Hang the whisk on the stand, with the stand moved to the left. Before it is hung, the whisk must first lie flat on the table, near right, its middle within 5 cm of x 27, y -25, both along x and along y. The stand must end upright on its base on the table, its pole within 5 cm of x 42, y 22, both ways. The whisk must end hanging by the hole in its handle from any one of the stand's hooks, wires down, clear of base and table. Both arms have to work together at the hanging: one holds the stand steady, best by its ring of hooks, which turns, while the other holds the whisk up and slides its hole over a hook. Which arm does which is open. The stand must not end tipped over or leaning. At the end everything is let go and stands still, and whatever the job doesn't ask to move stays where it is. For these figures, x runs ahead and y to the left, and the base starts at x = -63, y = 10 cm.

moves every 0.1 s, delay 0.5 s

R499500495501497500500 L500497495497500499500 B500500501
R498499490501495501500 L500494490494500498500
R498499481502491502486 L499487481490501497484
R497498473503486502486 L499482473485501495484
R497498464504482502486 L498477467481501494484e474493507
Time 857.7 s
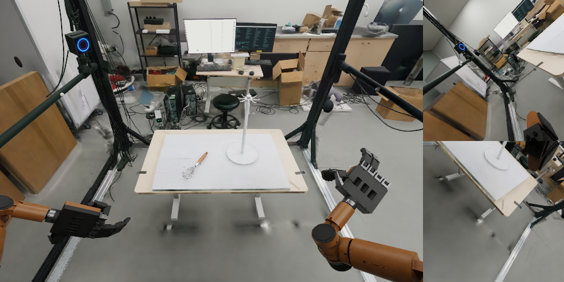C540 R633662392488570570401498486150e633634282 L374695369469541586595508530151e360638276 E500539

R496498459505480503486 L498473462479501493483e470491507
R496499457504479502485 L497474460479502493483
R496498456505478502485 L498473461478501493484
R496498456505479502486 L499473461478501493483
R496498457504479502485 L499473461478501492483e463484498
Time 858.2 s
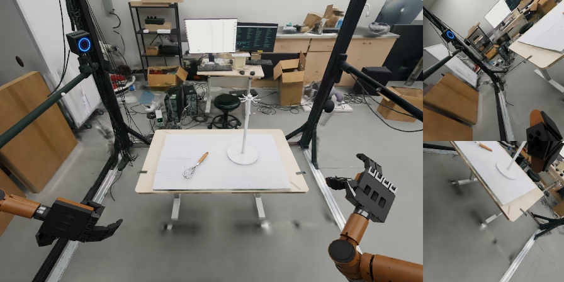C540 R631660380469564570407495463122e648632270 L374687356475564572596507528120e355637279 E500539

R496498458505478502485 L498474459477502492484
R496499458505479502486 L497475459478502493484
R496499464504483502491 L498478465481501494488e478488494
R497499471503485501491 L499481470484501494488e482490493
R498500480502489500500 L499488478489501496500
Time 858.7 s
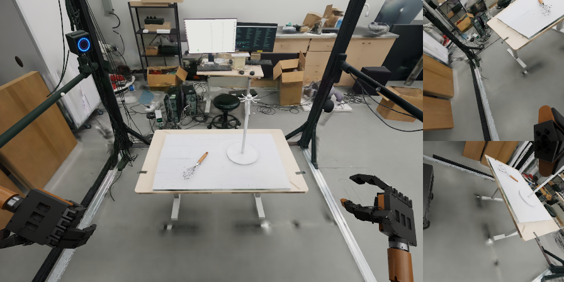C540 R627658356437554556431495427091e668622256 L373671332488592536597504523085e342631283 E500539

R499501488502494500500 L499493487493501498500
R499500494 L499496494496500499500e491494497
Le491495497
L499501498
hold
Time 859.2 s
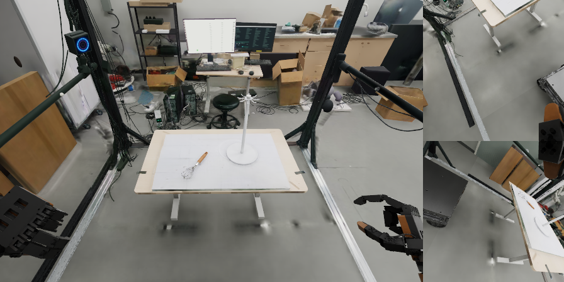C540 R625656338420547537458500409067e677615254 L372660314499600504598500520058e331625281 E500539

hold
B505500495
B510500491
B515501487
B519501484
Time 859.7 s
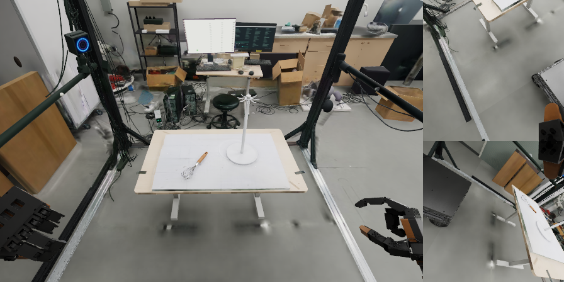C540 R624656336419547535460500408067e677615255 L372659313500600500598500520058e329624281 E500539

B520501482
B521501481
B521502480
B521502479
B522502479
B522502479
B522502479
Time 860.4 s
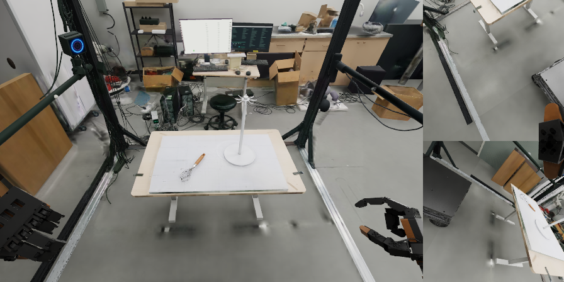C540 R624656336419547535460500408067e677615255 L372659313500600500598500520058e329624280 E500539

B522502479
B521503480
B521503480
B521502480
B521502479
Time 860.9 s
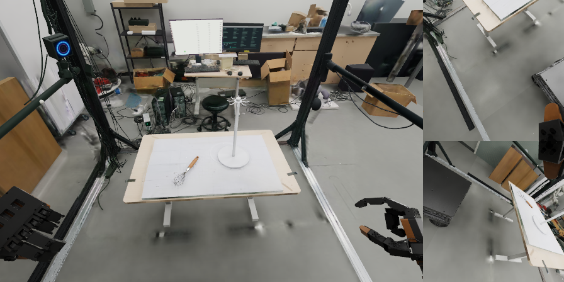C540 R624656336419547535460500408067e677615255 L372659313500600500598500520058e329624280 E500539

B522502479
B522502479
B522502479
B522502479
B521501479
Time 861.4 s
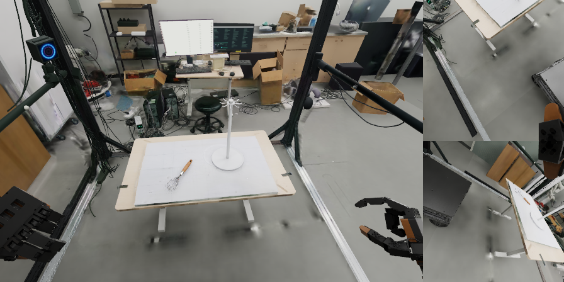C540 R624656336419547535460500408067e677615255 L372659313500600500598500520058e329624280 E500539

B521501479
B521501480
B521500480
B522500479
B522500479
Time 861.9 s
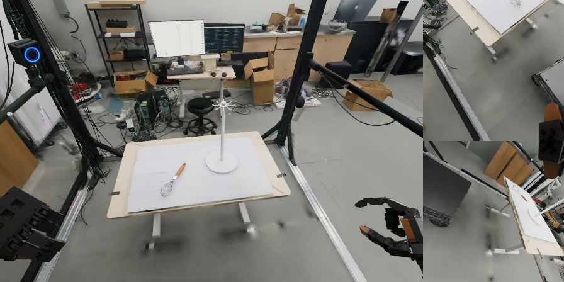C540 R624656336419547535460500408067e677615255 L372659313500600500598500520058e329624280 E500539

B522500479
B522500479
B522500479
B522500480
B522500480
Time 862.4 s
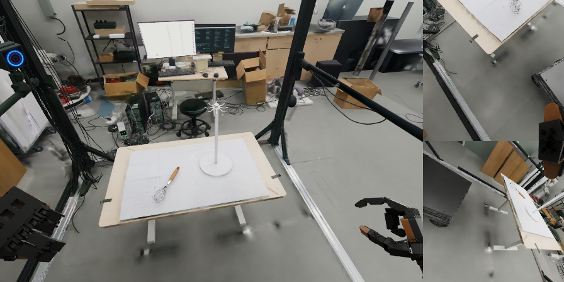C540 R624656336419547535460500408067e677615255 L372659313500600500598500520058e329624280 E500539

B522500479
B522500479
B522500479
B522500479
B522500479
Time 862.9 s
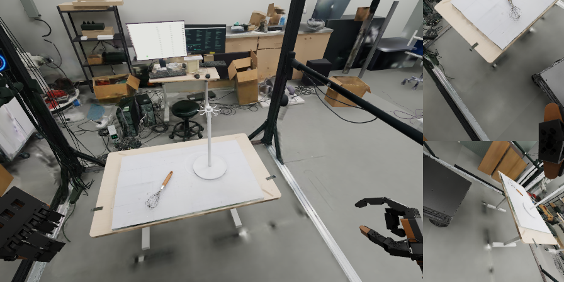C540 R624656336419547535460500408067e677615255 L372659313500600500598500520058e329624280 E500539

B522500480
B522500479
B522500480
B521500479
B521500479
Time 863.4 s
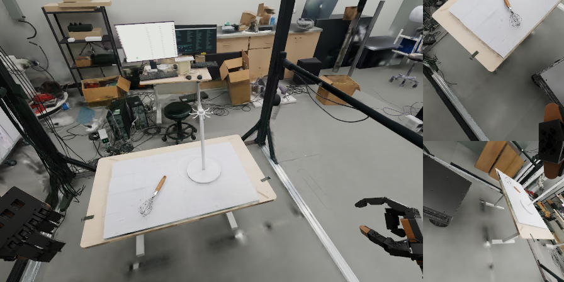C540 R624656336419547535460500408067e677615255 L372659313500600500598500520058e329624280 E500539

B521500479
B522500479
B522500479
B522501479
B522501479
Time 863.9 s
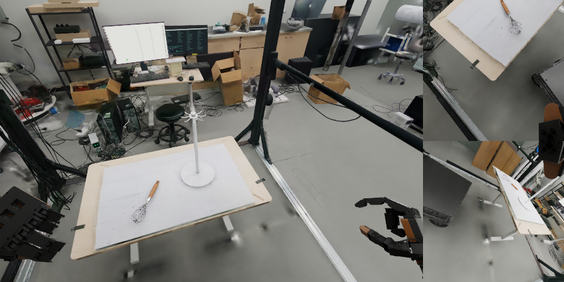C540 R624656336419547535460500408067e677615255 L372659313500600500598500520058e329624280 E500539

B522501479
B522500479
B522500479
B522500480
B522500480
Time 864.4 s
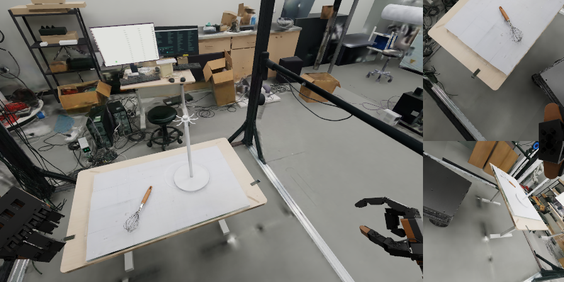C540 R624656336419547535460500408067e677615255 L372659313500600500598500520058e329624280 E500539

B522500480
B522500480
B522501479
B522501479
B522501479
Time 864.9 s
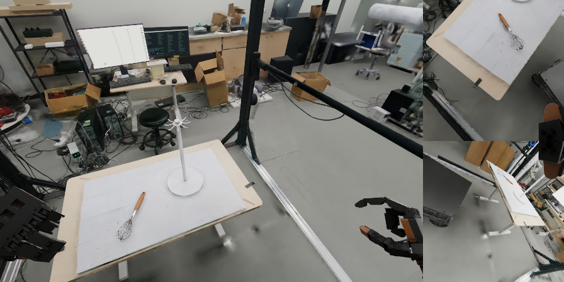C540 R624656336419547535460500408067e677615255 L372659313500600500598500520058e329624280 E500539

B522500479
B522500479
B522500479
B522501479
B522501479
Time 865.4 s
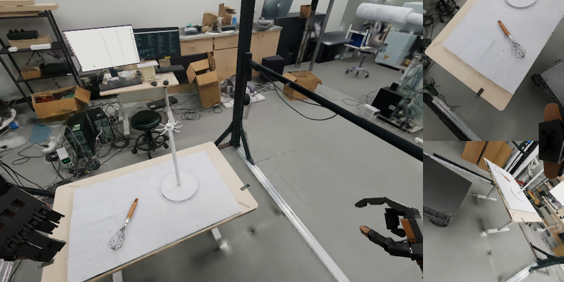C540 R624656336419547535460500408067e677615255 L372659313500600500598500520058e329624280 E500539

B522501479
B522501479
B522500480
B522500480
B522500480
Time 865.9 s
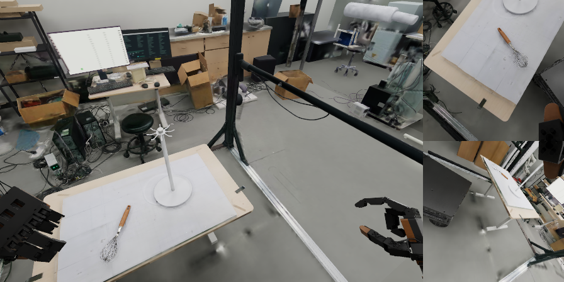C540 R624656336419547535460500408067e677615255 L372659313500600500598500520058e329624280 E500539

B522501479
B522501479
B522501479
B522501479
B522501479
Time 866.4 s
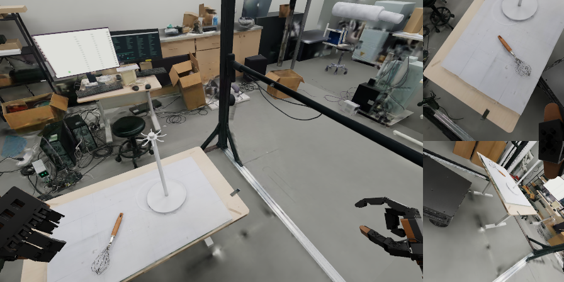C540 R624656336419547535460500408067e677615255 L372659313500600500598500520058e329624280 E500539

B522501479
B522501479
B522501479
B522500479
B522500480
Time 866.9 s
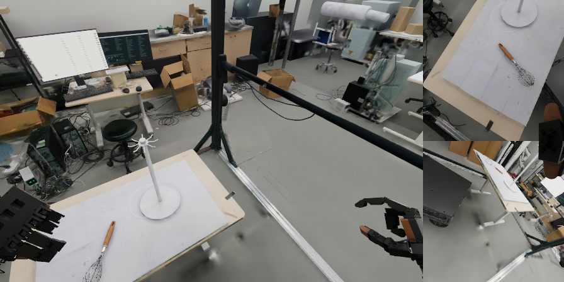C540 R624656336419547535460500408067e677615255 L372659313500600500598500520058e329624280 E500539

B522500479
B522501480
B522501480
B522501479
B522501479
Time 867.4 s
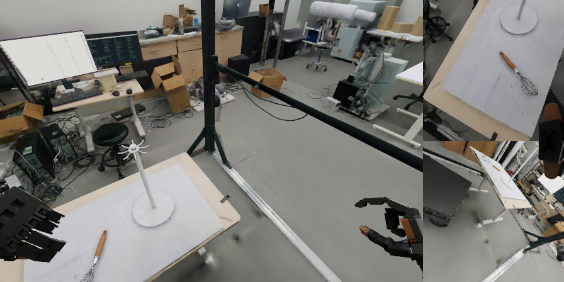C540 R624656336419547535460500408067e677615255 L372659313500600500598500520058e329624280 E500539

B522501479
B522501479
B522501479
B522501479
B517501484
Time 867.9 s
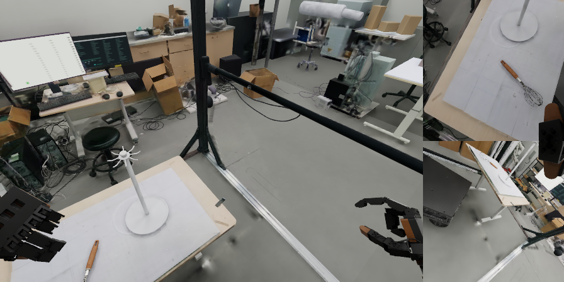C540 R624656336419547535460500408067e677615255 L372659313500600500598500520058e329624280 E500539

B512501489
B507500492
hold
hold
hold
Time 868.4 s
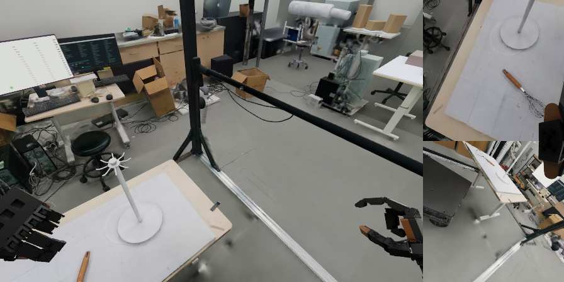C540 R624656336419547535460500408067e677615255 L372659313500600500598500520058e329624279 E500539

hold
hold
hold
R500508500e500507500 L500507500e500507500
R500515500e500514500 L500514500e500514500
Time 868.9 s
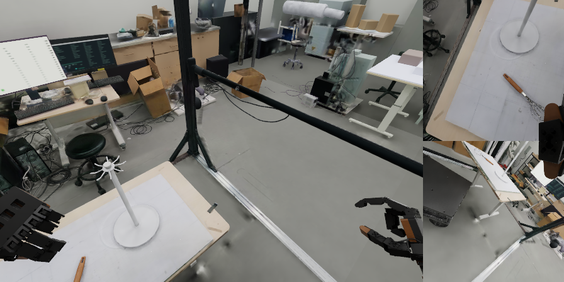C540 R624656336419547535460500408067e677616255 L372659313500600500598500520058e329625280 E500539

R500518500e501517500 L500518500e500518500
R500517500e501517500 L500518500e500518500
R500517500e501517500 L500518500e500517500
R500518500e500517500 L500517501e500517500
R500518500e500517499 L500517500e500517501
R500517501e500517499 L500518500e500517500
R500517501e501517500 L500518500e500517500
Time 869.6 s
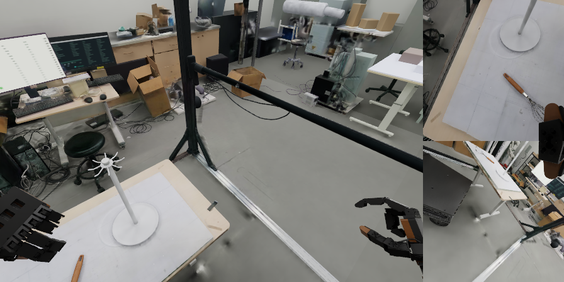C540 R624656336419547535460500408067e677615255 L372659313500600500598500520058e329624280 E500539

R500518500e501517500 L500517500e500518500
R500518500e500517500 L500517500e501518500
R500517500e500516500 L500518500e501517500
R500517500e501516500 L500518500e500517500
R500518500e501517500 L500517500e500518500
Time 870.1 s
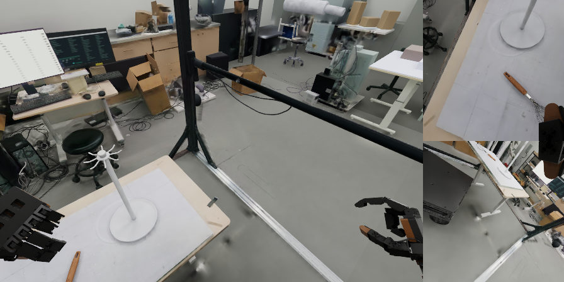C540 R624656336419547535460500408067e677615255 L372659313500600500598500520058e329624280 E500539

R500518500e501517499 L500517500e500518500
R500517500e500517499 L500518500e500517500
R500517500e500516500 L500518500e500517500
R500518500e501517500 L500517500e500517500
R500518500e501517500 L500518500e500518500
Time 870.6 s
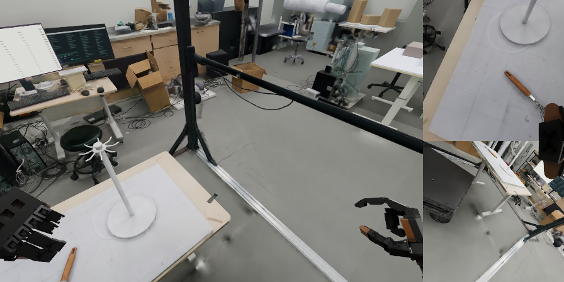C540 R624656336419547535460500408067e677615255 L372659313500600500598500520058e329624280 E500539

R500517500e501517500 L500518500e500517500
R500517500e500517500 L500517500e500517500
R500518500e500517500 L500517500e500517500
R500518500e500517500 L500518500e500518500
R500517500e501517499 L500518500e501518500
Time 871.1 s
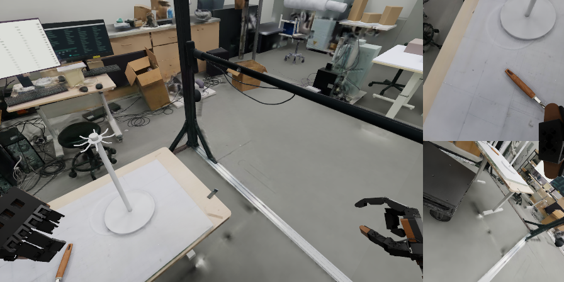C540 R624656336419547535460500408067e677615255 L372659313500600500598500520058e329624280 E500539

R500517500e500517499 L500518500e500517500
R500518500e500517500 L500518500e500517500
R500512500e500511500 L500511500e500512500
R500506500e501505500 L500505500e500506500
R500503500e501502500 L500503500e500503500
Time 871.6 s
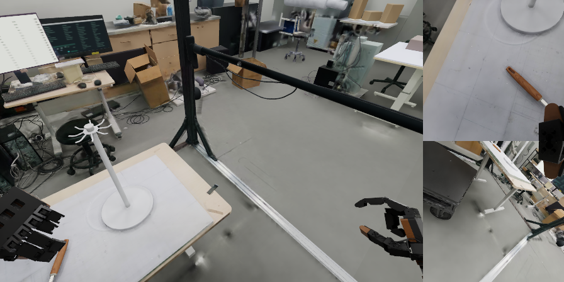C540 R624656336419547535460500408067e677614255 L372659313500600500598500520058e329624280 E500539

R500502500e502502499 L500503500e499504500
R500502500e503503499 L500502500e499505500
R500503500e503503499 L500503500e499505500
R500503500e504504499 L500503501e498506500
R500503500e505504499 L500502500e497507500
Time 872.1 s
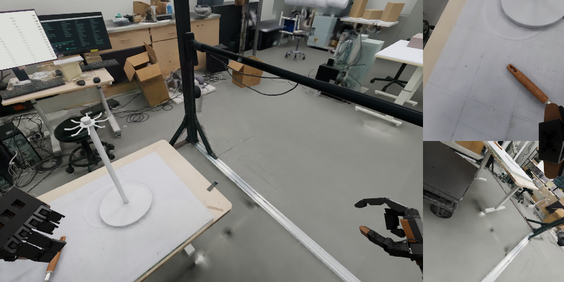C540 R624657336419547535460500408067e677615255 L372659313500600500598500520058e329624280 E500539

R500504500e502504500 L500505500e499505500
R500503500e501502500 L500503500e500503500
R500503500e501503499 L500503500e500504500
R499502500e502503499 L500503500e499504500
R500502500e503503500 L500502500e498505500
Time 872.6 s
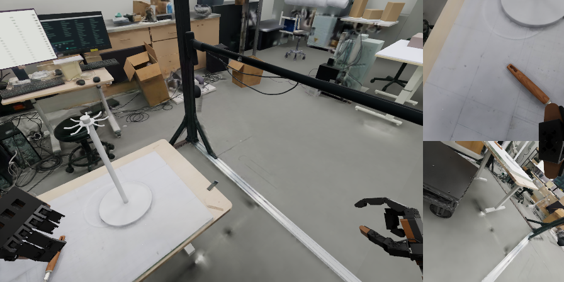C540 R624657336419547535460500408067e677615255 L372659313500600500598500520058e329624280 E500539

R500503500e504504500 L500502500e498506500
R500504500e501504500 L500504500e500505500
R500503500e501503499 L500503500e500503500
R500503500e502503499 L500503500e499504500
R500503500e503503500 L501503500e499505500
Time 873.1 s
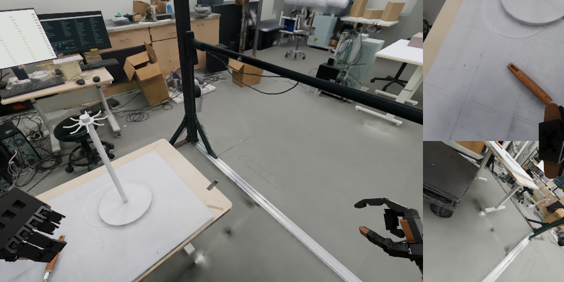C540 R624656336419547535460501408067e676615255 L372659313500600500598500520058e329624280 E500539

Re503502499 Le498504500
Re504502499 Le498504500
Re504501499 Le498504500
Re504501499 Le498504500
Re504501499 Le498504500
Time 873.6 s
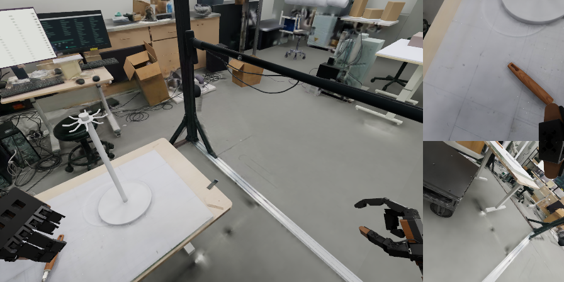C540 R625658336419547535460500408067e676615255 L372660313500600500598500520058e329624280 E500539

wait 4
L499505500
L499510500500499500500
L499518499500497500500e489493492
L499524498500497500500e486491490
L497526495499498501500
L498527498499498501500
L499520499
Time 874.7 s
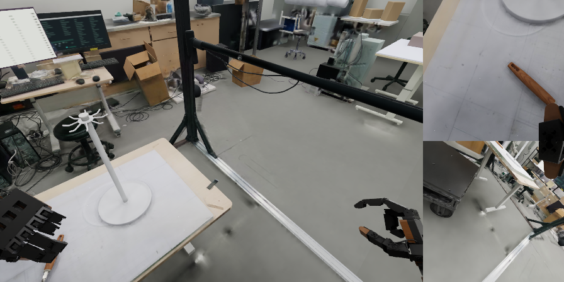C540 R624658336419547535460500408067e676616255 L372662313500600500598500521058e329624279 E500539

L500513499e490491501
L500508499e486488500
L499505497
L500502500
hold
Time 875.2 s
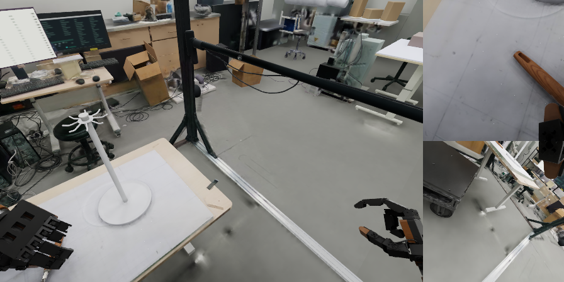C540 R624658336419547535460500408067e676616255 L371674312500600500597500525058e326622277 E500539

hold
hold
L500501500500499500491
L500502500500499500491
L500502499500500500488
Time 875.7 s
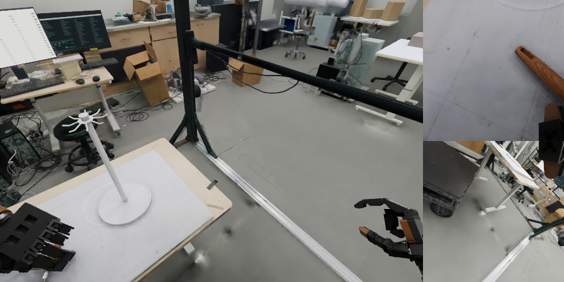C540 R624658336419547535460500408067e676616255 L372677312500600500597500525058e323619278 E500539

L500503499500500500488e491492501
L500504500500500500481e490490502
L499503498500500500482
L500502500500500500490
L500502500500500500492
hold
Le493493501
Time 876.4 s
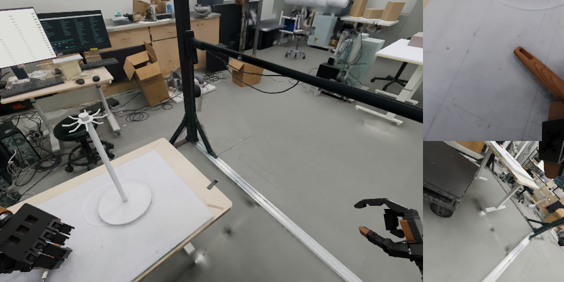C540 R624658336419547535460500408067e676616255 L372678312500600500597500526029e322618278 E500539

L500498500e491491501
L499495498
L500490500
L500485501
L500483501
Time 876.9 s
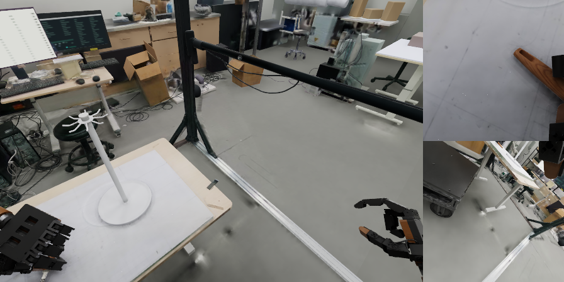C540 R624658336419547535460500408067e676616255 L372679312500600501597500525007e321617278 E500539

L500482500
L501487500e490490498
L501492500e491491500
L500496499
hold
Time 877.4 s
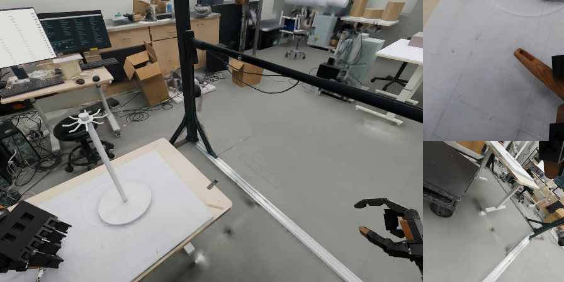C540 R624658336419547535460500408067e676616255 L371672312500600500597500525007e317614277 E500539

hold
hold
hold
hold
hold
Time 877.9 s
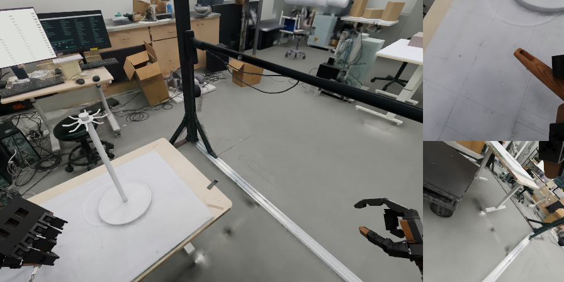C540 R624658336419547535460500408067e676616255 L371667312500600501597500525007e314611276 E500539

hold
R500493500e501493500 L500494501e500494500
R500486500e501486500 L500487501e500487500
R500485500e497482500 L500485500e503482500
R500482500e497480500 L501481500e502480500
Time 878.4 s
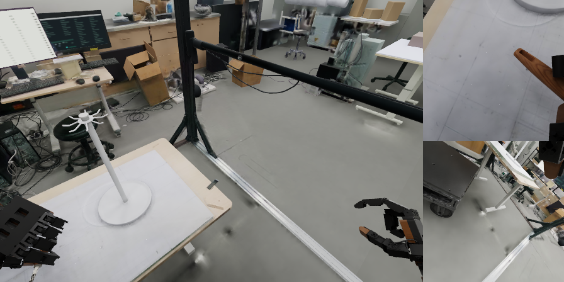C540 R624658336419547535460500408067e676615255 L371667312500600501597500525007e314609276 E500539

R500482500e499481500 L500481500e501481500
R500484500e496481501 L499484499e503481500
R500482500e497479501 L500482500e503480501
R500482500e499480500 L500482500e502481501
R500484500e496480500 L500484500e504481501
R500481500e496479500 L501482500e504479501
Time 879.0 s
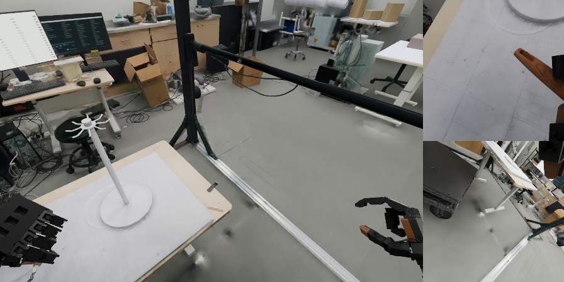C540 R624656336419547535460500408067e677614255 L372666312500600501597500525007e313609276 E500539

R500481500e498480500 L500482500e502480500
R500484500e495480501 L499484500e505481501
R500482500e495479501 L501481500e505479501
R500482500e497480501 L501482500e502480500
R500482500e499481500 L500482500e501481501
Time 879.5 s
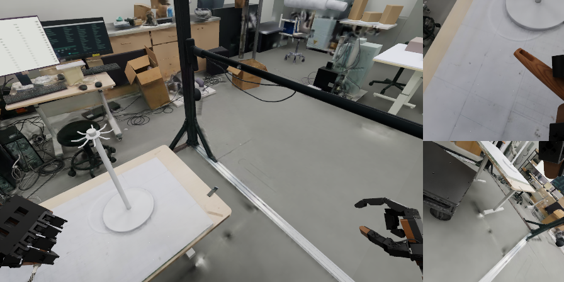C540 R624656336419547535460500408067e677615255 L372666312500600501597500525007e314610276 E500539

R500484500e496481500 L499484500e503481501
R500482501e496479501 L500481500e503480501
R500482500e499480500 L500482500e502481500
R500482500e500481500 L500482501e501482500
R500488500e497486501 L500489500e503486501
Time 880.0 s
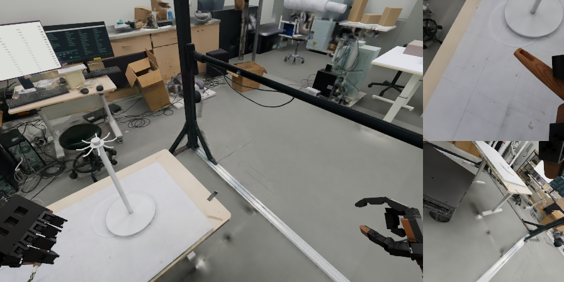C540 R624656336419547535460500408067e677614255 L371666312500600501597500525007e313609276 E500539

R500494500e497492500 L501494500e503492500
Re496497500 Le503497500
Re496497501 Le503497501
Re496497501 Le503497501
Re496497500 Le503497501
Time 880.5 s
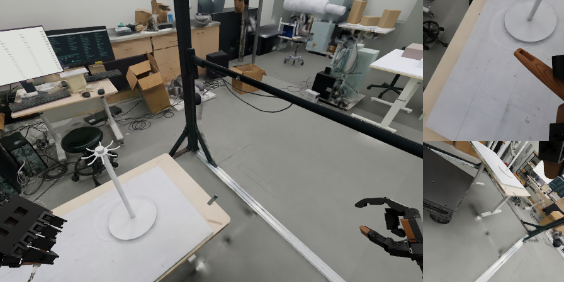C540 R624656336419547535460500408067e677615255 L371666312500600501597500525007e314610276 E500539

hold
hold
hold
hold
B500496504
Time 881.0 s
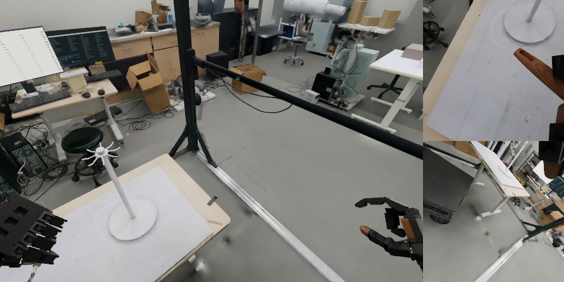C540 R624656336419547535460501408067e677615255 L372666312500600501597500525007e314610276 E500539

B498491507
B496487510
B494483512
B492481513
B491481514
B491480515
B491480515
B491480515
B491480515
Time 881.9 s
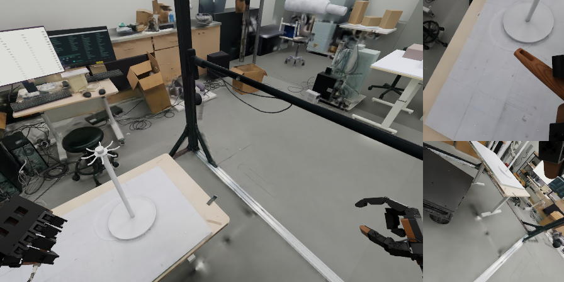C540 R624656336419547535460500408067e677615254 L372666312500600501597500525007e313610276 E500539

B491480515
B491480515
B491480515
B491480515
B491480515
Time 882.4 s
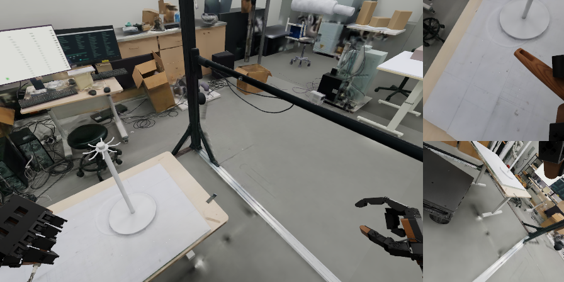C540 R624656336419547535460500408067e677615254 L372666312500600501597500525007e313610276 E500539

B491480515
B491480515
B491480515
B491480515
B491480515
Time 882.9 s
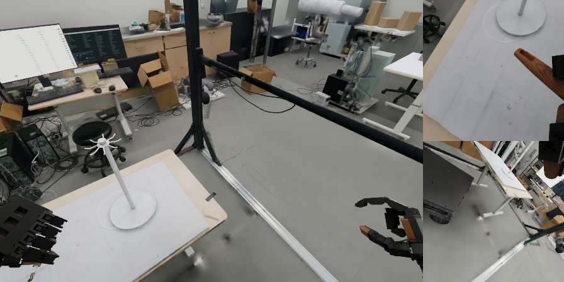C540 R624656336419547535460500408067e677615254 L372666312500600501597500525007e313610276 E500539

B491480515
B491480515
B491480516
B491480515
B491480515
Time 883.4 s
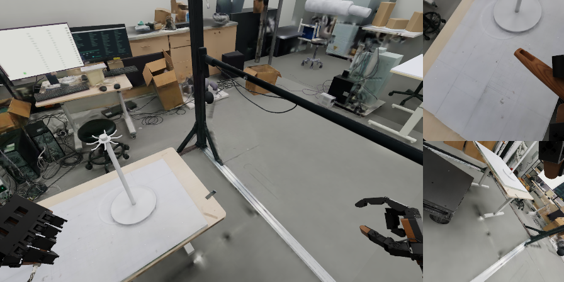C540 R624656336419547535460500408067e677615254 L372666312500600501597500525007e313610276 E500539

B491480516
B491480516
B491480515
B490480515
B490480515
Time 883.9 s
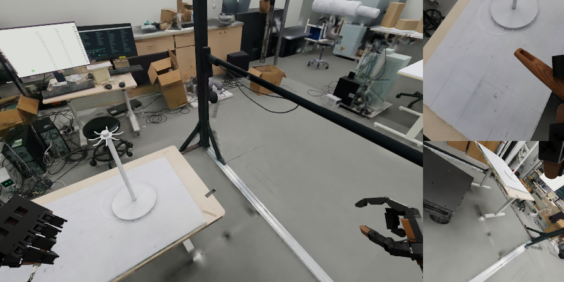C540 R624656336419547535460500408067e677615255 L372666312500600501597500525007e313610276 E500539

B490480515
B491480515
B491480515
B491480515
B491480515
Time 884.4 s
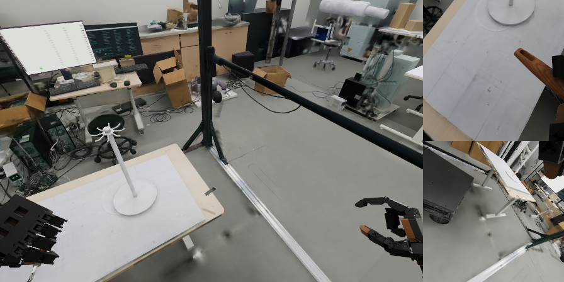C540 R624656336419547535460500408067e677615255 L372666312500600501597500525007e313610276 E500539

B491480515
B491480516
B490480516
B490480515
B490480515
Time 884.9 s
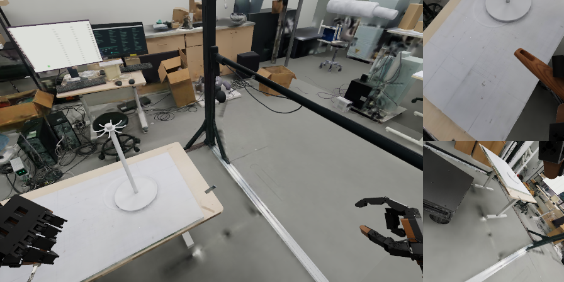C540 R624656336419547535460500408067e677615255 L372666312500600501597500525007e313610276 E500539

B491480515
B491480515
B493485512
B495489509
B497493506
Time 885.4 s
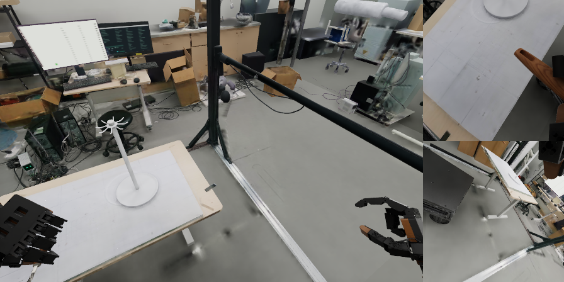C540 R624656336419547535460500408067e677615255 L372666312500600501597500525007e313610276 E500539

hold
hold
hold
hold
hold
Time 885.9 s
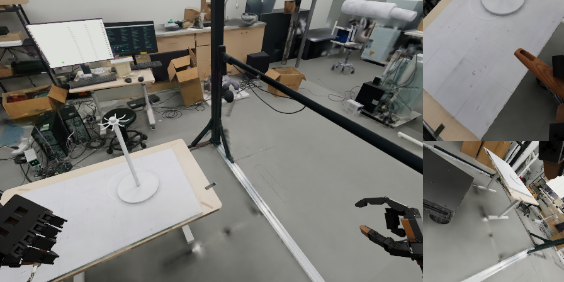C540 R624656336419547535460500408067e677615254 L372666312500600501597500525007e313610276 E500539

R498497501 L503501504500498500500
R496495501 L506503507500495500500
R493492502 L513506514500492500500
R491490503 L518508520500489500500
R488487504499501500500 L524510525500486499500
R485484505 L527513529500483499500
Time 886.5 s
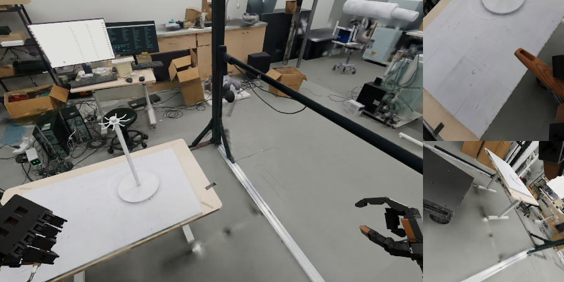C540 R624656336419547535460500408067e677614254 L372666312500600501597500526007e314610276 E500539

R485482505 L528513530500483500500
R485482506 L528513530500483500500
R484483506500501501500 L528512530500483499500
R484483505 L529512529500483499500
R487485504 L529513530500483500500
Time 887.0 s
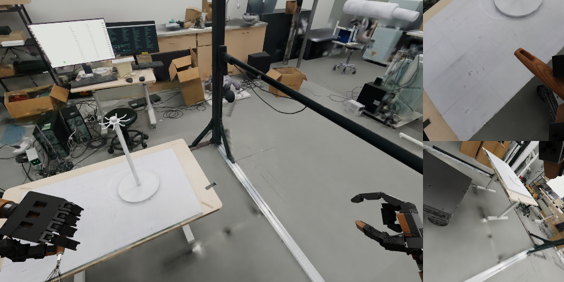C540 R619651338420548536459500409067e679613255 L381671323500600500589500546007e319616273 E500539

R490488504 L529513530500483500500
R493492503 L529512530501483499500e538520488
R495494501 L529512529500483499500e542519489
R498497501 L529512530500482499500
R500499500 L529512530500482499500
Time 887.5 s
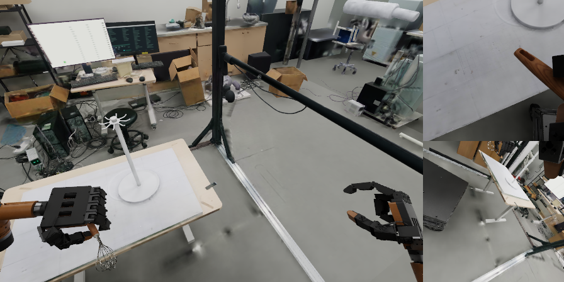C540 R610641341420547537458499409067e680612255 L398680342499600500565501576007e333627266 E500539

L530512530500483499500
L530512530500483500500
L530512530500483499500
L531512530500483499500
L531512529499483499500
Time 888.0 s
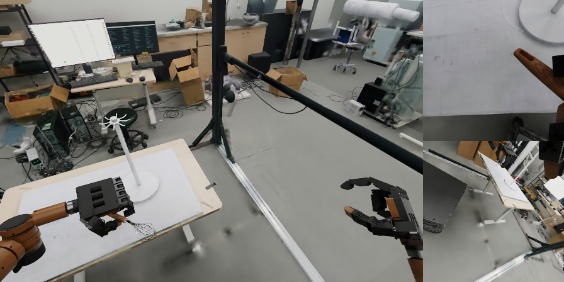C540 R608639342420547536458499409067e681611256 L412687357500600500539500592007e352635262 E500539

L531511529500483498500
L527513525500485498500
L524516520499488498500e543487519
L516517514499492498500e524491519
L512517508500495498500
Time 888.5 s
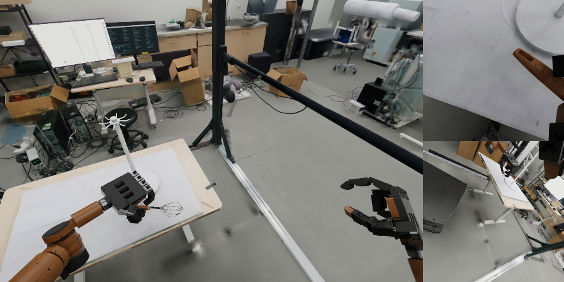C540 R608639342420547536458499409067e681611256 L429696376499600500503500600007e383637263 E500539

L505516505
L503512501e494501510
L500507500e490503504
L501504500
hold
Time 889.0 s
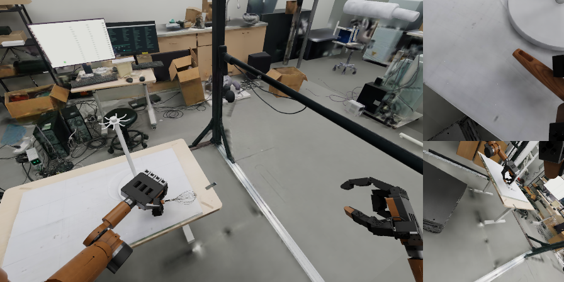C540 R608639342420547536458499409067e681611256 L439705385500600500483500599007e405633270 E500539

hold
hold
hold
hold
L500499500
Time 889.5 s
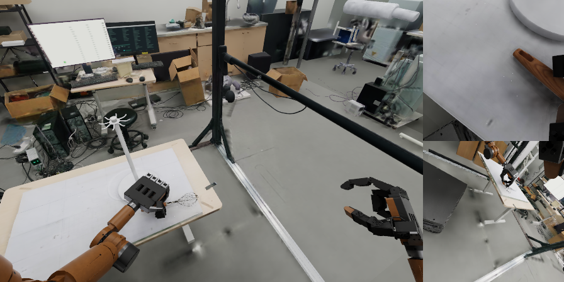C540 R608639342420547536458499409067e681611256 L440710386500600500482500598007e406632274 E500539

L500498500500500500519
L500498500500500500519e493502498
L500498500500500500522e492502498
L500497500500501500517
L501493501500501500514
L502490501500500501508
L505485501
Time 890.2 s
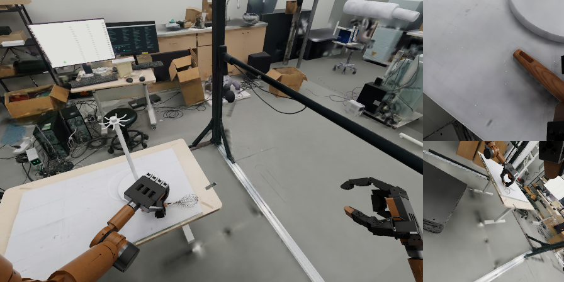C540 R608639342420547536458499409067e681611256 L440710386501600500481500598023e405632274 E500539

L508480501
L508479501
L508480501
L506486501e494501495
L504491500e493502498
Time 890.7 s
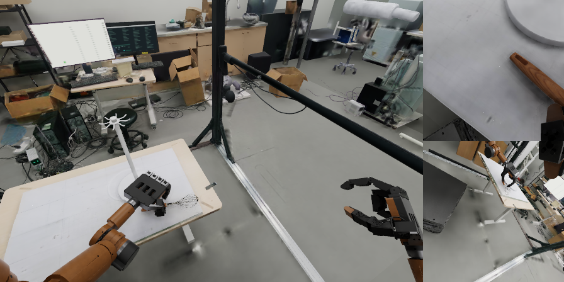C540 R608639342420547536458499409067e681611256 L441705387500600500482500598052e403633272 E500539

L503495500
L500498500
hold
hold
hold
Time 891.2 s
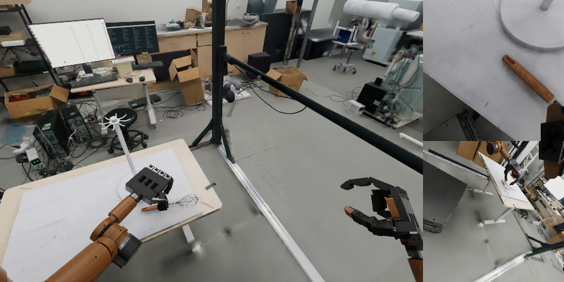C540 R608639342420547536458499409067e681611256 L444697387500600500482500598052e403633269 E500539

hold
L498503499500499499500
L496506498
L494512497499498500500
L493517497499496500500
L494518497500496500500
L495518497
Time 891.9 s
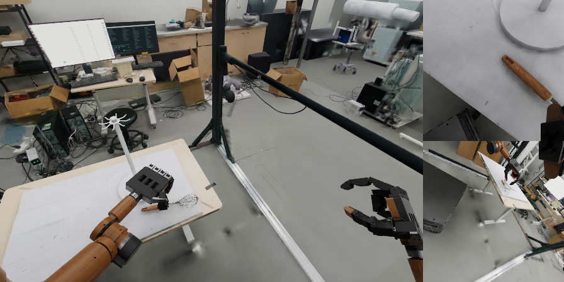C540 R608639342420547536458499409067e681611256 L444697387500600501481500598052e403633268 E500539

L497514499
L499510500500499499500
L500505500
L500502500
hold
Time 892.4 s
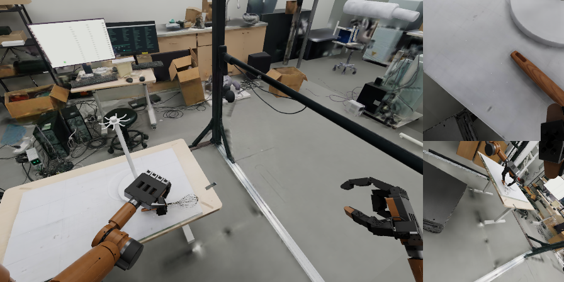C540 R608639342420547536458499409067e681611256 L441705385500600500477500597052e406632269 E500539

hold
hold
hold
hold
L500500500
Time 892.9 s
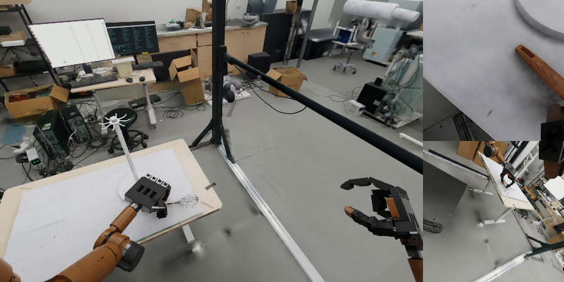C540 R608639342420547536458499409067e681611256 L440709385501600500476500597052e407632272 E500539

L500502500500500500483
L500502501500500500483
L500502501500500500482
L500502500500500500481
L500501500500500500490
L500500500500500500493e505497502
Le506497501
hold
L500496500
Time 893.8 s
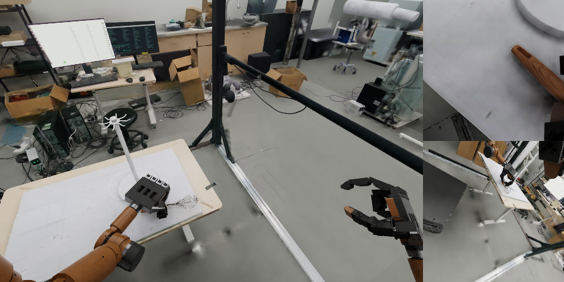C540 R608639342420547536458499409067e681611256 L440710385501600500476500597016e407632273 E500539

L500492500
L500487497
L500483494500501501500
L499482485500503501500
L498481478500504500500
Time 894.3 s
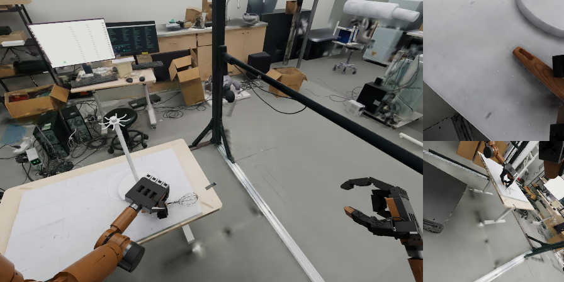C540 R608639342420547536458499409067e681611256 L440710385501600500476500597006e408631273 E500539

L496484470500505501500e469507466
L495487463500507502500e463506465
L496488460500508501500
L494489461500507502500
L495491467500506502500
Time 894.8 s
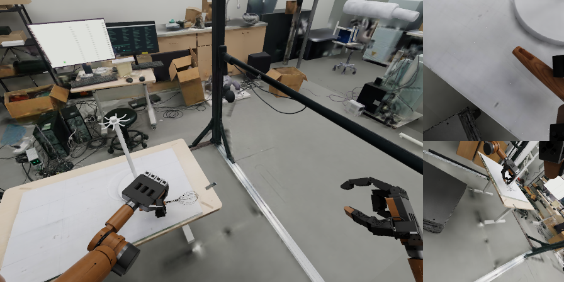C540 R608639342420547536458499409067e681611256 L441700380502600500480500598006e402633261 E500539

L495492472500505501500
L495495481500503501500
L496497489501502501500
L497498496
L497500501e495500501
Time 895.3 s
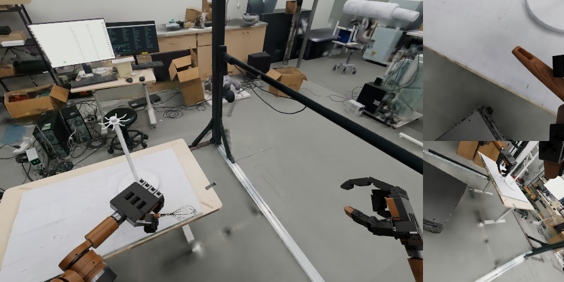C540 R608639342420547536458499409067e681611256 L440693359500600500493500600006e386634245 E500539

L497500502e496501502
L498499502
L498500503
L498500503
L498499501
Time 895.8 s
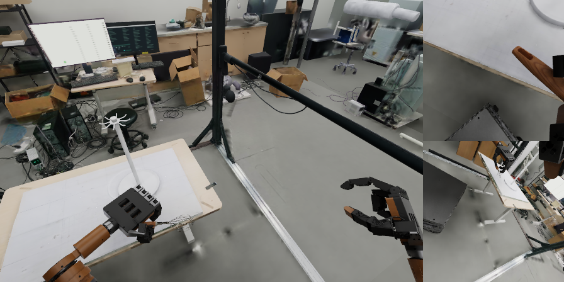C540 R608639342420547536458499409067e681611256 L439691353500600500497500600006e380633240 E500539

hold
hold
hold
hold
hold
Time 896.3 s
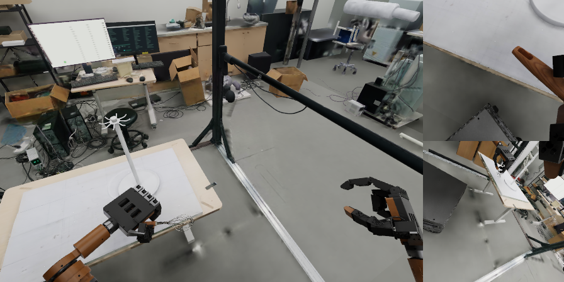C540 R608639342420547536458499409067e680611256 L439691353500600500497500600006e379633240 E500539

B502503505
B505507510
B508511513
B511514517
B512516519
B513517520
B513518521
B513518522
B513518522
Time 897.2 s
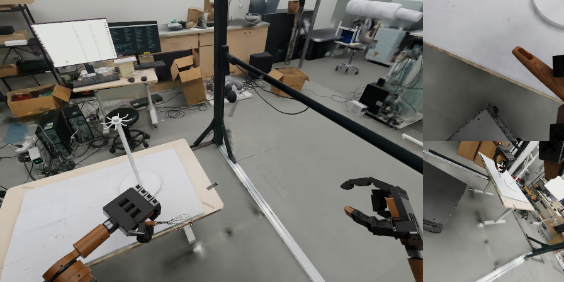C540 R608639342420547536458499409067e680611256 L438691353500600500497500600006e379633240 E500539

B513518522
B514518522
B514517522
B514517522
B514517522
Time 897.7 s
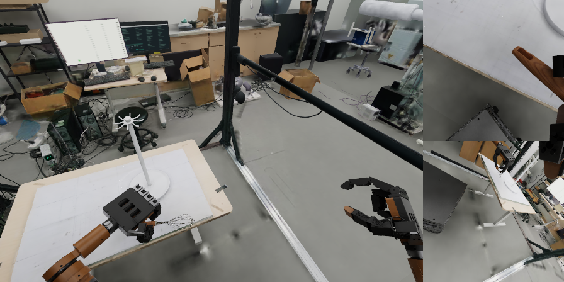C540 R608639342420547536458499409067e681611256 L438691353500600500497500600006e379633240 E500539

B513518522
B513518521
B513518522
B513518522
B514517522
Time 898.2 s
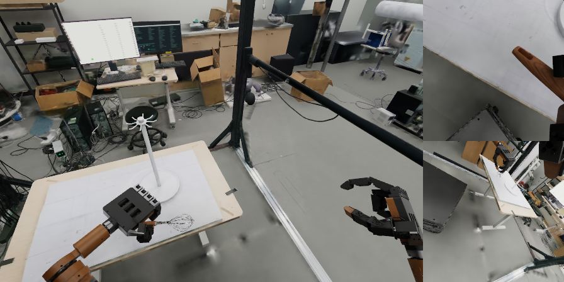C540 R608639342420547536458499409067e680611256 L438691353500600500497500600006e379633240 E500539

B514517522
B514517522
B514518522
B513518522
B513518522
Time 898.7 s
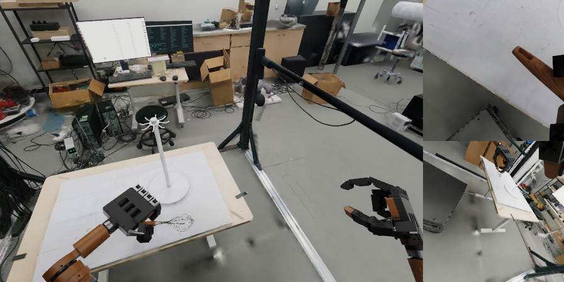C540 R608639342420547536458499409067e681611256 L438691353500600500497500600006e379633240 E500539

B513518521
B514517521
B514517522
B514517522
B514517522
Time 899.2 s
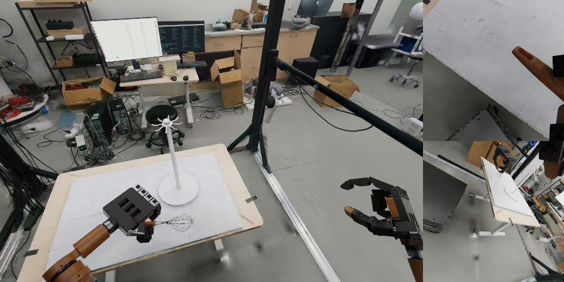C540 R608639342420547536458499409067e681611256 L438691353500600500497500600006e379633240 E500539

B514517522
B513517522
B513518522
B513518522
B514518522
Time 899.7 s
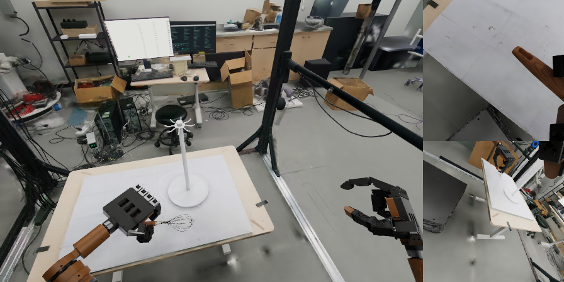C540 R608639342420547536458499409067e681611256 L438691353500600500497500600006e379633240 E500539

B514517521
B514517522
B514517521
B514517522
B514517522
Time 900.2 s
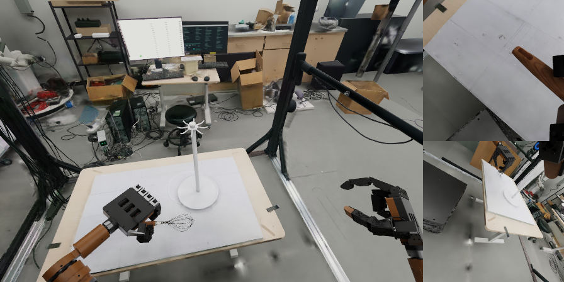C540 R608639342420547536458499409067e681611256 L438691353500600500497500600006e379633240 E500539

B514517522
B514517522
B514517522
B514517522
B514518522
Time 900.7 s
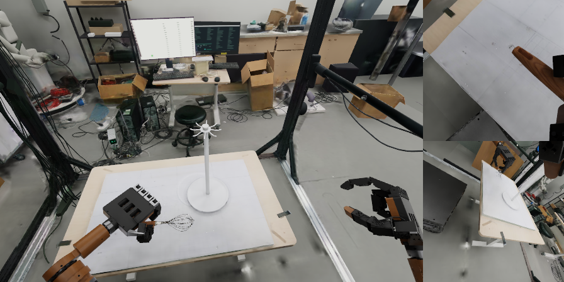C540 R608639342420547536458499409067e681611256 L438691353500600500497500600006e379633240 E500539

B514518522
B514518522
B514517522
B514517521
B514517521
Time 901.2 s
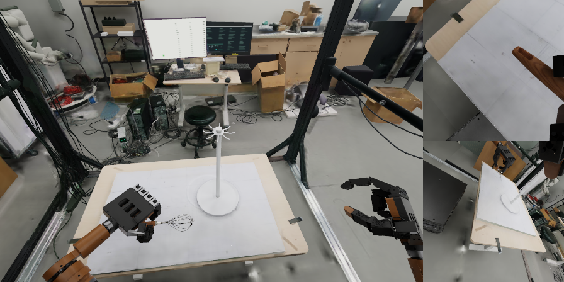C540 R608639342420547536458499409067e680611256 L438691353500600500497500600006e379633240 E500539

B514517522
B514517522
B514517522
B514517522
B514517522
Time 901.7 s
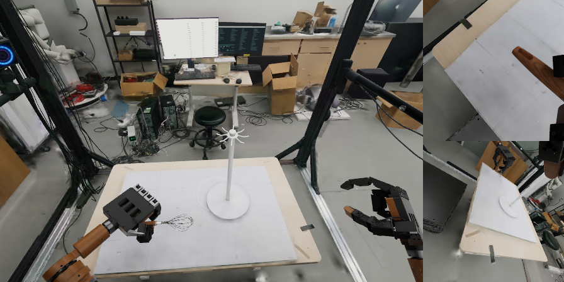C540 R608639342420547536458499409067e680611256 L438691353500600500497500600006e379633240 E500539

B514517521
B514517522
B514517522
B514517522
B514517522
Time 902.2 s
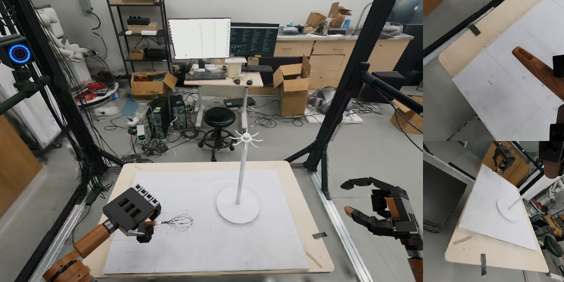C540 R608639342420547536458499409067e681611256 L438691353500600500497500600006e379633240 E500539

B514517522
B514517522
B514517522
B514517522
B514517521
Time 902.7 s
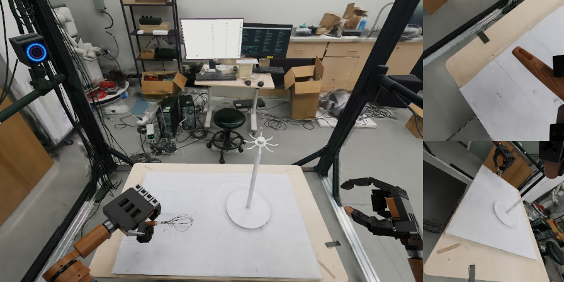C540 R608639342420547536458499409067e681611256 L438691353500600500497500600006e379633240 E500539

B514517521
B514517522
B514517522
B514517522
B514516522
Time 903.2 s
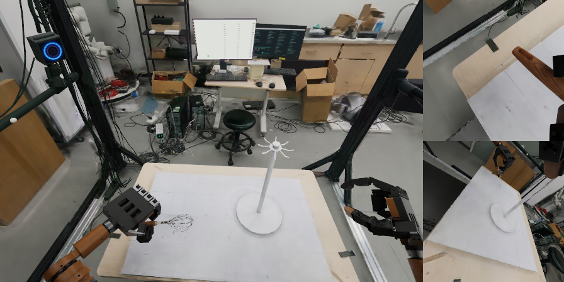C540 R608639342420547536458499409067e681611256 L438691353500600500497500600006e379633240 E500539

B514516522
B514516522
B514517522
B514517522
B514517522
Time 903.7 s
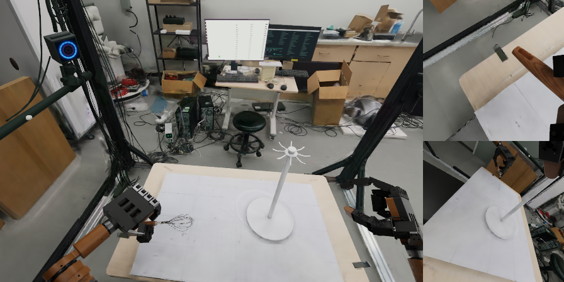C540 R608639342420547536458499409067e681611256 L438691353500600500497500600006e379633240 E500539

B514517521
B514517521
B514517522
B511513517
B508508512
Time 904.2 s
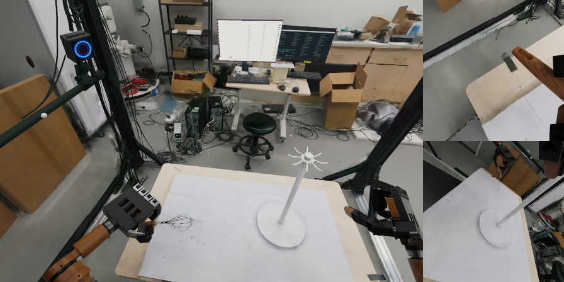C540 R608639342420547536458499409067e681611256 L438691353500600500497500600006e379633240 E500539

B505505508
B504502505
hold
hold
hold
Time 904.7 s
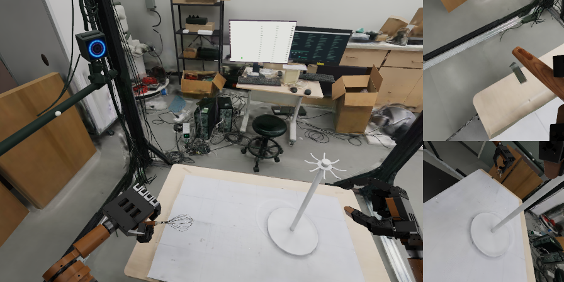C540 R608639342420547536458499409067e681611255 L438691353500600500497500600006e379633240 E500539

hold
hold
R497501503
R493502505
R488503509
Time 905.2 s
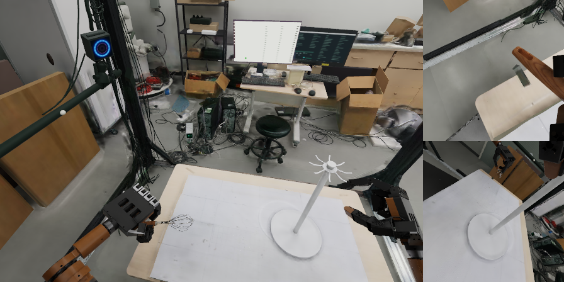C540 R608639342420547536458499409067e680612256 L438691353500600500497500600006e379633240 E500539

R484504512
R479504514501501500500
R476504516
R476502514
R477500512
R481499509
R484499507
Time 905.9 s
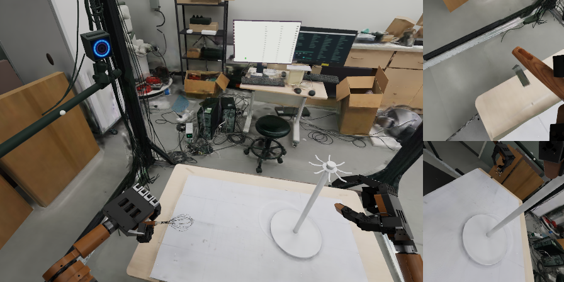C540 R600641348420547537458500409067e675617259 L438691353500600500497500600006e379633240 E500539

R489500505
R493499503
R497499501
hold
hold
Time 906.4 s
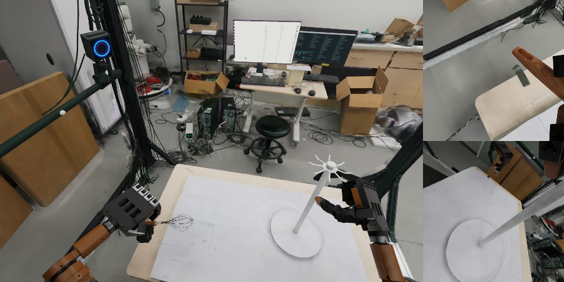C540 R589642354420547538458500409067e668623263 L438691353500600500497500600006e379633240 E500539

hold
R500500501500500500492
R500500501500500500492
R501500501500500500490
R501500502500499500490
R501500503500499500484
R502500503500500500485
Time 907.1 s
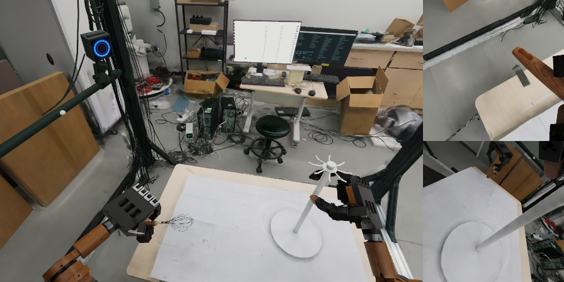C540 R587642355420547538458500409059e666624264 L438691353500600500497500600006e379633240 E500539

R501500502500500500484
R501500501500500500484
R501500501500500500494
R500499501500500500494
hold
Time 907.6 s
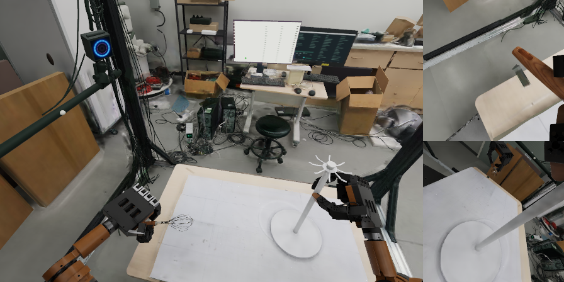C540 R588642356420547537458500409031e667624265 L438691353500600500497500600006e379633240 E500539

hold
hold
hold
hold
R500498500
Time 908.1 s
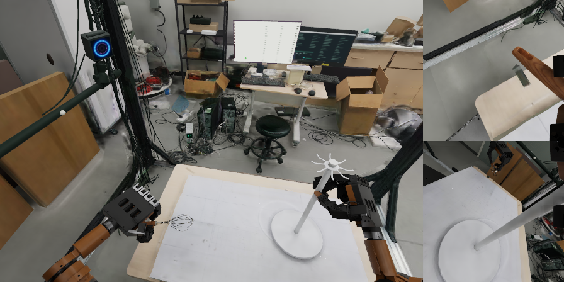C540 R588642356420547537458500409005e667624265 L438691353500600500497500600006e379633240 E500539

R500497500
R500494500
R500491500
R500489500
R500488500
R500491499
R500494499
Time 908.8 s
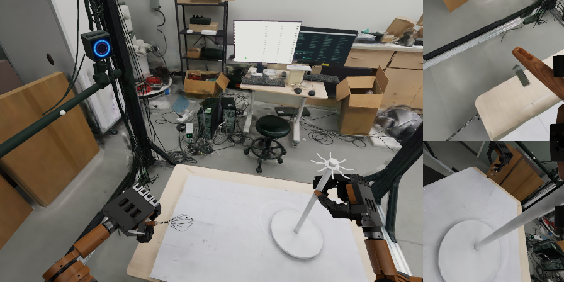C540 R588641356420547537458500409005e667623265 L438691353500600500497500600006e379633240 E500539

R500497500
hold
hold
hold
R496499501 L501497500501502501500
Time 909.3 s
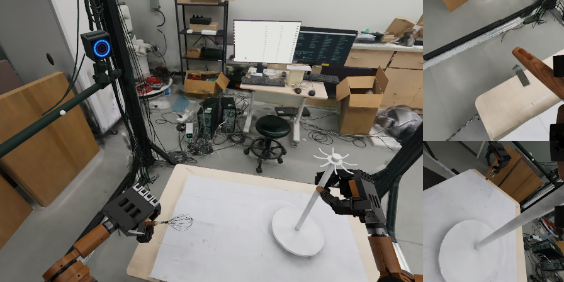C540 R588636356420547537458500409005e669622265 L438691353500600500497500600006e379633240 E500539

R492499501 L502495499503503501500
R485499501500498500500 L504490498506506502500
R479499502 L505486497507509503500
R472498503500498500500 L506482496510511503500
R466497504500496500500 L508478496513514504500
R460497505501496500500 L509475495514516505500
R456497505501496500500 L510472494516517506500
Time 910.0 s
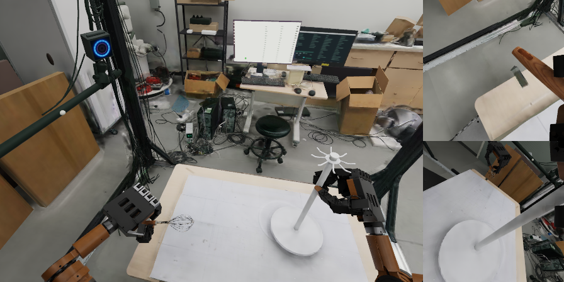C540 R585636356420547536459500409005e667623265 L439689353499600504501496600006e376633241 E500539

R454496505500495501500 L511472494516518506500
R454497505500495501500 L511472494516518505500
R455498505501496500500 L511474494517518505500
R455498505501496500500 L511476494516518506500
R456499505500496500500 L511477494516518506500
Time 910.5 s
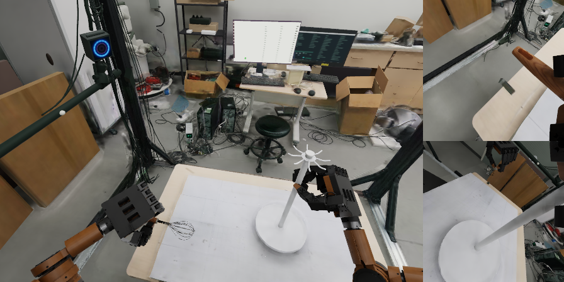C540 R565635359418548531465501406005e656629272 L444675350495595532531471591006e362633246 E500539

R457500505500496500500 L512479494517518506500e487498527
R457500505500496500500 L512481495517518506500e491498528
R457500505500496500500 L512481496516518505500
R458500505501496500500 L512481495516518505500
R459501504501496500500 L512481494517518506500
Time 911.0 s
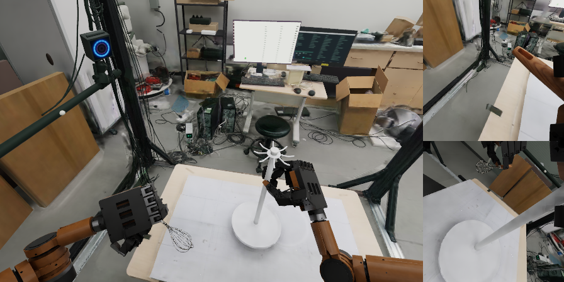C540 R542635362416547525472501404005e641632279 L450662347501581558560453565006e349632257 E500539

R465503504500497500500 L513481494517518506500
R470504503500497500500 L513481495517518505500
R476505502e477492511 L513481495516518505500
R482505502500499500500e480492509 L513481495516518506500
R487505500 L513481495517518505500e510489536
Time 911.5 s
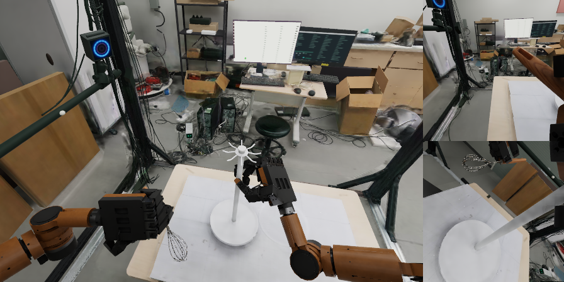C540 R519636365414548518480501402005e623632286 L457652343519560578581446522006e342630275 E500539

R493506500501499500500 L513481495517518505500e513488535
R497506500 L513481496516517505500
R499505500 L513481497516517505500
R499503500 L513483499516516505500
R499502500 L514485501515515504500
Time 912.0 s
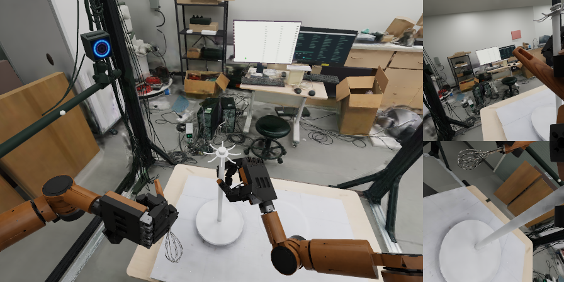C539 R505640366413548515484501401005e609629291 L465641338546534582585457470006e343622299 E500539

R500501500500500500505 L514489503513514504500
R500500500500500500505 L514491506511513504500
Re502497506 L513494508509510503500
R500500500e502497506 L512496509508508502500
R499501499500499499505 L509498507506507502500
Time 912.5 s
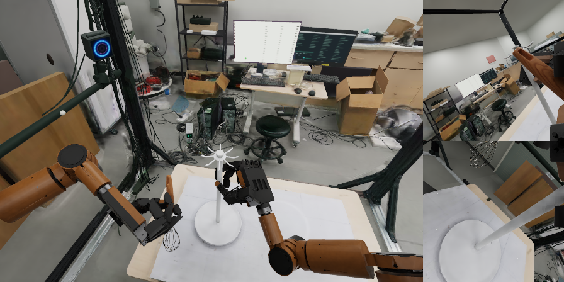C539 R505642367413547514485502401005e606628291 L471633336567518572574477437006e352615316 E500539

R500500500500500500505 L508498506505505501500
L506498504504503501500
L503499503502502501500
L502500501
L501500500
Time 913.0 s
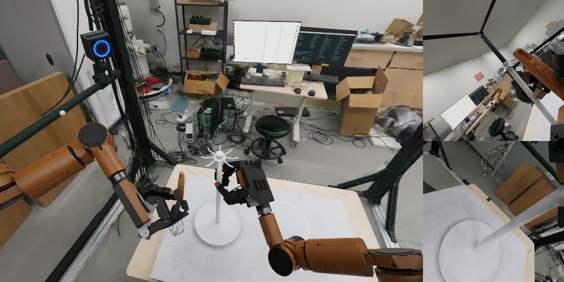C539 R504642367413547514485502401013e605628292 L478631340581509558559496419006e364607327 E500539

hold
hold
L501499501
L503499502
L505499503500499500500
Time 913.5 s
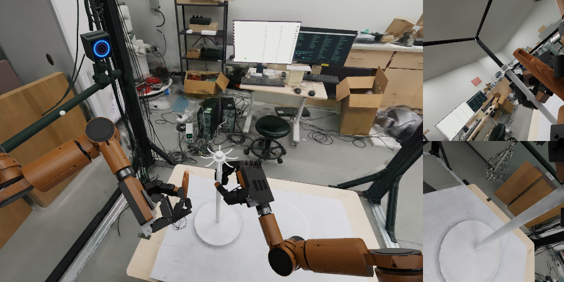C539 R504642367413547514485502401014e605628292 L480630341583508556556500417006e368605329 E500539

L507498504501498499500
L510498505501498499500
L512499506500498500500
L513498507501497500500
L513497507501497499500
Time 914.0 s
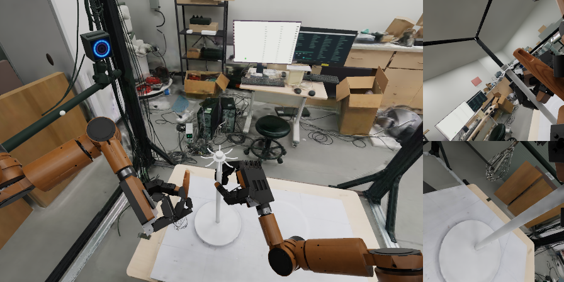C539 R504642367413547514485502401014e605628292 L481630342582508556556500417006e369605329 E500539

L511498505
L509499504500498500500
L506498503
L504498502
L502499502
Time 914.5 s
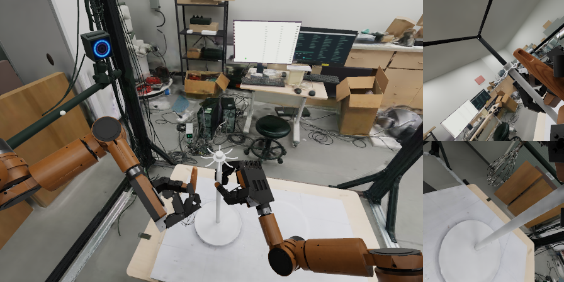C539 R505642367413547514485502401014e605628292 L487630345579506561561500421006e374605330 E500539

hold
hold
hold
L501500500
hold
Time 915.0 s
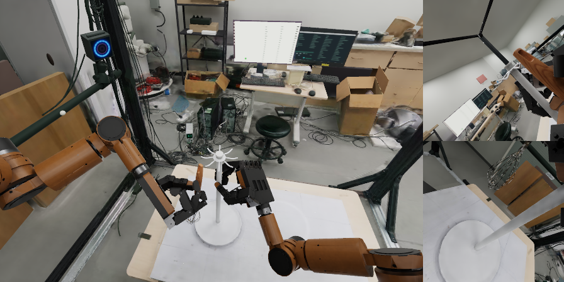C539 R505642367413547514485502401014e605628292 L490629347578506562562500422006e376605330 E500539

L502500502501500499500
L503501503
L504501503
L505501503500500499500
L504501503
L504501504
L505500504
L505501504
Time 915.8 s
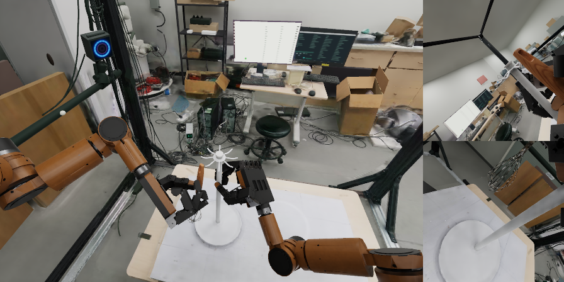C539 R505642367413547514485502401014e605628292 L492630348578505562562500422006e377605330 E500539

L505501504
L505501504
L505502504
L505502504
L504501503501500499500
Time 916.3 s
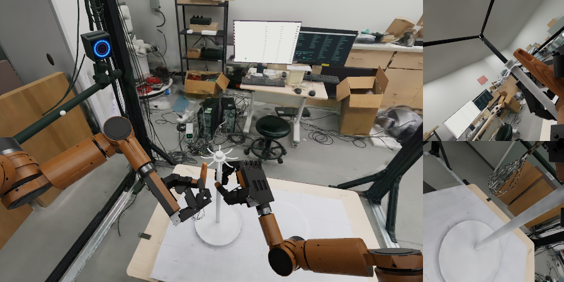C539 R505642367413547514485502401014e605628292 L494630350578504562562500422006e380604330 E500539

L504501503501501498500
L504503503502500497500
L504503503503499497500
L502503502503500497500
L502502502503500497500
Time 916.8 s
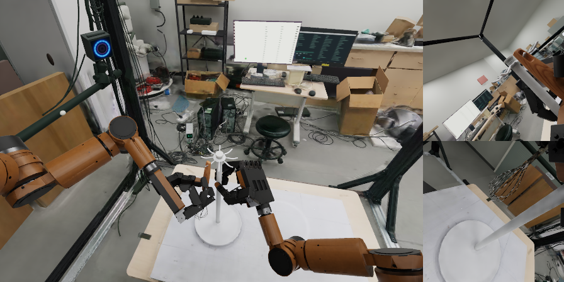C539 R505642367413547514485502401014e605628292 L496631352578503562562500422006e383603330 E500539

L501502501
L501501501501500499500
hold
hold
hold
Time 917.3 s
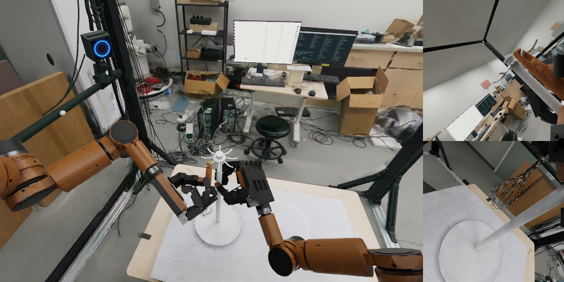C539 R505642367413547514485502401014e605628292 L498632354579495562562500421006e383605329 E500539

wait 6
L500500500500500500511
L500500500500500500511
L500500500500500500516
L500500500500500500513
L500500499500500500515
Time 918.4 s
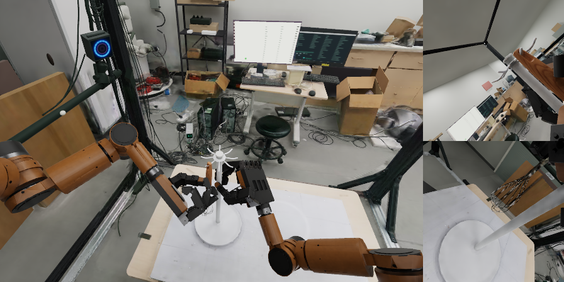C539 R505642367413547514485502401014e605628292 L498633354578493562562501421006e382606328 E500539

L500500499500500500512
L498500498500500500510
L496500497500500500506
R500500500500500500505e502497506 L492500494
R500500499500500500505e502497507 L490500490
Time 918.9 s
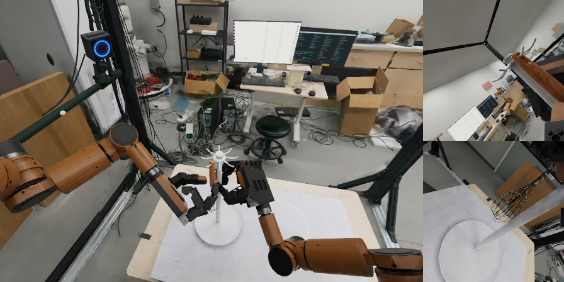C539 R505642367413547514485502401014e605628292 L498633354578493562562501421035e382606328 E500539

R499499498500499499514 L485500486
R500499498500500500513 L480500482
R501500498500500500521 L475500478
R500500497500500499518 L473500476
R506500496500500500516 L475501478
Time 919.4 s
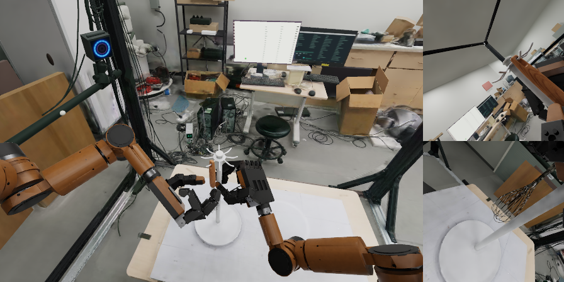C539 R505643367413547514484502401018e605627293 L496633352578493562562501422050e378607327 E500539

R510501496500500500510 L478501481
R519502496499500500505 L485501486e484505491
R526501495 L490501491e491505493
R534502496 L495500496
R538503496
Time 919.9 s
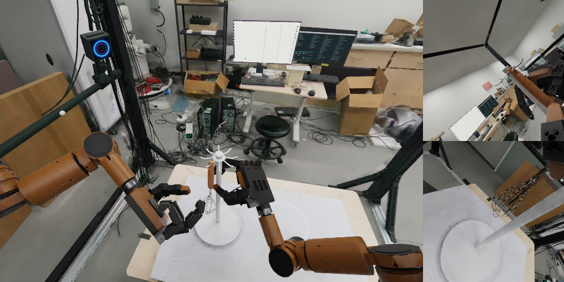C539 R505642366413548514485502401054e608627293 L484633341578493562562501422050e365611323 E500539

R536504496e537497507
R533505495e533496506
R523506495
R514506497
R506506497
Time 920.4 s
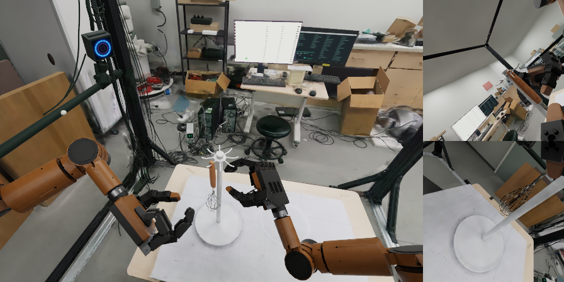C539 R521641363413547515485502401063e623629294 L478633336578493562562501422050e357613320 E500539

R501506498
R500505498
R500505497
R500506497
R500506498
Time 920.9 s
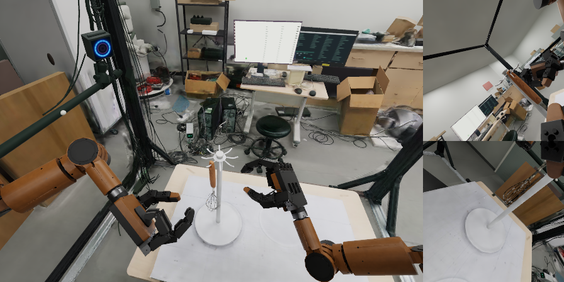C539 R532641363413547515484503401063e634629295 L478633336578493562562501421050e357613320 E500539

R500503499
R500502499
hold
hold
hold
hold
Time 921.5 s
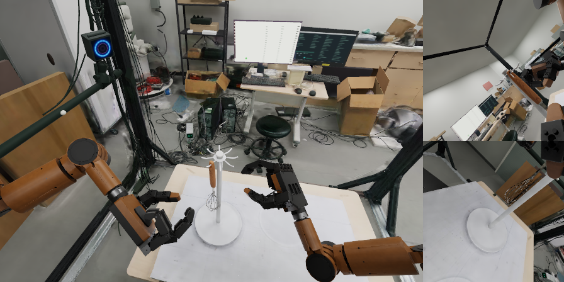C539 R532642362413547514485502401063e635628295 L478633336578493562562501421050e357613320 E500539

hold
hold
hold
hold
hold
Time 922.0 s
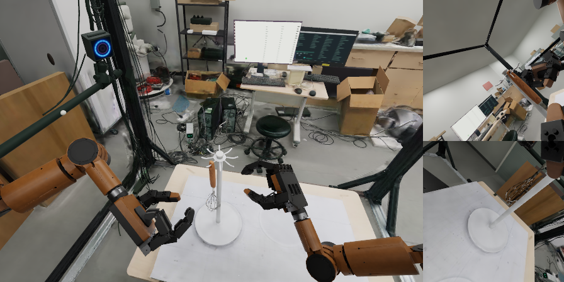C539 R532643362413547514485501401063e635628295 L478633336578493562562501421050e357613320 E500539

hold
hold
hold
hold
hold
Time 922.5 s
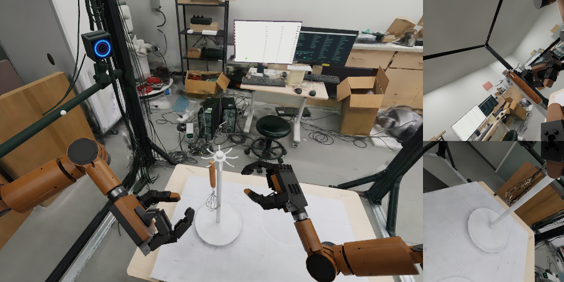C539 R532643362413547514485501401063e635628295 L478633336578493562562501421050e357613320 E500539

done
